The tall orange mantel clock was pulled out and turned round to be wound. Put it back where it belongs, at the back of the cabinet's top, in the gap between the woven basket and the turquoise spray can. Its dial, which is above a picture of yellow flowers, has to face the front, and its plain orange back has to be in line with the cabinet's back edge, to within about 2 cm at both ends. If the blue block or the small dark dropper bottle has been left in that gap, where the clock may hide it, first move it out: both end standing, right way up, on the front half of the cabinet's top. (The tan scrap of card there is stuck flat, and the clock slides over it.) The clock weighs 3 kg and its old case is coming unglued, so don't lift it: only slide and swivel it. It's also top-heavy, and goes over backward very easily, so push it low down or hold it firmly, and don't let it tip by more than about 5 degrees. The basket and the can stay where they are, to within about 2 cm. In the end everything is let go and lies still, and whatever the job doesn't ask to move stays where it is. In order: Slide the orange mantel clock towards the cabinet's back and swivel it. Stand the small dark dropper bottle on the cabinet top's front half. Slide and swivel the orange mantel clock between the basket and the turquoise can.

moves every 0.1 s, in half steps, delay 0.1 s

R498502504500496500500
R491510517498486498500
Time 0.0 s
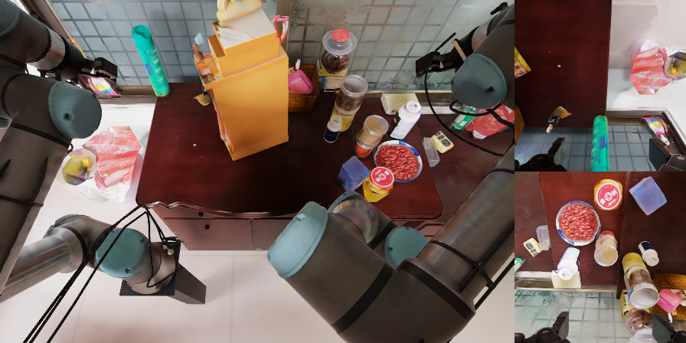C562 R605634385502587549400502501087 L397636385498588548400499499088

R481522536494470498500
R466540559492450497500
R450556580490430495500
R430576602488412495500
R405598616488394495500
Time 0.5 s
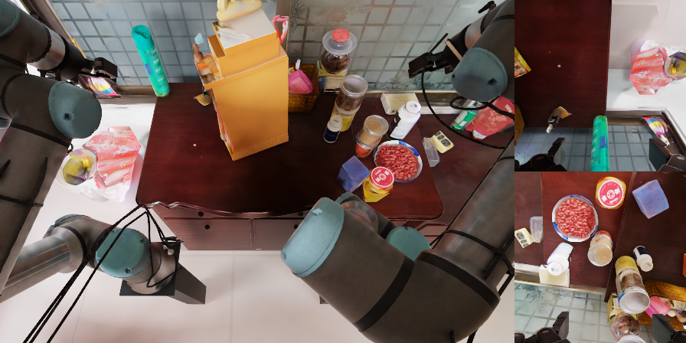C562 R601639391494589545402502483087 L397636385498588548400499499088

R377618626488380495500
R350640628490368497500
R325658624492362499500
R357626591494392500500
R342638581496390502500
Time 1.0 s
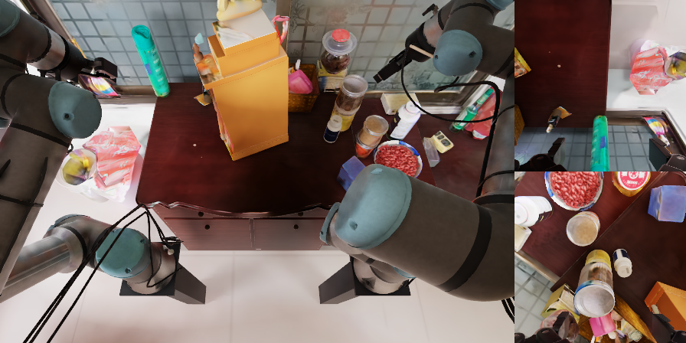C562 R583657409473592529430501428087 L397636385498588548400499499088

R325648566498388504500
R302666556498380506500
R339634539500406506500
R331640525501406508500
R332642511501408510500
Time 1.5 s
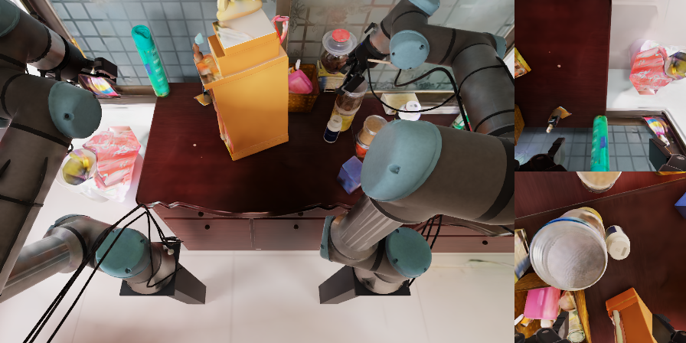C562 R557679419460591507480499402087 L397636385498588548400499499088

R328646501501408510500
R335642491499412512500
R358622485499426510500
R392594484499444508500
R429560490500464506500
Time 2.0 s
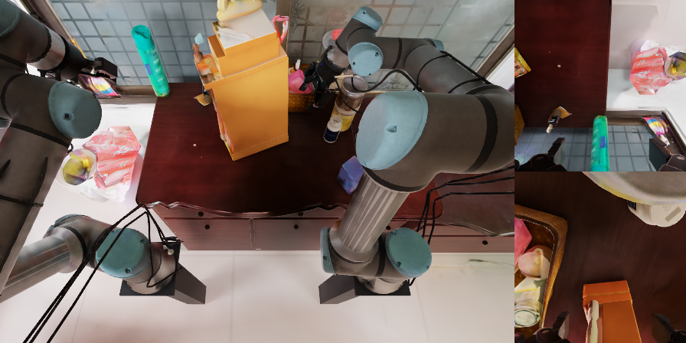C562 R534699419456589488525499403087 L397636385498588548400499499088

R459536493500480504500
R478518498500490502500
R490508501
R494504502
hold
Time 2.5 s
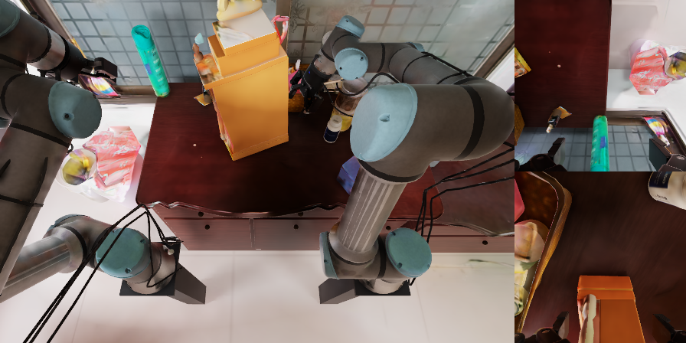C562 R527705417456588483536500407087 L397636385498588548400499499088

hold
hold
hold
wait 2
R500510496502500498462 L500512500500504500500
R495522492502500496462 L500522502502508498500
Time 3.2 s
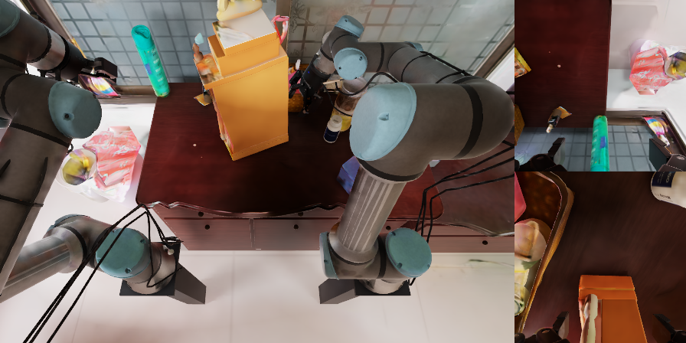C562 R526705418456588483537500407087 L397637385498588548400499499088

R493534489504500494462 L500534502502512498500
R493542487503500492490 L500540504504514498500
R493540487503502492474 L500538502504514498500
R493544489501502492490 L500538502504514498500
R495544492502502494500 L500536502504512498500
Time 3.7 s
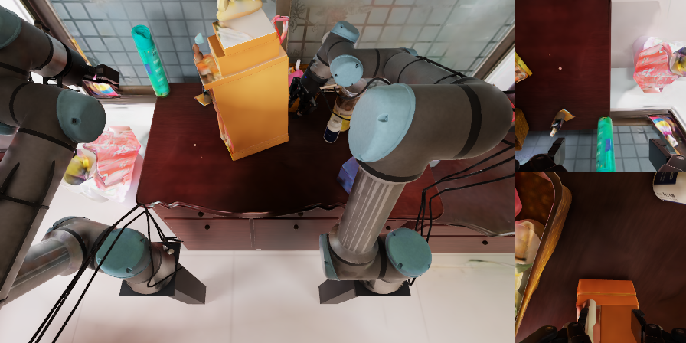C562 R525709417459590484537500407049 L397641385502587549400500504088

R496548494 L498536502504512498500
R498550494 L498536502504512498500
R498552494500500496500 L498536502504514498500
R498552494 L500536502504514498500
R498544496 L500530502502512500500
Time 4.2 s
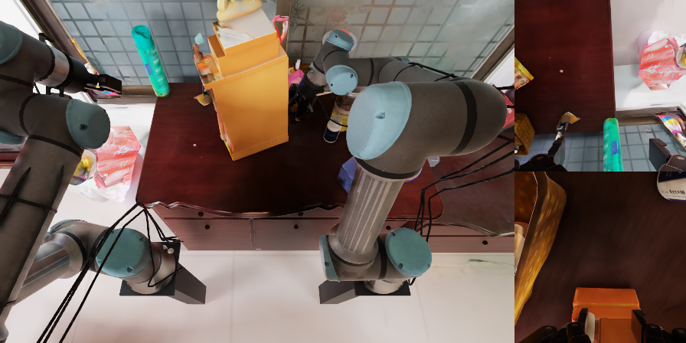C562 R525717416461591485536500407050 L397647385507586551401501512088

R498544496 L500530502502510500500
R500544496 L500530504502510500500
R500548496 L500530504502510498500
R500550496 L500532504502510498500
R500552496 L500532502502510498500
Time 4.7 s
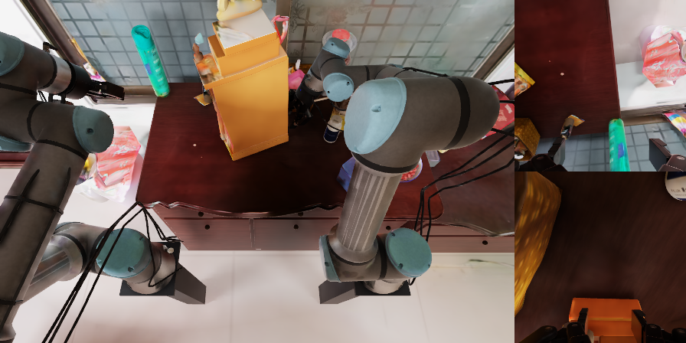C562 R524723416462591485536500407050 L397652386510585551402501517088

R500548496 L500530502502510498500
R494542494498500504500 L500532502504512498500
R489536493496500506500 L500534502504512498500
R483526489497500510500 L498536504504514498500
R479518488495500510500 L498538504504514498500
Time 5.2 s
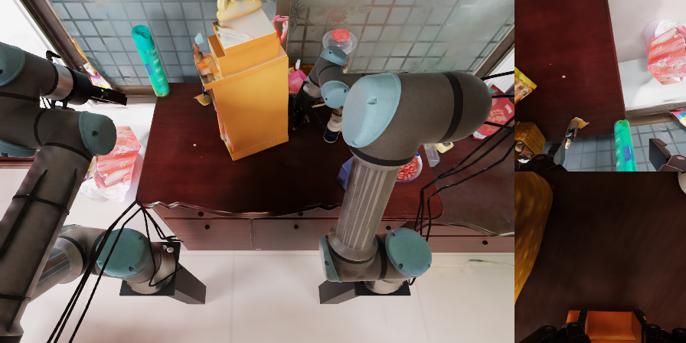C562 R523729416461591485536500407050 L397656386514585551403502523088

R477512488497498510500 L498540504504514498500
R475508488497498508500 L500540502504514498500
R473504488498498504500 L500540502502514498500
R469504486 L500540502502514498500
R465502487498496502500 L500540502502514498500
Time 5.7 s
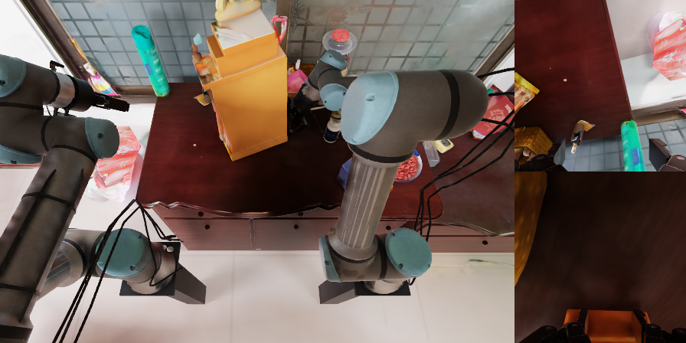C562 R520731415457589484537501407050 L397662387519584552405503530088

R465502487 L500540502504514498500
R465502487 L500540504504514500500
R465502487498496500500 L500540504504512500500
R465502487 L498540504504512500500
R465500487500496500500 L498540502504512498500
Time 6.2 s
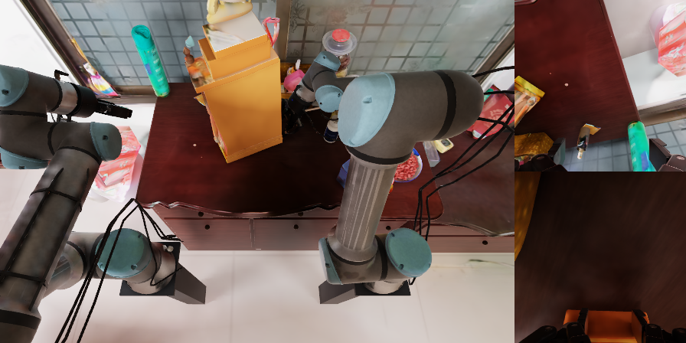C562 R515731413457588482538500408050 L397668387523583551407503537088

R465500487500496500500 L498540502504514498500
R465500487500494500500 L500540502502514498500
R465500487 L500540502502514498500
R465502487 L500540502502514498500
R465502487498496500500 L500540502504514498500
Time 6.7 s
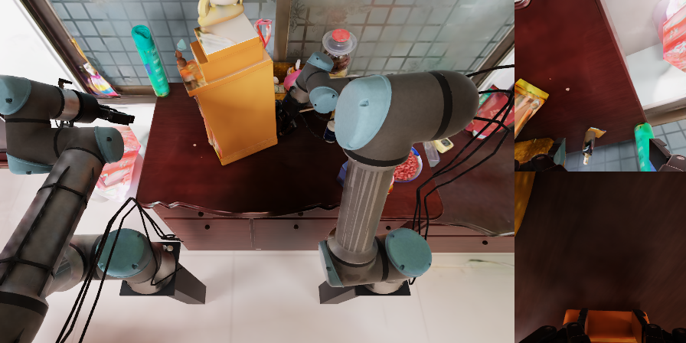C562 R511731412457588482540500408050 L397674387527582551410503543088

R467502487 L500540502504514498500
R467500487498496500500 L500540502504514498500
R467500485 L500540502504514498500
R465500485500496500500 L500538502504514498500
R465502485500496500500 L500538502504514498500
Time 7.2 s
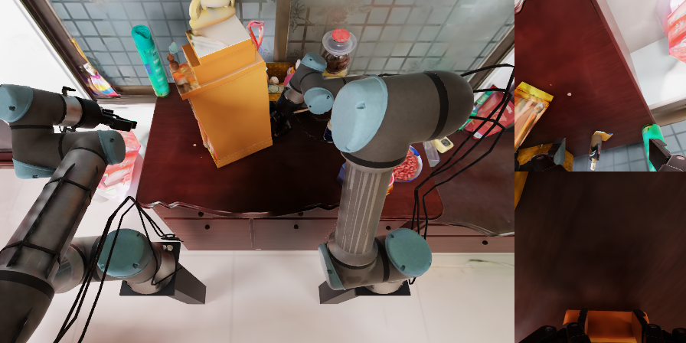C562 R506731410458588481542500409050 L397680388532580550413504550088

R465502485500494500500 L498538502504514498500
R465502487 L498540502504514498500
R467500487 L498540502502514498500
R467500485498496500500 L500540504502514498500
R467500485 L500540504502514498500
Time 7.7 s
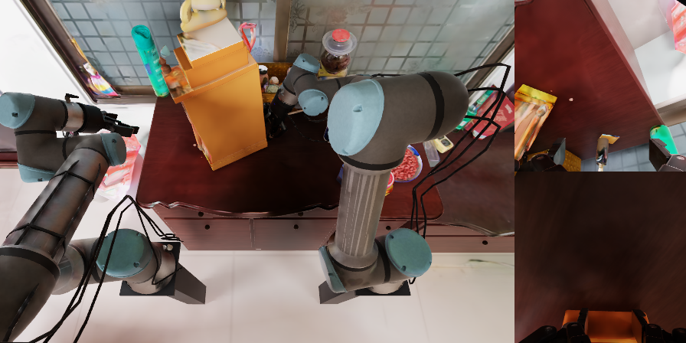C562 R501731408458589480544500410050 L397686388537579549417504556088

R467500485498496500500 L500540502504514498500
R467502485 L500540502504514498500
R500500500500500500500 L500500500500500500500
L500500500500500500500
R514500505 L500494500
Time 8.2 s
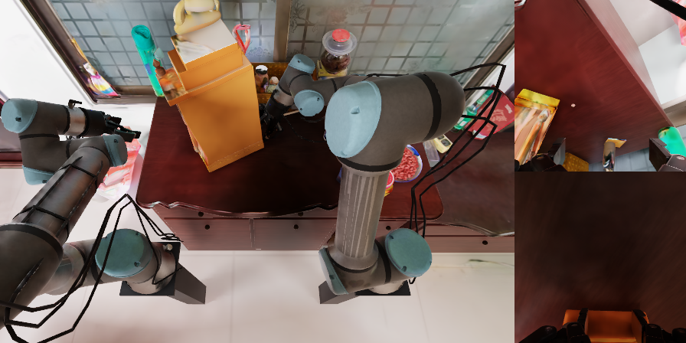C562 R498731407458588479545500411050 L397691388540578547421504561088

R514500505 L500494500
R514500505
R510500501
R506500500
R504500498
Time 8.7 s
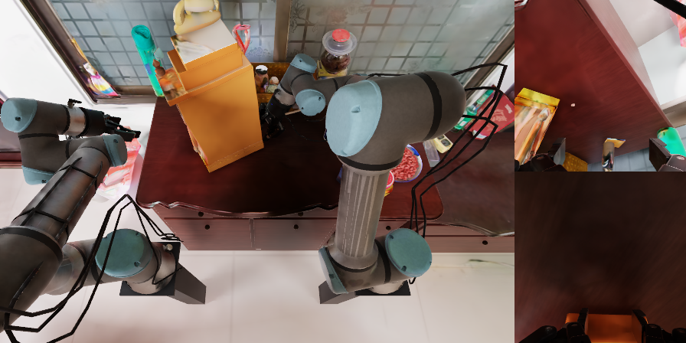C562 R499731408458588479545500411050 L397690388540579547420504560088

R504500498
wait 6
R502502502 L500512502502504500500
R504504504500496500500 L500524504502508498500
R504504504 L500524504502508498500
R514504497498508502500 L498530504502510498500
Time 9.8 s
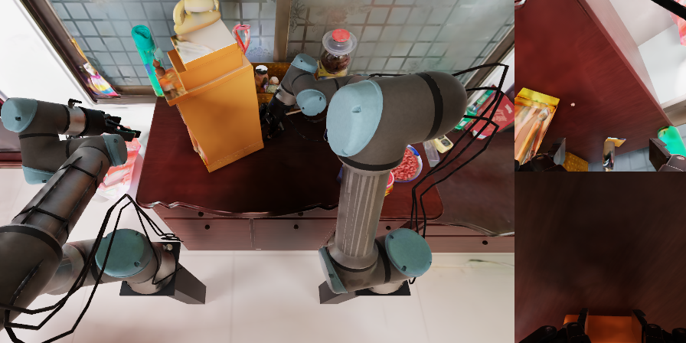C562 R500731408458589479545500411050 L397691389540578547421504561088

R521502492498520504500 L498530504502510498500
R529502484496530506500 L498532504504510498500
R532500479497542508500 L498536504504512498500
R534498475497550508500 L498542504504514496500
R527500480498540506500 L498534504504512498500
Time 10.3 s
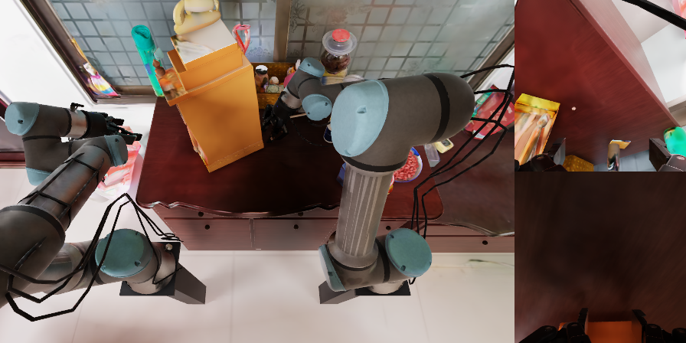C562 R504731406454587484533500406050 L397696389544577546425504566088

R522500478498544506506 L498536504504512498500
R520500478500546506506 L498538504504514498500
R515498483500538504506 L498532502504510498500
R517498481500542504509 L498536504504512496500
R516498479500546504500 L498538504504512496500
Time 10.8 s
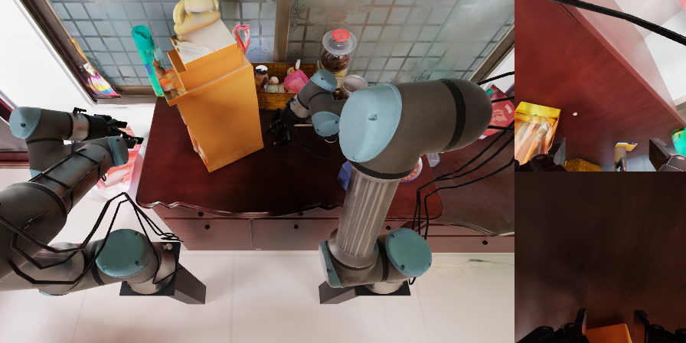C562 R507731403449586494511500401056 L397701390548575545429503571088

R513498483500538504500 L500532502504510498500
R511498481500544504505 L498536504504512498500
R508498477500548506500 L498538504504514498500
R505500482500538504500 L498532502502510498500
R502500478500542504506 L498534504504512498500
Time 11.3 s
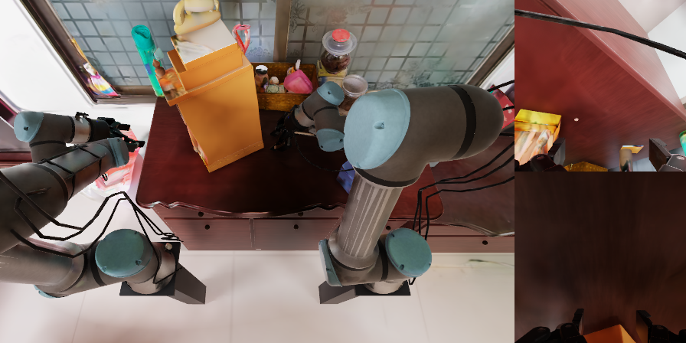C562 R509731400448585505491500400060 L397705391552574543434503575088

R498500474500546504500 L498536506504512496500
R496500478500538504500 L498530504504510498500
R494498474502542504507 L498534506504512498500
R494498472502546504500 L498536506504514498500
R494498478502538504500 L498530504504510498500
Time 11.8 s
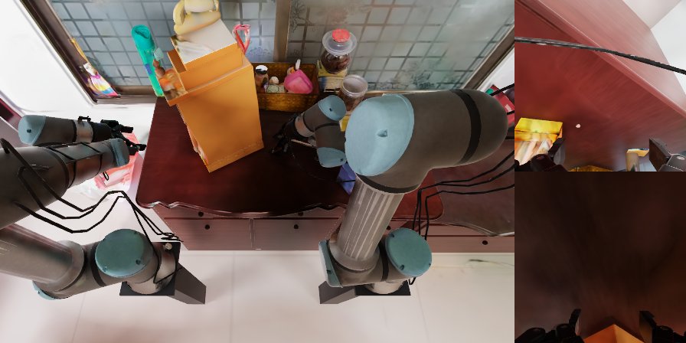C562 R509731397449584517469500405065 L397710391555573541438503579088

R490498477502542504507 L498534504504512498500
R486498475502546504500 L498536504504512496500
R486498479502538504500 L498530504504510498500
R480500477500542504507 L498532506504512496500
R474502478500546504505 L498536506504512498500
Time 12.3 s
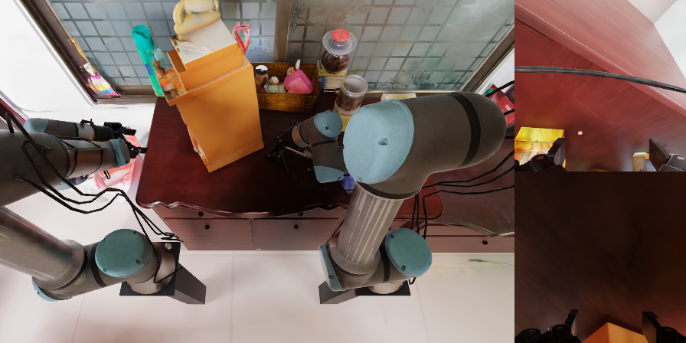C562 R508731393452583529449501414071 L397715392559571538443502582088

R479502482500538502500 L498530504504510498500
R474502480500542502507 L498534504504512498500
R470502478502546502505 L498536506504512498500
R475502482502538502500 L498530504504510498500
R469502484500536500508 L498528504504510498500
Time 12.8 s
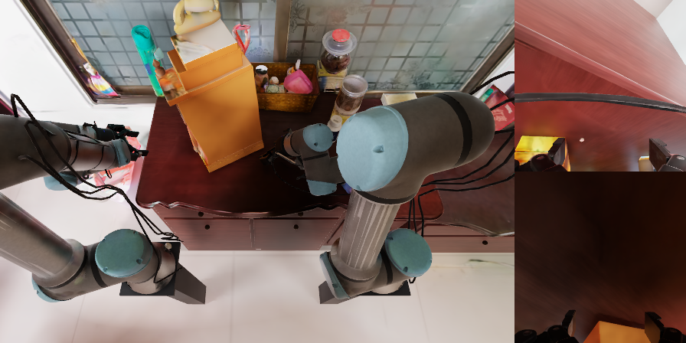C562 R504731390459582539431500427076 L397720393562570536448502586088

R465500485498532500505 L498526504504510498500
R461500487498530498500 L498526504502510498500
R459500489498528498500 L498524504502508498500
R455502489498528498506 L498524502502508498500
R455504489496526498500 L498524502502508498500
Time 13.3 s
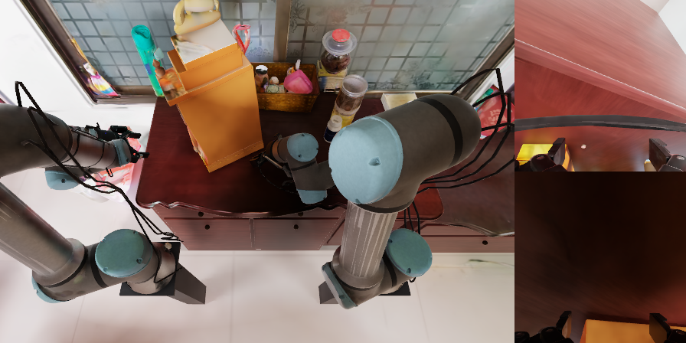C562 R499731388467583545419500441083 L397725394565568534453501588088

R453504490496526496500 L498524502502508498500
R451504490494526496500 L498524502502508498500
R457504491494522496500 L498520502502506498500
R458504499496516498500 L498516502
R459502509498510498500 L498510500
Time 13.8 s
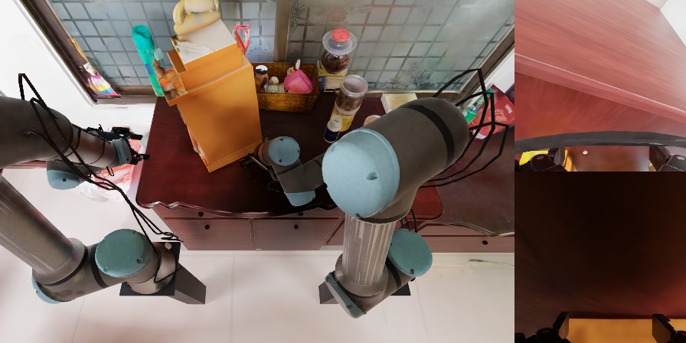C562 R493731387474584547413500451087 L397727394567567532457500590088

R465502513 L498506500
R469502516
R475502520
R480502524500496500500
R482502527500494500500
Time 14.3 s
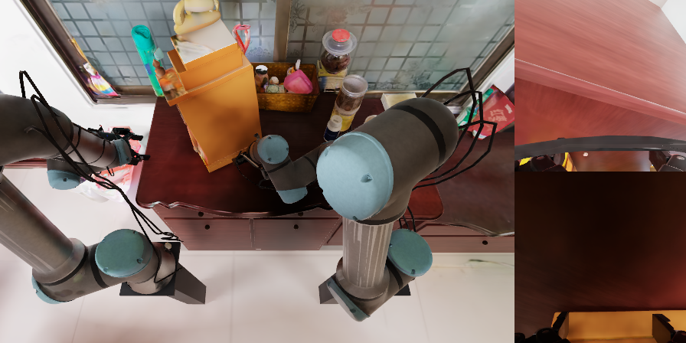C562 R488731388476585547411500454087 L397728394567567532457500590088

R484502529500488500500
R486502531500486502500
R486502531500484502500
R488502531500482502500
R489500533500482500500
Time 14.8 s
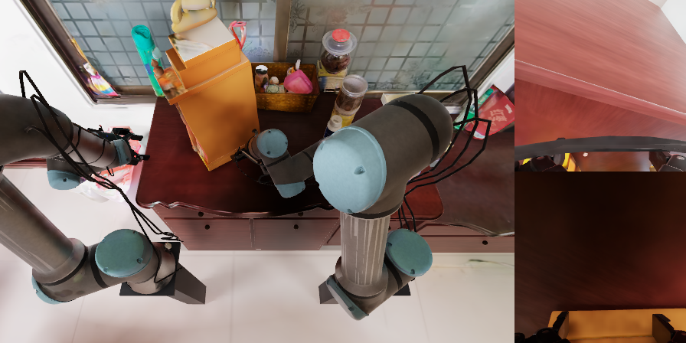C562 R486731392473585546414500449088 L397729394567567532457500590088

R487500533500482500500
R486500531500482500500
R486500531500482500500
R486502531500480500500
R484502531500480500500
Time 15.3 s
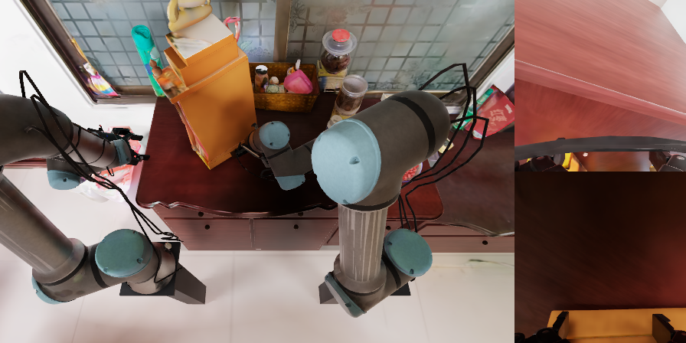C562 R484731397469585543419500442088 L397729394567567532457500590088

R484502531500480500500
R484502529500480500500
R484502529498482500500
R482500529498482500500
R482500529498482500500
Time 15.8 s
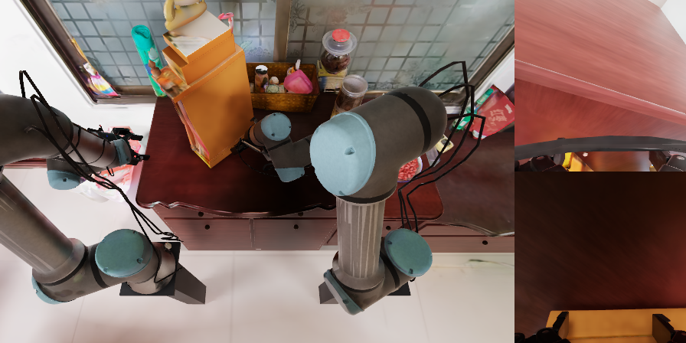C562 R482731401465585540425501434088 L397728394567567532457500590088

R482500529500482502500
R480500530500480502500
R480502528500480502500
R480502528500480500500
R480502528500480500500
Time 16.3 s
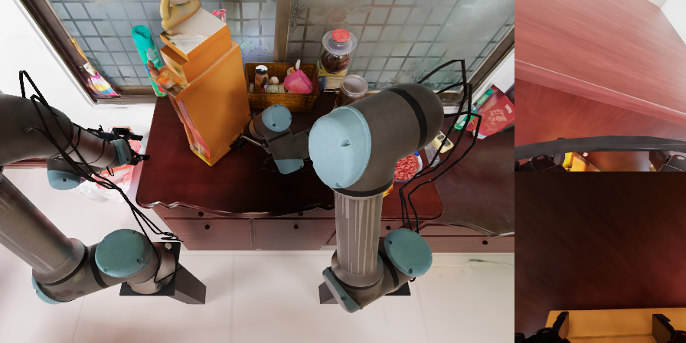C562 R480731405461585536432500427087 L397728394567567532457500590088

R480502528500482500500
R478502528500482500500
R478502526500482500500
R478502526500482500500
R476500526500480500500
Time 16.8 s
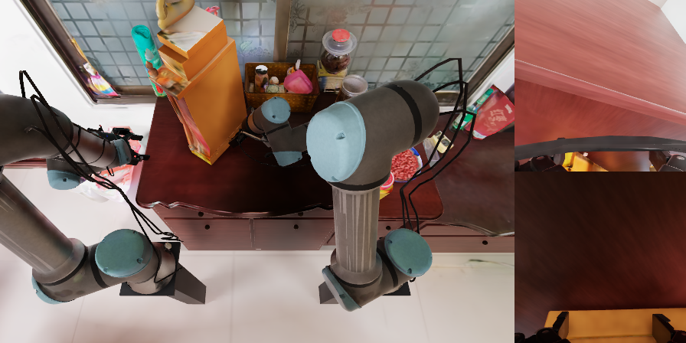C562 R477731409458585532439500421088 L397728394567567532457500590088

R476502524500480502500
R476500524500480502500
R476502524500480502500
R476502524500482500500
R476502522500482500500
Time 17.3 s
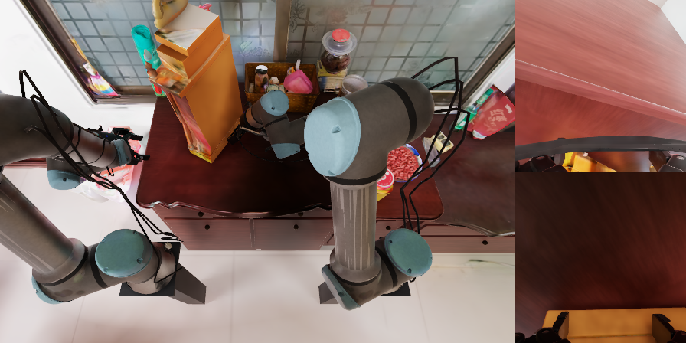C562 R474731413455585528448500415087 L397728394567567532457500590088

R479502518500486500500
R481502516498486500500
R481502516498486500500
R483502513498488500500
R483502513500488500500
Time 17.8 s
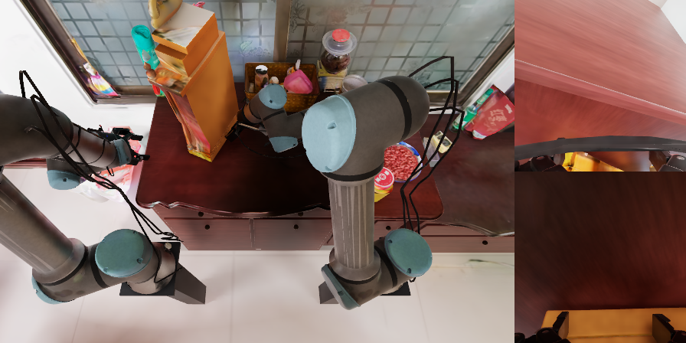C562 R471731416453585524454500411087 L397728394567567532457500590088

R483502513500488502500
R483502511500490502500
R485502511500490502500
R485502509500492500500
R487502509500492500500
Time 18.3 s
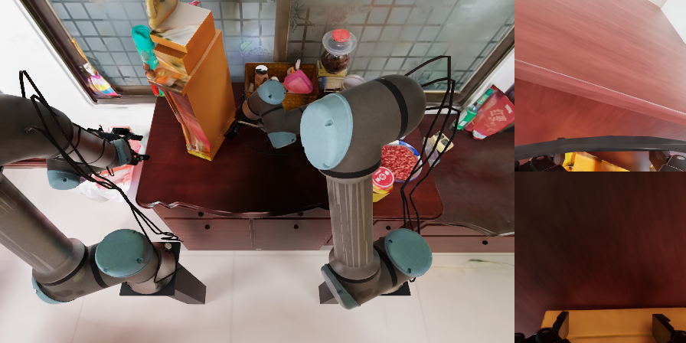C562 R469731417451585521460500408087 L397728394567567532457500590088

R487502507500492500500
R487502507500492500500
R489502507500492500500
R488502505500494500500
R490502505
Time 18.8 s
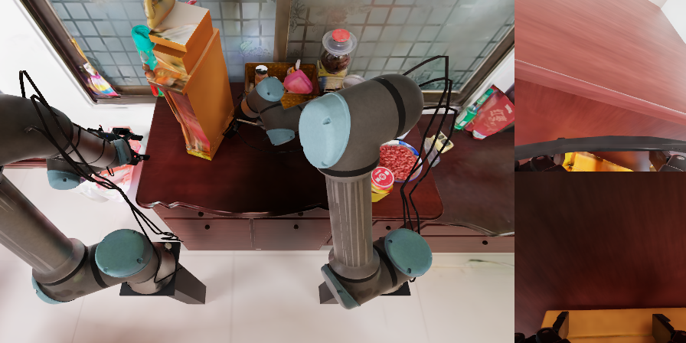C562 R468731419451585520463500407087 L397728394567567532457500590088

R490502503498496500500
R490502503498496500500
R490502503498494502500
R490502503
R488502505500494502500
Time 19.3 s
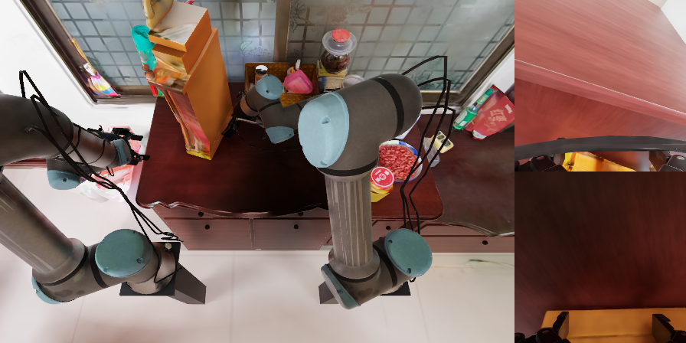C562 R467731419451585519465500406087 L397728394567567532457500590088

R490502505
R490502505
R490502505500496500500
R490502505
R492502503
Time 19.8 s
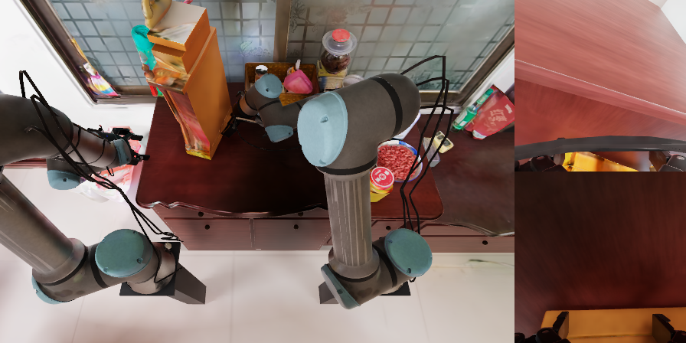C562 R466731420450585518467500406088 L397728394567567532457500590088

R492502503
R494502500
R494502500
R496502500
R496502498
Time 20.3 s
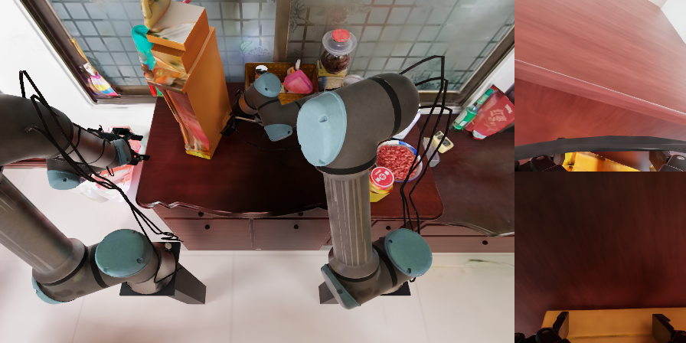C562 R465731420450585517468500405087 L397728394567567532457500590088

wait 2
R494502500500494500500
R490502505500492500500
R485502509500488498500
R479500512500484498500
R477500514500484498500
R475500514500482498500
R473500512498482498500
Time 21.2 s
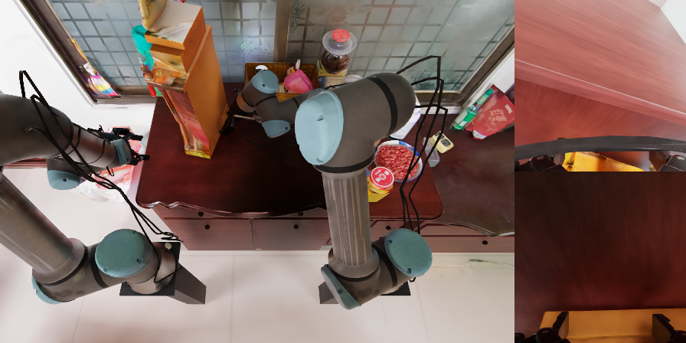C562 R463731422450585514474500404088 L397728394567567532457500590088

R473500512498484498500
R471500512498484498500
R471500512500484498500
R471500510500484498500
R471500510500484498500
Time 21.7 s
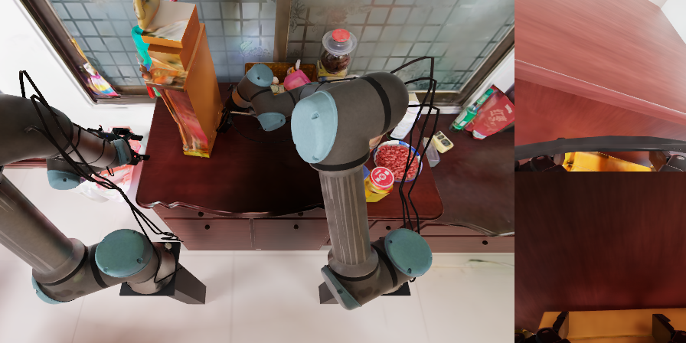C562 R459731424449586509482500402088 L397728394567567532457500590088

R471502508500486498500
R471500508500486498500
R471502508500486498500
R471500508500486498500
R471500508500486498500
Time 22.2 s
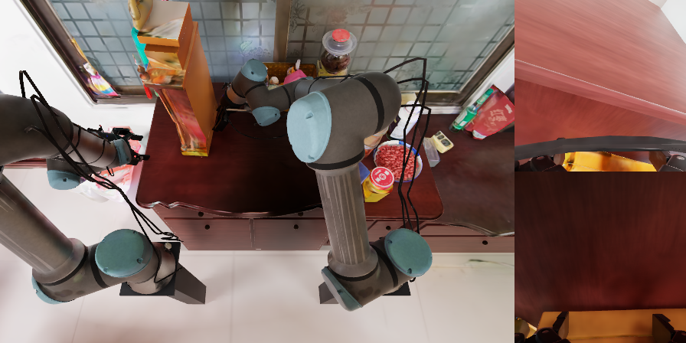C562 R455731425450586505490500401088 L397728394567567532457500590088

R470500506500484498500
R468500506500484498500
R468502506500484498500
R468502504500486498500
R468502504500486500500
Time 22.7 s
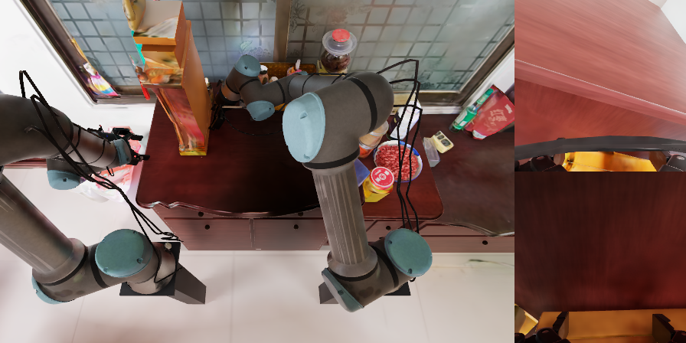C562 R450731426451587501498500400088 L397728394567567532457500590088

R468502504500486500500
R468500504500486500500
R468500504500486500500
R468500502500484500500
R468500502500484500500
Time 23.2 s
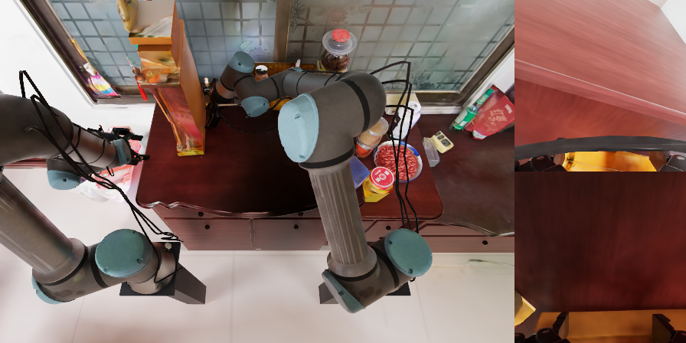C562 R446731427451587498505500400088 L397728394567567532457500590088

R468500502500484500500
R468502501498486500500
R468502501498486500500
R468502501500486500500
R468502501500486500500
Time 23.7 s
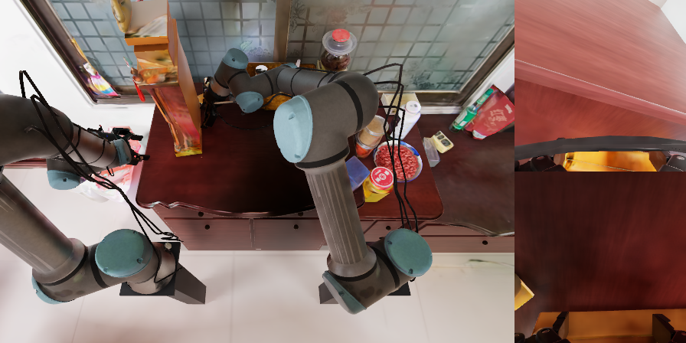C562 R441731428451587493513500401088 L397728394567567532457500590088

R470500500500484500500
R470500498500484500500
R470500498500484500500
R468500499500484500500
R468502499500484500500
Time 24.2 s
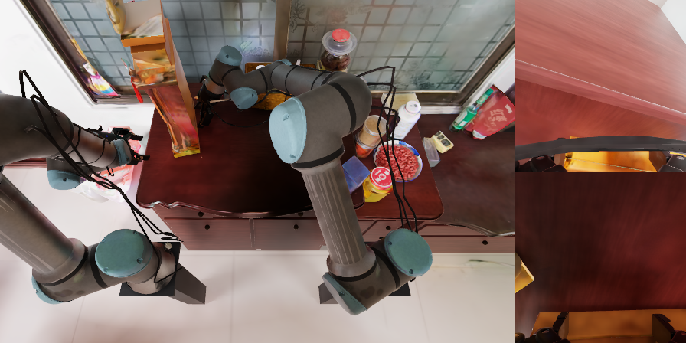C562 R437731428452587490520500402088 L397728394567567532457500590088

R468502499500482500500
R468502499500482500500
R468502497498482500500
R468500497498482500500
R470502496498482500500
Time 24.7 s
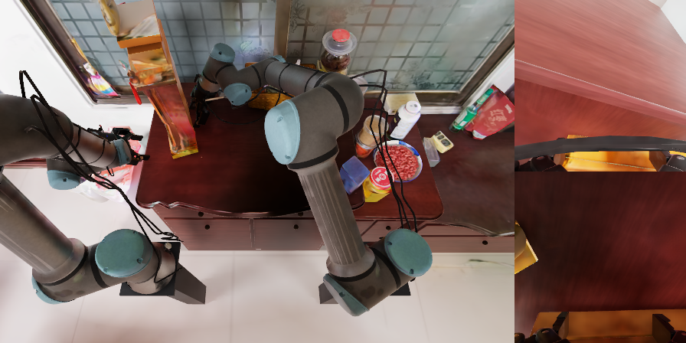C562 R432731428453587486529500404088 L397728394567567532457500590088

R469500494500480500500
R469500494500480500500
R471502494500482500500
R473502494500484500500
R478502496500486500500
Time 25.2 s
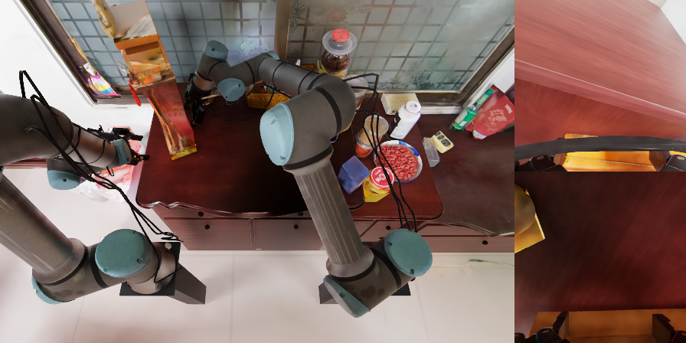C562 R428731428455587481538500408088 L397728394567567532457500590088

R480502496500488500500
R494500500500492500500
R508498505
R523490506500506500500
R531484508500516500500
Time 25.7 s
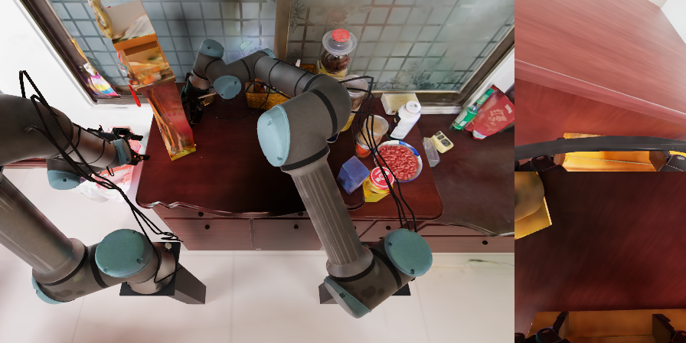C562 R426731427456587479543500410087 L397728394567567532457500590088

R535478509500522500500
R537470511500528500500
R539470511500534500500
R537472511500532500500
R537472511500536500500
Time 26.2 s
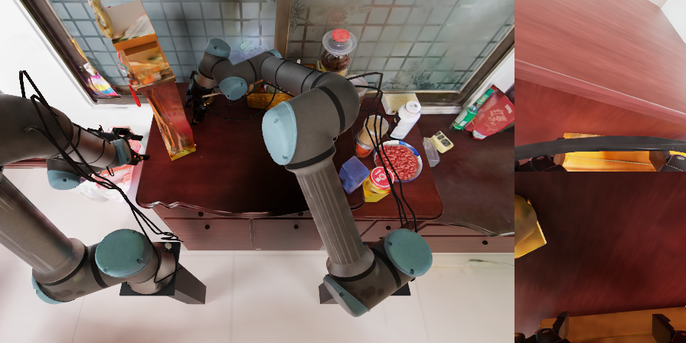C562 R431728428453587484531500405087 L397728394567567532457500590088

R539470513500538500500
R535474513500536500500
R537472515500538500500
R537472517500542500500
R535476515502538500500
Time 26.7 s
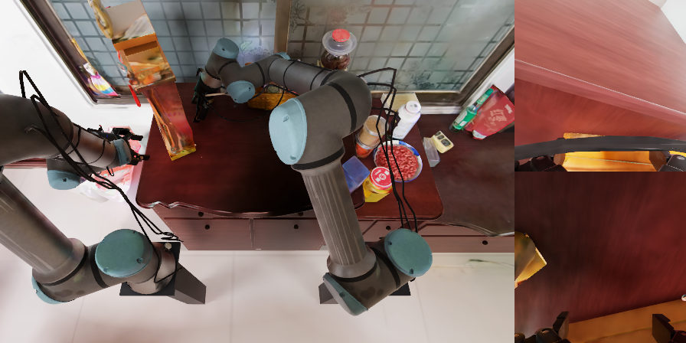C562 R435725430451587492515499401087 L397728394567567532457500590088

R535474517502540500500
R538474519502542500500
R533476517500538500500
R534476521500540500500
R536476523500544502500
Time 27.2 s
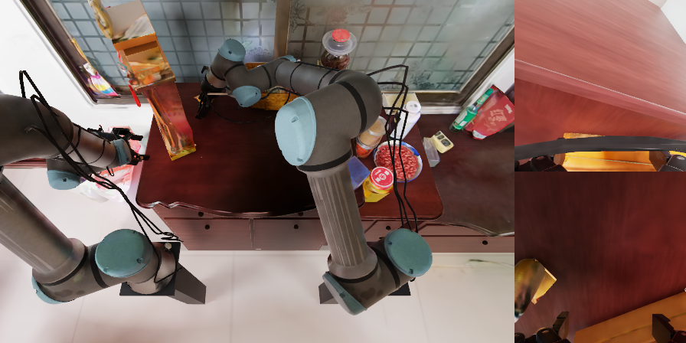C562 R440722432451587503494500400087 L397728394567567532457500590088

R532480522500538502500
R534480523502542500500
R534480525502544500500
R532480524502540500500
R532480528500542500500
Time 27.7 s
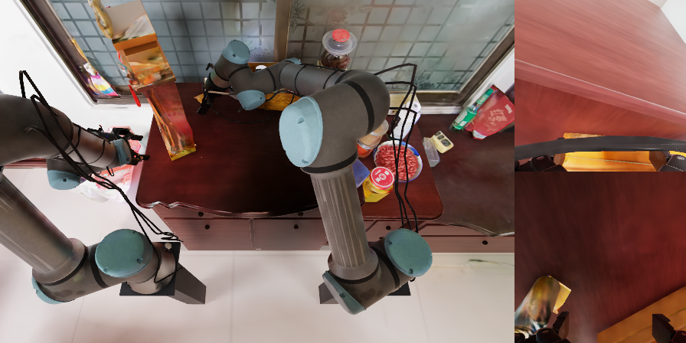C562 R444719435452587513473500404087 L397728394567567532457500590088

R532480528500542500500
R530482526500540500500
R530484528500540500500
R528484528502538500500
R526486526502536500500
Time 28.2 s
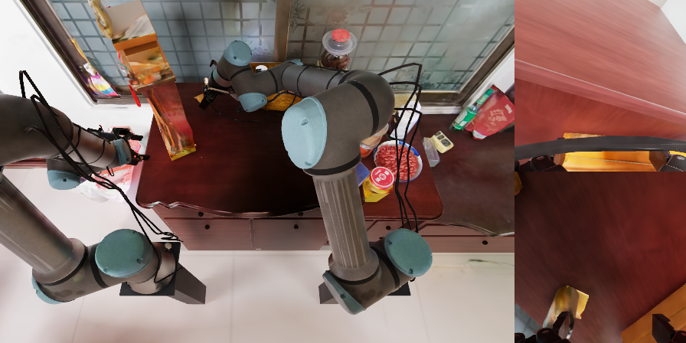C562 R449717439456587523453500411087 L397728394567567532457500590088

R524486524502532500500
R520488521502530500500
R520488521500526500500
R518490519500524500500
R516490519500524500500
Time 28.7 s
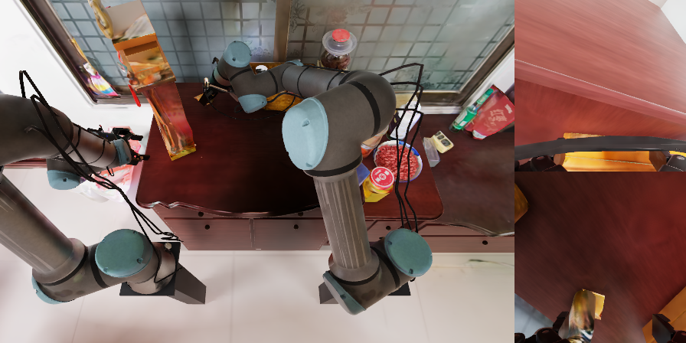C562 R452716443461587530440500420087 L397728394567567532457500590088

R515490517500522502500
R513488517502520502500
R511490513502516502500
R509490513502514500500
R509494511502512500500
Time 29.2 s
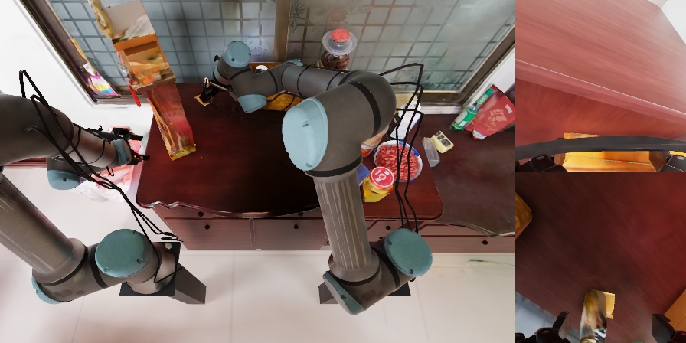C562 R454715445464587534431500428087 L397728394567567532457500590088

R509494509500512500500
R509494509500512500500
R507494510500510500500
R507494510500510500500
R507494510500510500500
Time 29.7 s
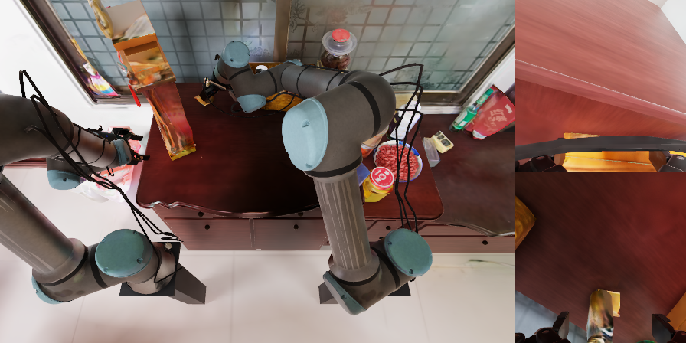C562 R455714446466587536427500431087 L397728394567567532457500590088

R507496510500510500500
R507496510500510500500
R507498508500508500500
R507498508500508500500
R507500508500508500500
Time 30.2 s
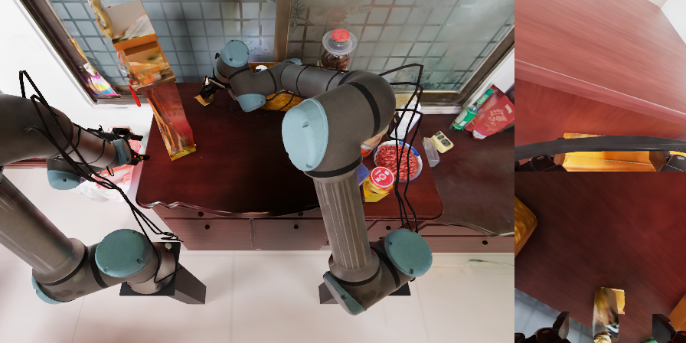C562 R455713448467587538424499435087 L397728394567567532457500590088

R507500508500508500500
R507500508502508500500
R507500508502508500500
R504498506502506500500
R504500504
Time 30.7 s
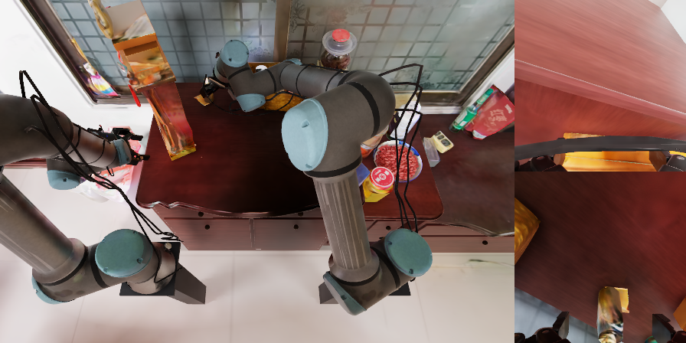C562 R456713448468586539422500438087 L397728394567567532457500590088

R504502502
hold
hold
hold
hold
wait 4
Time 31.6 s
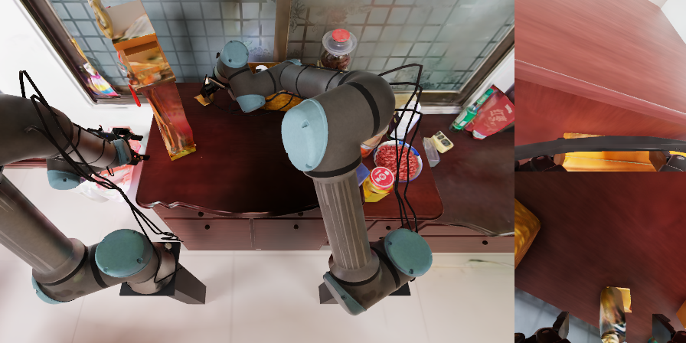C562 R457713449469586540421500439087 L397728394567567532457500590088

R493506509500500498478
R485512515498500498478
R480518522500500498478
R474522524
R470526526500500500490
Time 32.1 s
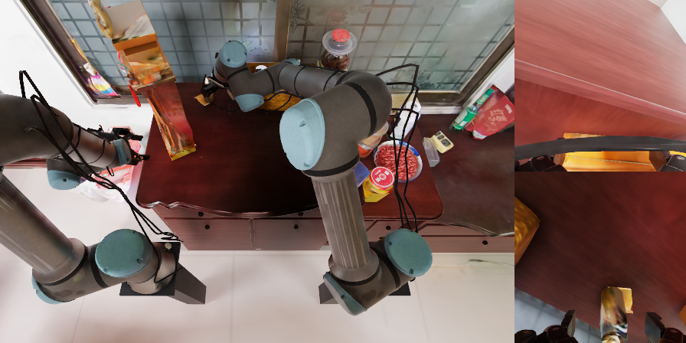C562 R456715450470587540421500439070 L397728394567567532457500590088

R470526526
R476522522
R476522522
R474522524
R472524524
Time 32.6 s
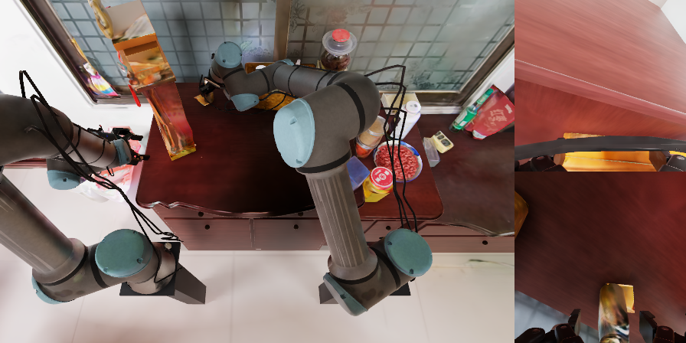C562 R452719454470587540421500439066 L397728394567567532457500590088

R470524526
R470526526
R470526528
R476522522
R479520518
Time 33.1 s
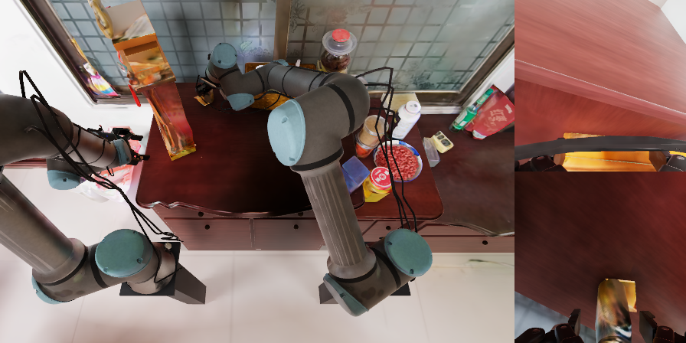C562 R448723458470587540421500439066 L397728394567567532457500590088

R485518513
R489514509
R490512507
R492508505
R494506504
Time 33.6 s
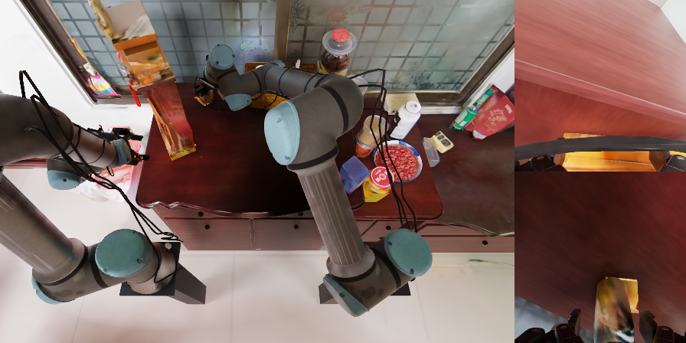C562 R446726460470587540421500439066 L397728394567567532457500590088

R496502502500500500460
R496500502500500500460
R496498500500500500460
hold
R498498500500500500460
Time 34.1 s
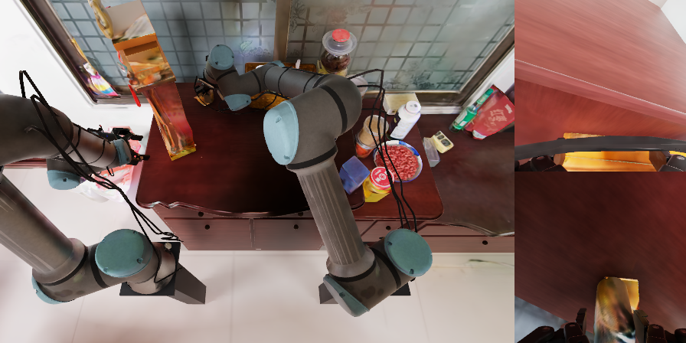C562 R446726460470587540421500439047 L397728394567567532457500590088

R498500500500500498460
R498500500500500500460
R500500500500500500460
hold
hold
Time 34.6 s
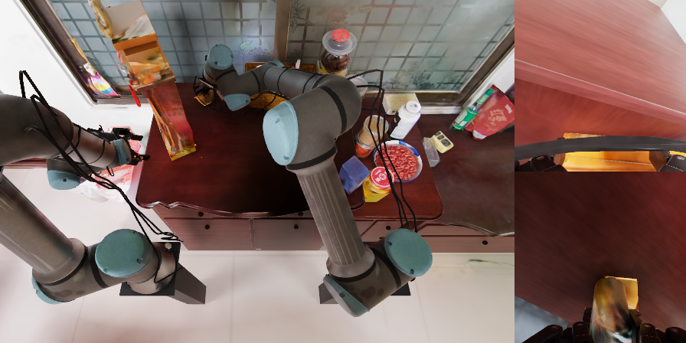C562 R445726460470587539421500439042 L397728394567567532457500590088

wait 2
R502488498
R502476498
R504472498
R501466488
R500464480
R498464472
R495464466
R495464462
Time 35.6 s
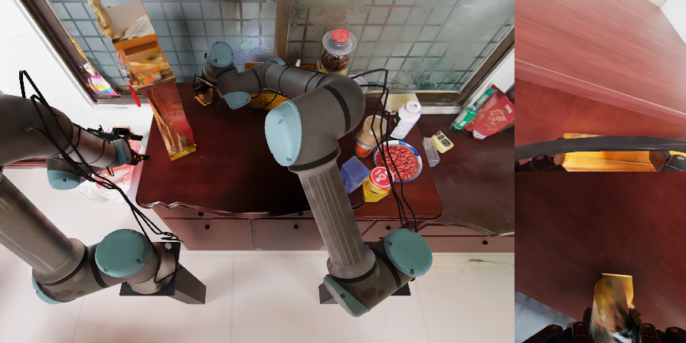C562 R445722458470587539421500439042 L397728394567567532457500590088

R495464462
R495466466
R498474474
R499482484
R499488490
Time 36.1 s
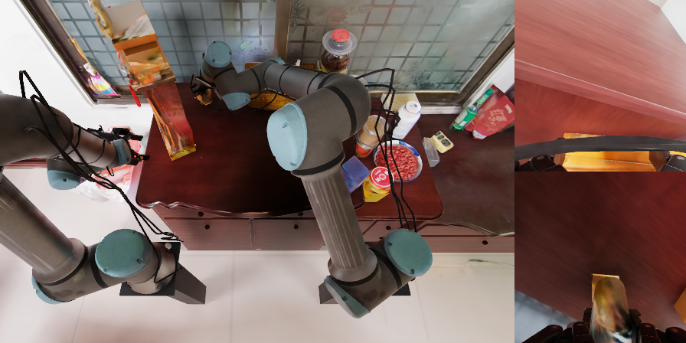C562 R445718453470587539421500439042 L397728394567567532457500590088

R500492496
R500494498
R500494498
R500494498
R500496500
hold
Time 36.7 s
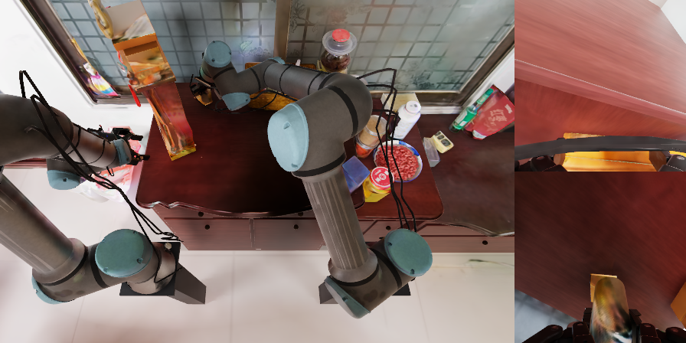C562 R445717452470587539421500439042 L397728394567567532457500590088

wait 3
R504498498
R517492491
R538482479500498500490
R565474463
R592464445498496500490
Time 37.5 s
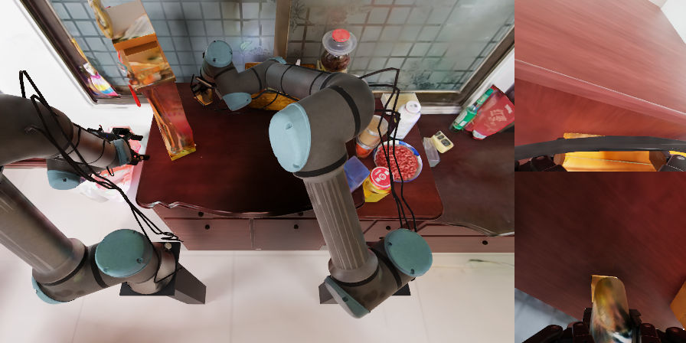C562 R448715451470587539421500439042 L397728394567567532457500590088

R618458423
R641456401498496500490
R659458377500494500490
R671462354
R679472332500494500490
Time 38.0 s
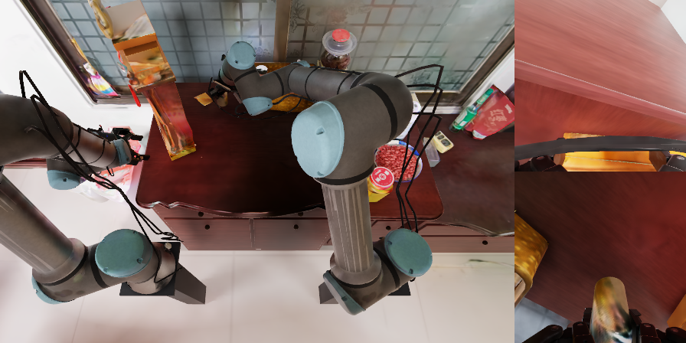C562 R465709439469587538422500437042 L397728394567567532457500590088

R682482313500494500490
R639492351
R634502339
R631514327500496500490
R635524307500494500490
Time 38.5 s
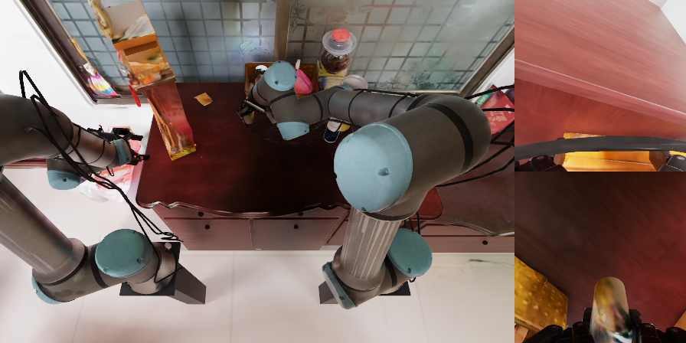C562 R489706415469587537424500435042 L397728394567567532457500590088

R634536293500494502490
R626546290500494502490
R612554297
R596556314502496502490
R578554337
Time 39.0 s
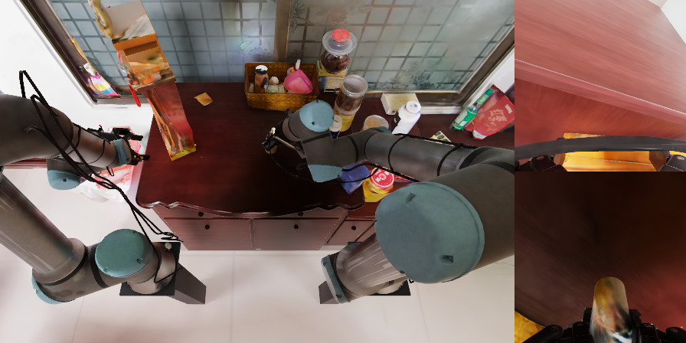C562 R508711385467587537425500433042 L397728394567567532457500590088

R560548367
R541538403
R525526438
R515516463
R507510481
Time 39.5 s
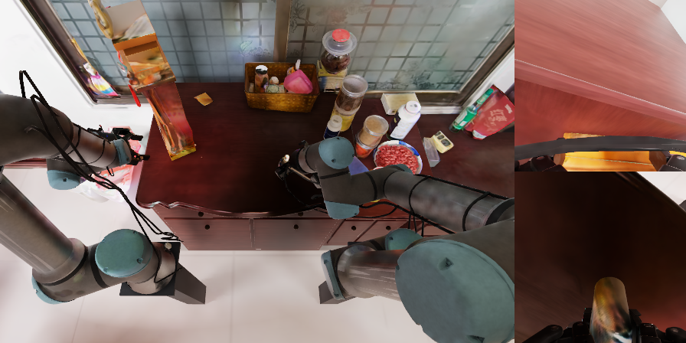C562 R517717367466587537426500433042 L397728394567567532457500590088

R503506490
R502504496
hold
hold
hold
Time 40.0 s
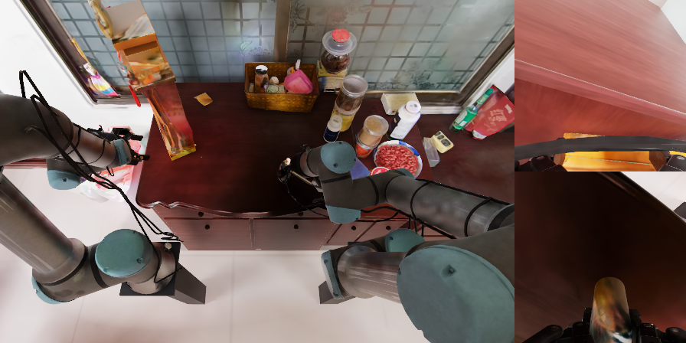C562 R518718365466586537426500433042 L397728394567567532457500590088

hold
R500506500
R500510500
R500514500
R500516500
R500516500
R500516500
R500516500
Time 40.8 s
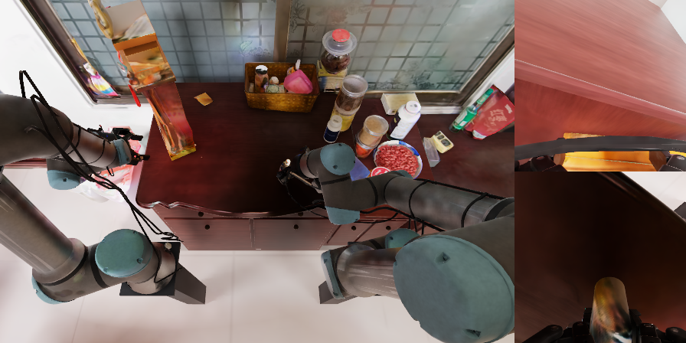C562 R518720365466586537426500433041 L397728394567567532457500590088

R500514500
R500512500
R500512500
R500510500
R500510500
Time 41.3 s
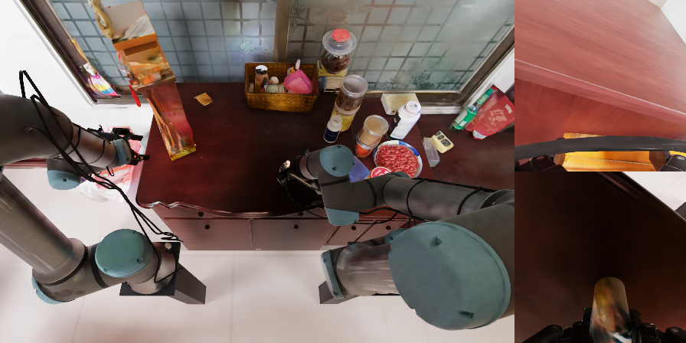C562 R518722365466586537426500433041 L397728394567567532457500590088

R500510500
R500510500
R500508500
R500508500
R500508500
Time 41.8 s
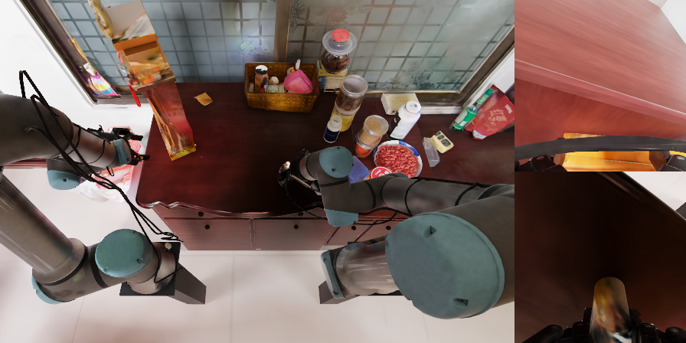C562 R518723365466586537426500433041 L397728394567567532457500590088

R500508500
R500510500
R500508500
R500506500
R500504500
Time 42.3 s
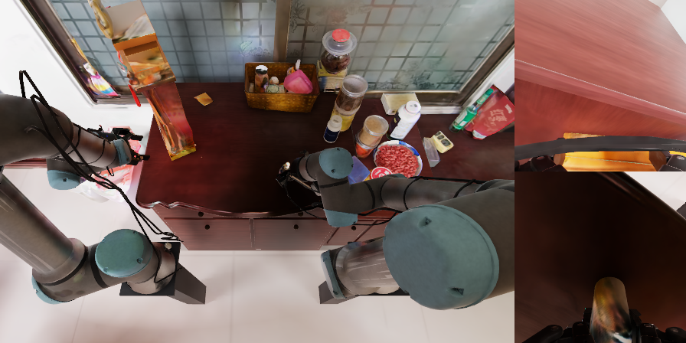C562 R518725365466586537426500433041 L397728394567567532457500590088

hold
hold
R500500500500498500540
R500500500500498500540
R500500500500498500540
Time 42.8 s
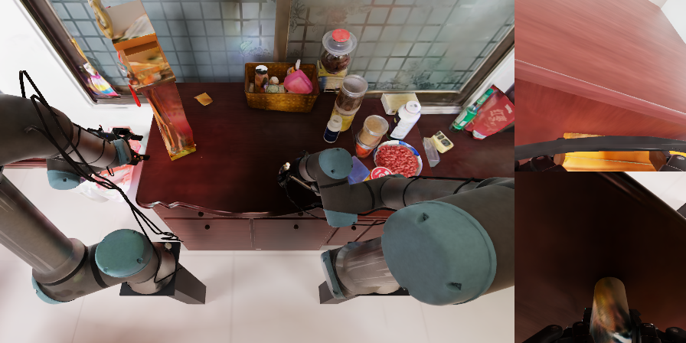C562 R518725365466586537426500432041 L397728394567567532457500590088

R500500500500500500540
R500500500500500500540
R500500500500500500527
R500500500500500500511
R500500500500500500506
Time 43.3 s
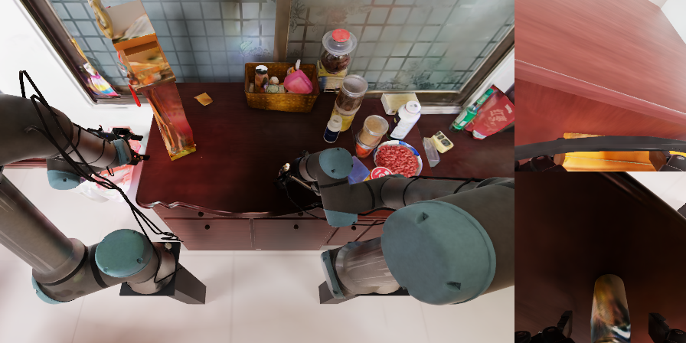C562 R518725365466586537427500432082 L397728394567567532457500590088

hold
hold
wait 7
R504488496
R507478491
R511470487
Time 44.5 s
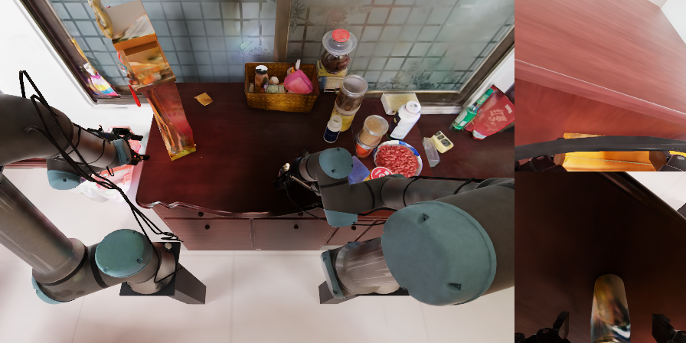C562 R518725365466586537427500432087 L397728394567567532457500590088

R515464485
R517460483
R517460483
R513458485
R509456489
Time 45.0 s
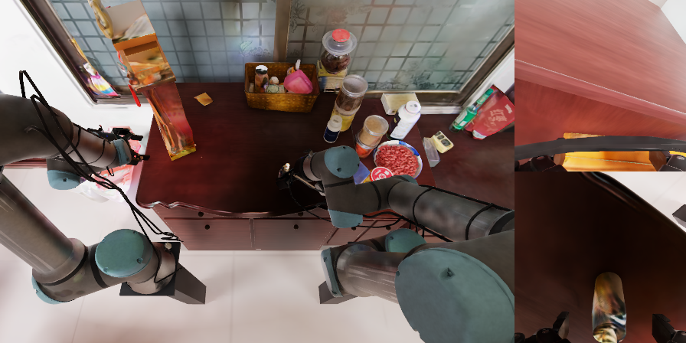C562 R520719363466586537427500432087 L397728394567567532457500590088

R507452491
R506450494
R504450496
R504450496
R504450496
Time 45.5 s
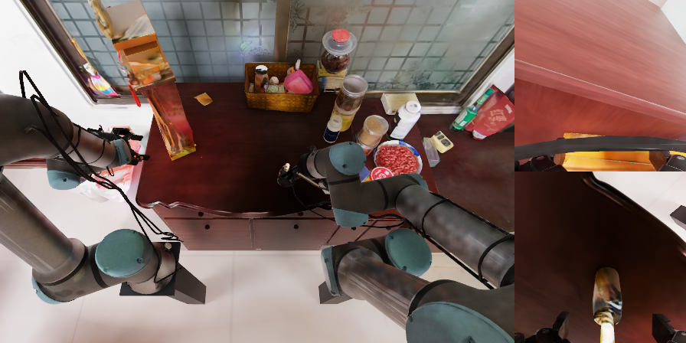C562 R521713361466586537427500432087 L397728394567567532457500590088

R504450496
R504450496
R504450498
R504462498
R502474500
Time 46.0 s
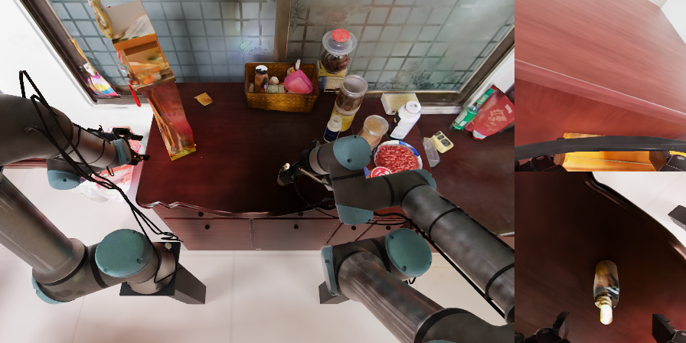C562 R522705360466586537427500432087 L397728394567567532457500590088

R502484500
R500492500
R500496500
hold
hold
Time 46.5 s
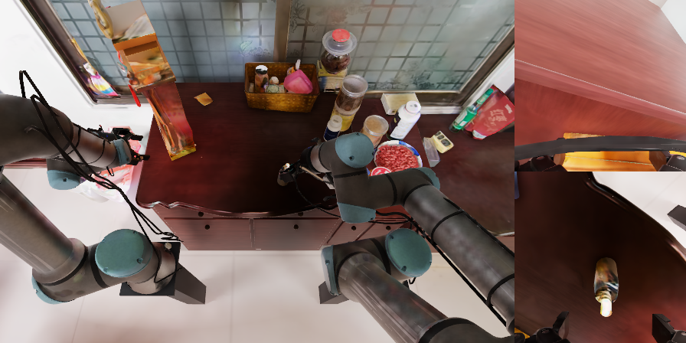C562 R522703360466586537427500432087 L397728394567567532457500590088

hold
L509506507
L517510515
L526516520500502502500
L530520524
L532522528
L528518522498502502500
L528518524
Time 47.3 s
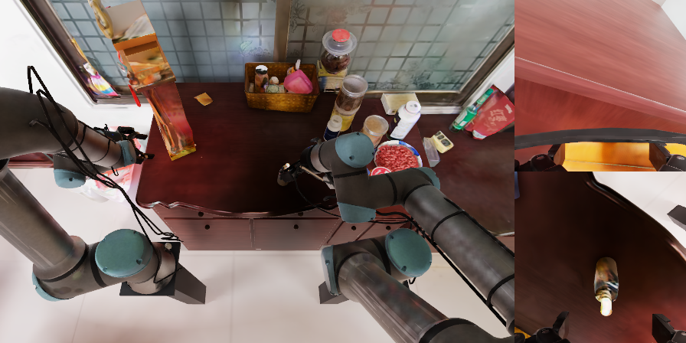C562 R522703360466586537427500432087 L400731397567568531458500591088

L528518526
L530518528498502502500
L532520528
L534522529498502504500
L528518524
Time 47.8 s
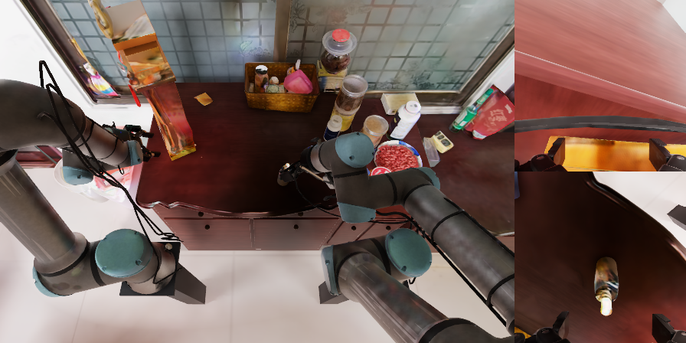C562 R522703360466586537427500432087 L404734401566568530458500591088

L528512520
L525508516
L527504514500496502500
L529502512500494502500
L531500508500490502500
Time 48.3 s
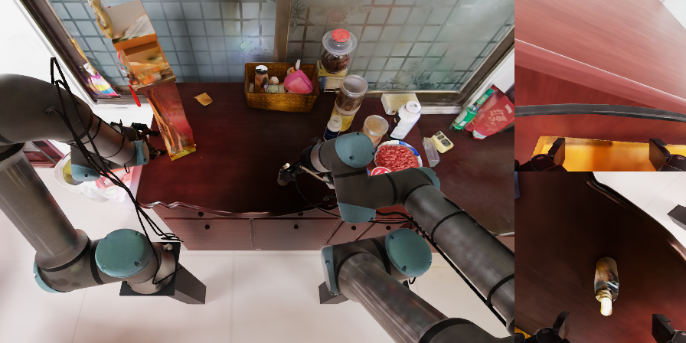C562 R522703360466586537427500432087 L409735404565570530458500591088

L531500506500488502500
L530500504498486502500
L532500503498484502500
L532500503498482502500
L532500503498482502500
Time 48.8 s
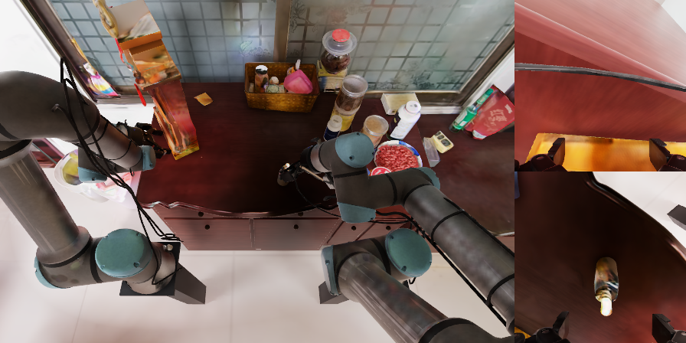C562 R522703360466586537427500432087 L413735405562570534453500588088

L532500503498482502500
L530500504498482502500
L530500504498484502500
L530500504498484502500
L531500506498484502500
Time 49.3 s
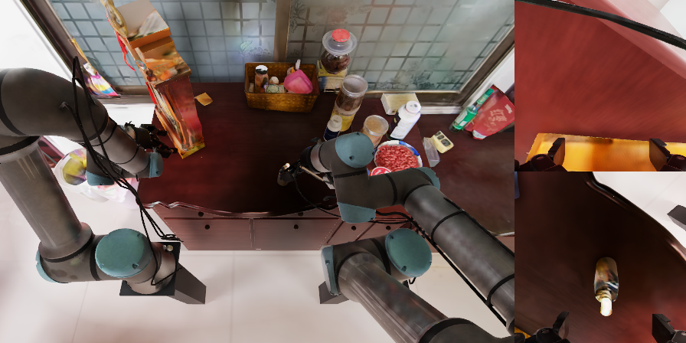C562 R522703360466586537427500432087 L417735405558572539445500583088

L531500506498482502500
L531500508498482502500
L531500508498482502500
L531500508498482502500
L531500508498484502500
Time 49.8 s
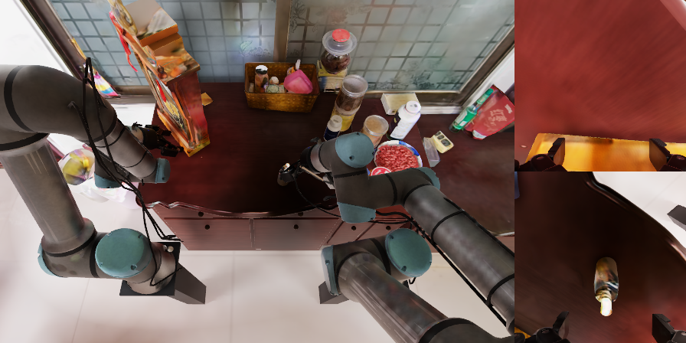C562 R522703360466586537427500432087 L422735406553573543437500578088

L531500510498484502500
L500500500500500500500
hold
L496500498
L494500498
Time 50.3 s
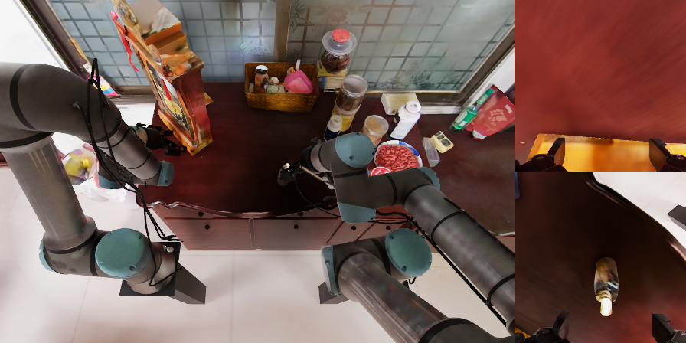C562 R522703360466586537427500432087 L423735406552573544435500576088

L496500498
hold
hold
hold
hold
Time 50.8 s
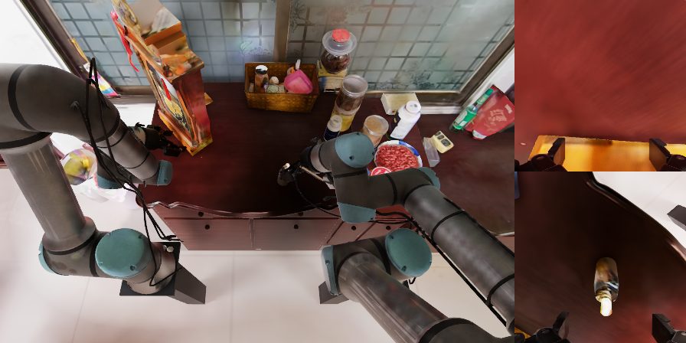C562 R522703360466586537427500432087 L423735406552573544436500577088

hold
L502500502
L504500502500498500500
L506500504
L508500503500496500500
L508500503500494500500
L508500501
L510500501498494502500
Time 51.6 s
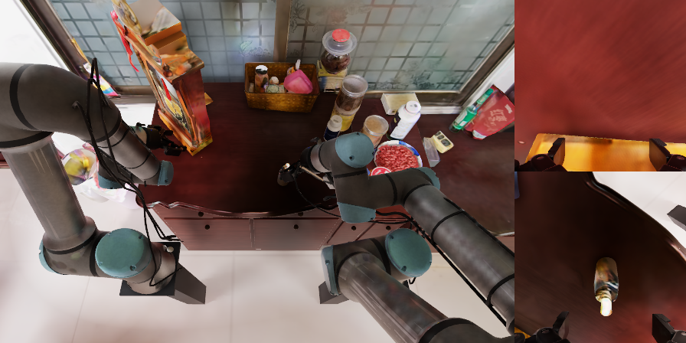C562 R522703360466586537427500432087 L423735407552573545435500576088

L512500503498494502500
L514500503498492502500
L516498505500492502500
L519498507500490500500
L521498506500488500500
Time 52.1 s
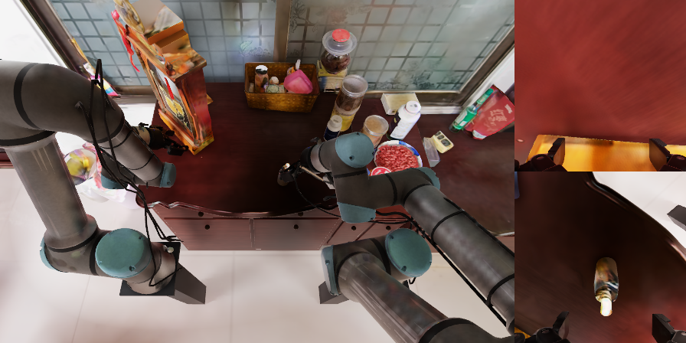C562 R522703360466586537427500432087 L425736407549574546432500573088

L521498508500488500500
L521500508498488502500
L521498508498488502500
L521498508498488502500
L523498508500488502500
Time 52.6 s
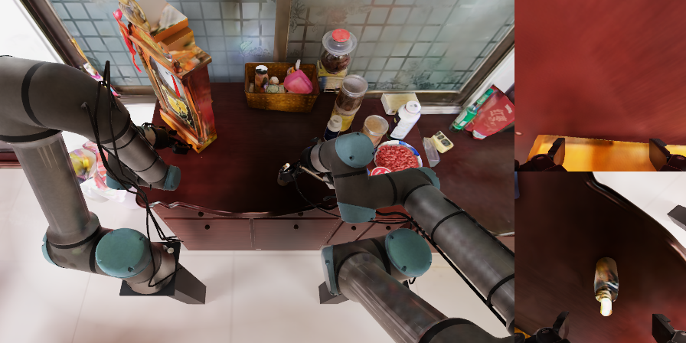C562 R522703360466586537427500432087 L428736408546575548428500569088

L523496510500486500500
L523496510500486500500
L523498510500486500500
L521498510498486500500
L521500510498488502500
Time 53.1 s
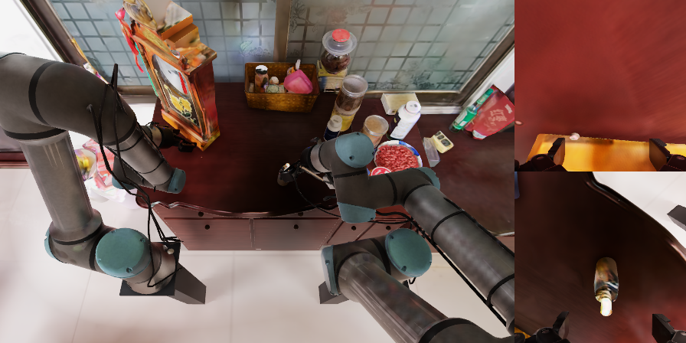C562 R522703360466586537427500432087 L431736410542575551422500563088

L521500510498488502500
L521498512498488502500
L521496512500488500500
L521496512500486500500
L521496512500486500500
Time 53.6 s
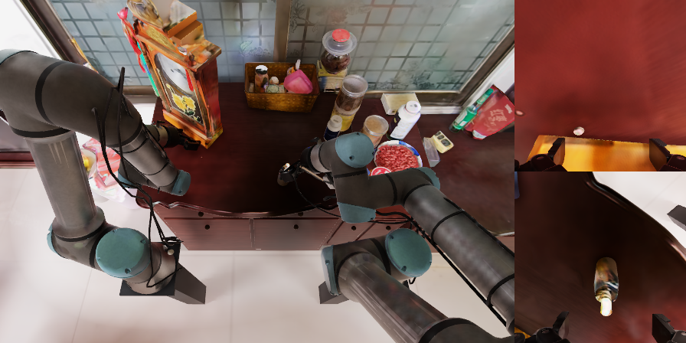C562 R522703360466586537427500432087 L434736411538576552419500558088

L521496512500486500500
L521498514500486500500
L521496514500488500500
L521496514500488500500
L521496514500488500500
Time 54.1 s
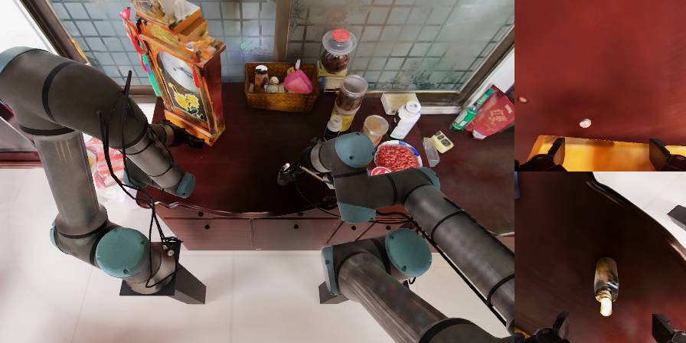C562 R522703360466586537427500432087 L437736413534577555415500552088

L521496514500488500500
L521496514500486500500
L519496517500486500500
L519498517500486500500
L519498517502486500500
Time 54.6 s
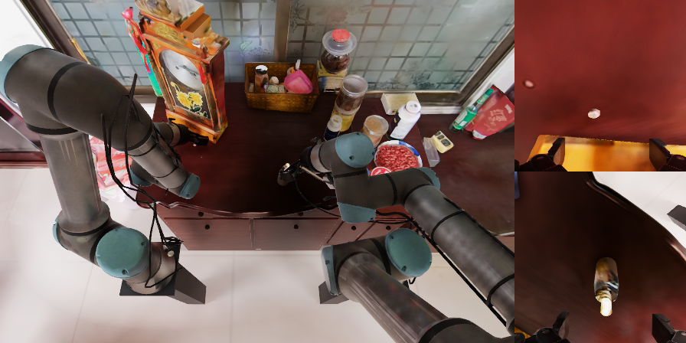C562 R522703360466586537427500432087 L439736415530577556412500547088

L519498517502488500500
L519498517502488500500
L519498517500488500500
L519498517500488500500
L517498517500486500500
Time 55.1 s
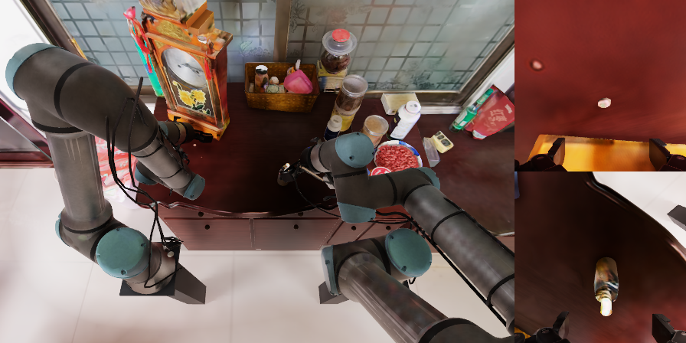C562 R522703360466586537427500432087 L442736417526577559409500541088

L517498517500486500500
L517498517500486500500
L518498519502486500500
L518498519502488500500
L518498519502488500500
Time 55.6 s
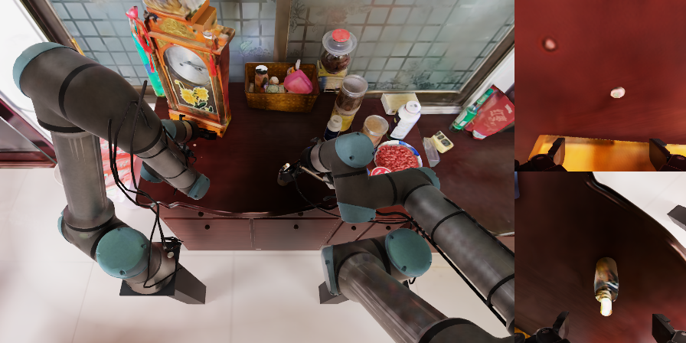C562 R522703360466586537427500432087 L444736420522577560406500534088

L517498517500488500500
L515498517500488500500
L516498519500486500500
L516498519500486500500
L516498519500486500500
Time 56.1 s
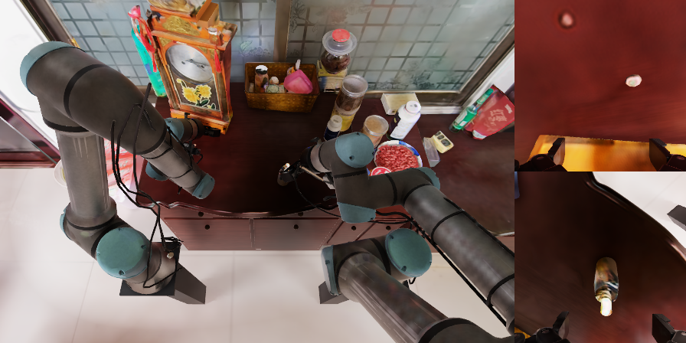C562 R522703360466586537427500432087 L447736422518577562404500528088

L516498519500486500500
L516498519500488500500
L516498519500488500500
L516498519500488500500
L514500519502486500500
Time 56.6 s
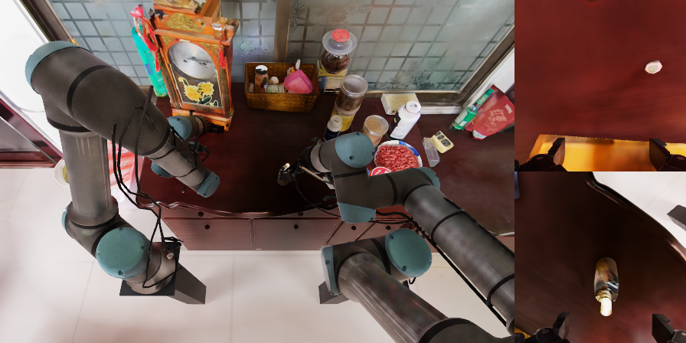C562 R522703360466586537427500432087 L449736425514577563402500522088

L514500519502486500500
L514500521502486500500
L514500519500488500500
L511500515500490500500
L509498515500490500500
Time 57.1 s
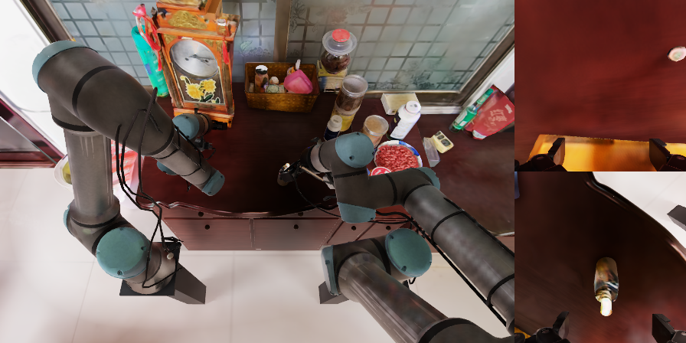C562 R522703360466586537427500432087 L451736428509577564401500515088

L509498513500492500500
L509498513500492500500
L507500513500492500500
L507500513500492500500
L507500511500492500500
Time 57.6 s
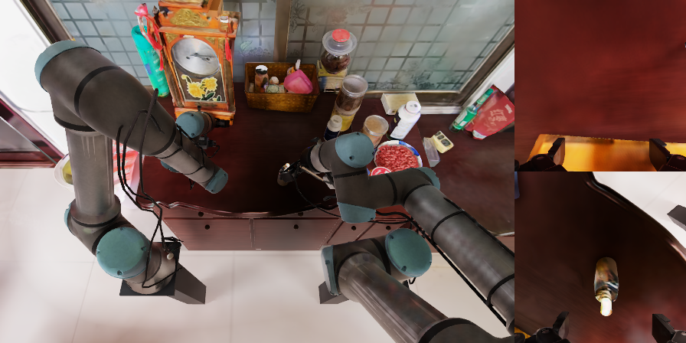C562 R522703360466586537427500432087 L452736430506577564401500510088

L507500510500494500500
L507500510500494500500
L507498510
L505498510500494500500
L505498508
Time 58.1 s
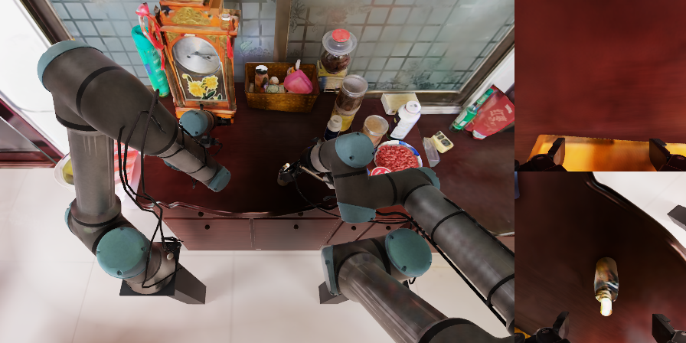C562 R522703360466586537427500432087 L453736432504577564400500507088

L505500508502494500500
L504500506
L505500508
L505500508500496500500
L505498508
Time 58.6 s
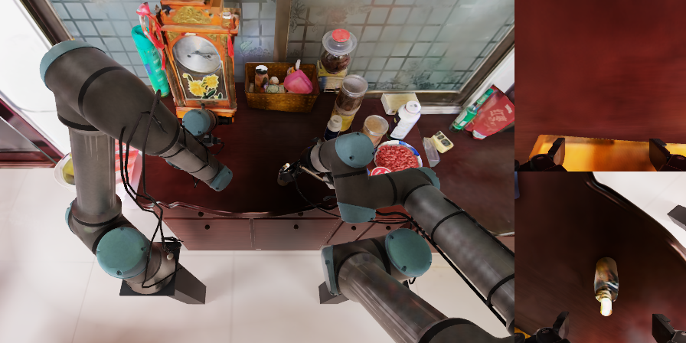C562 R522703360466586537427500432087 L453736433503577564400500505088

L505498508500496500500
L505498508500494500500
L505498508
L504498506
L502500504
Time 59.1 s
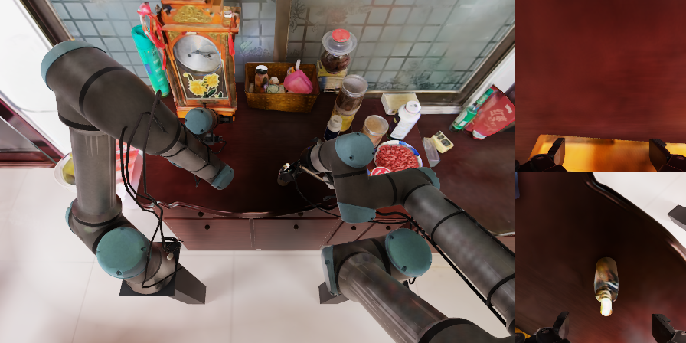C562 R522703360466586537427500432087 L454736434501577564400500502088

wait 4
L500500504
L500498506
L501498508
L499498510
L497500512
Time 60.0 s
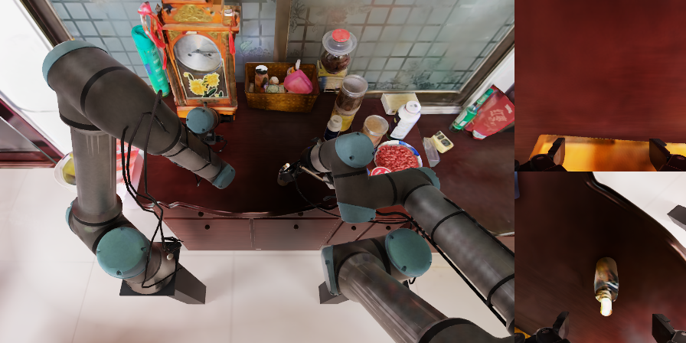C562 R522703360466586537427500432087 L454736434501577564400500501088

L497500514
L495500516
L495500518
L496500520
L496500520
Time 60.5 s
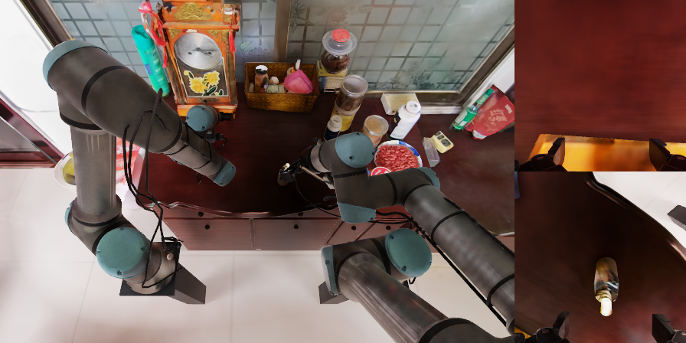C562 R522703360466586537427500432087 L454735437501577564400500502088

L494500521
L494500521
L494500521
L494500523
L494500523
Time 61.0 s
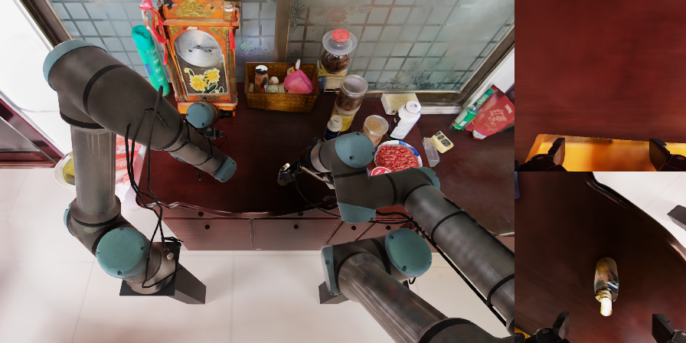C562 R522703360466586537427500432087 L453735440501577564400500502088

L496500522
L496500522
L496500522
L494500521
L494500521
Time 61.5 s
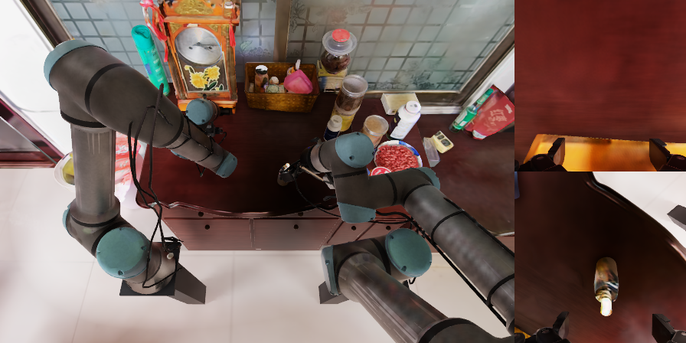C562 R522703360466586537427500432087 L453735443501577564400500502088

L494500521
L494500523
L494500523
L496500522
L496500522
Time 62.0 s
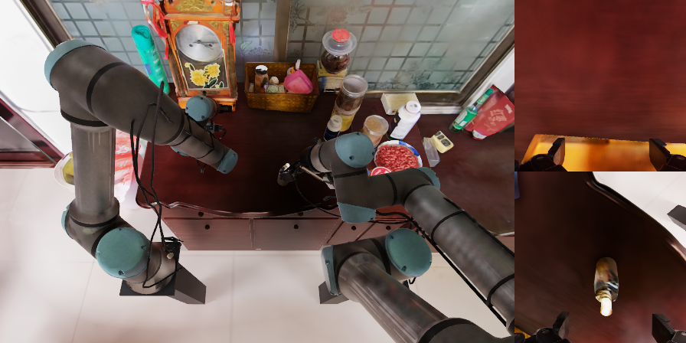C562 R522703360466586537427500432087 L452736446501577564400500502088

L496500520
L494500521
L494500521
L494500523
L494500523
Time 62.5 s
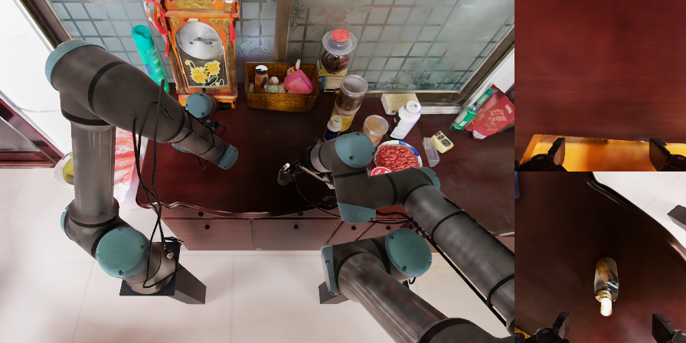C562 R522703360466586537427500432087 L452736449501577564400500502088

L494500523
L494500523
L496500522
L496500520
L497500516
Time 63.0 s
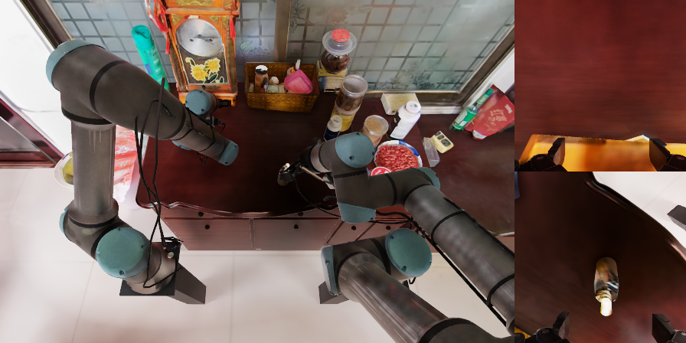C562 R522703360466586537427500432087 L451736453501577564400500502088

L497500514
L497500514
L497500514
L497500514
L497500514
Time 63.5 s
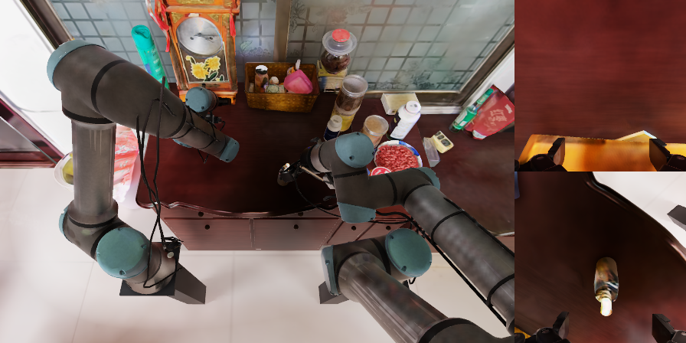C562 R522703360466586537427500432087 L451736455501577564400500502088

L497500512
L499500510
L499500510
L499500510
L499500510
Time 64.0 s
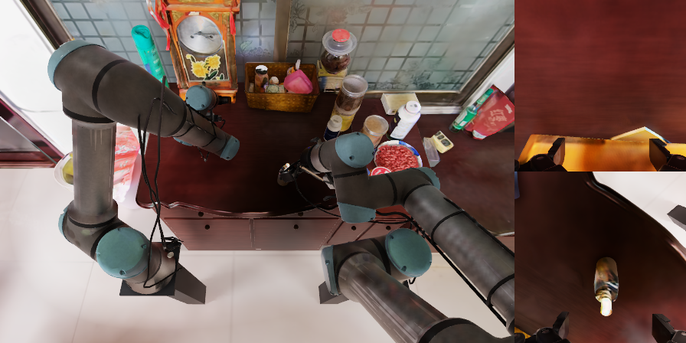C562 R522703360466586537427500432087 L451736457501577564400500501088

L499500508
L499500508
L498500506
L498500506
L499500508
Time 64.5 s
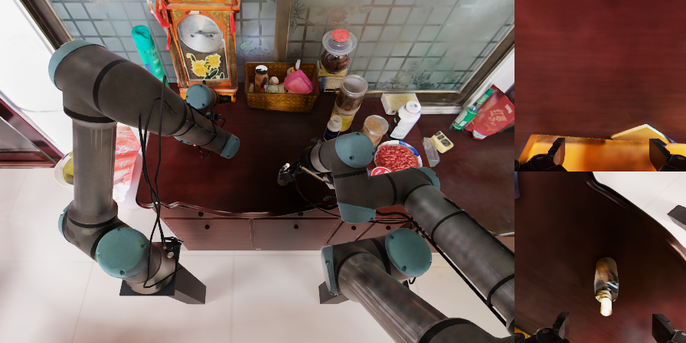C562 R522703360466586537427500432087 L451736458501577564400500501088

L499500508
L497500508
L497500508
L497500508
L498500506
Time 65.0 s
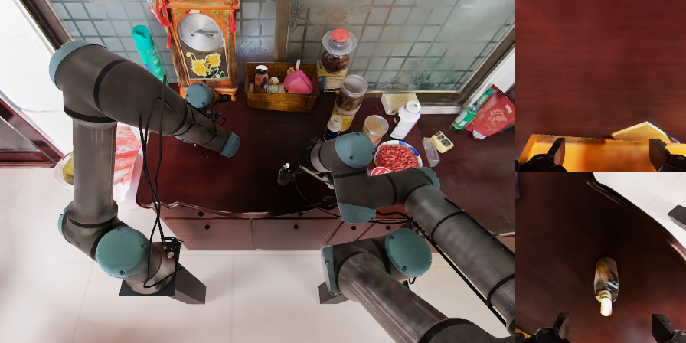C562 R522703360466586537427500432087 L451736459501577564400500502088

L498500504
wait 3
L497500490
L498498480
L498490472
L499478468
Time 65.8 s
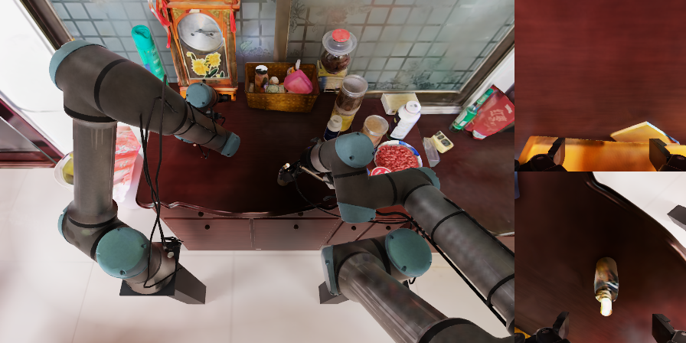C562 R522703360466586537427500432087 L451736459501577564400499501088

L499470466
L499464466
L500470470
L500470470
L500468470
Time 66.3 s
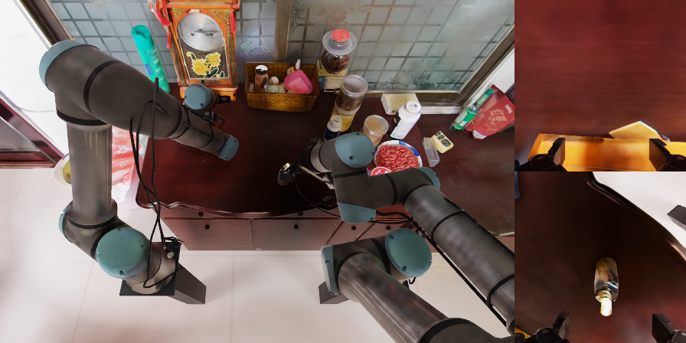C562 R522703360466586537427500432087 L451732454501577564400500501088

L499466468
L499464466
L498470472
L498478480
L499486488
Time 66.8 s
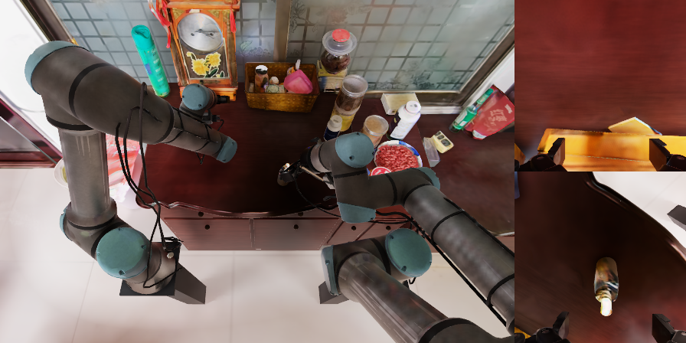C562 R522703360466586537427500432087 L451727450501577564400500501088

L499492492
L500496496
hold
hold
hold
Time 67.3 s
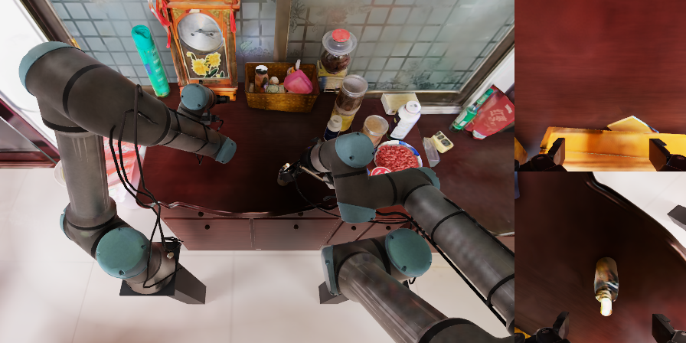C562 R522703360466586537427500432087 L451726449501577564400500501088

hold
hold
hold
hold
hold
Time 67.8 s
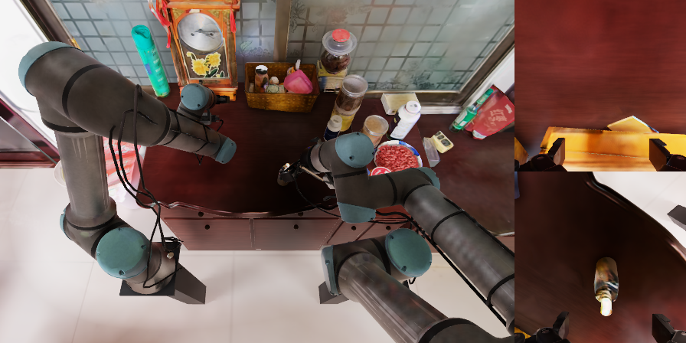C562 R522703360466586537427500432087 L451726448501577564400500502088

hold
hold
hold
hold
hold
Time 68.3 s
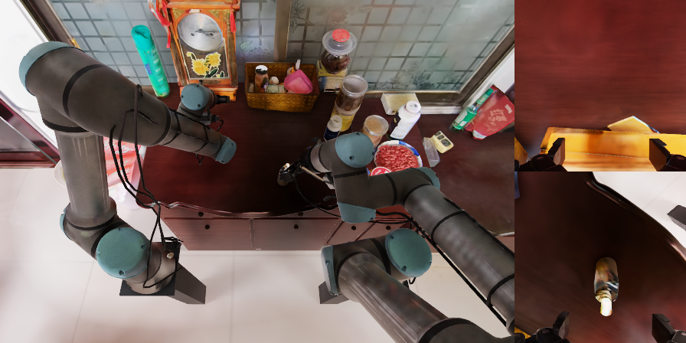C562 R522703360466586537427500432087 L451726449501577564400500502088

hold
hold
hold
hold
hold
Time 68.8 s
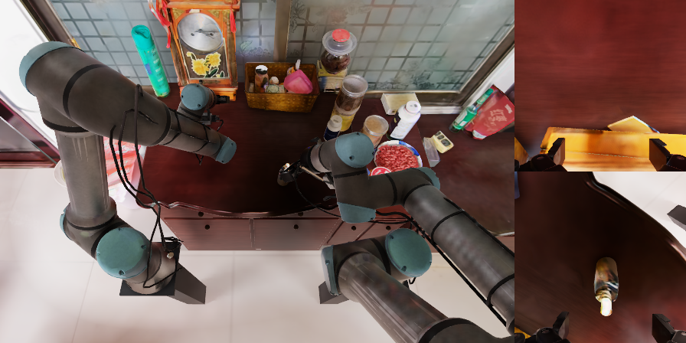C562 R522703360466586537427500432087 L451726449501577564400500502088

done
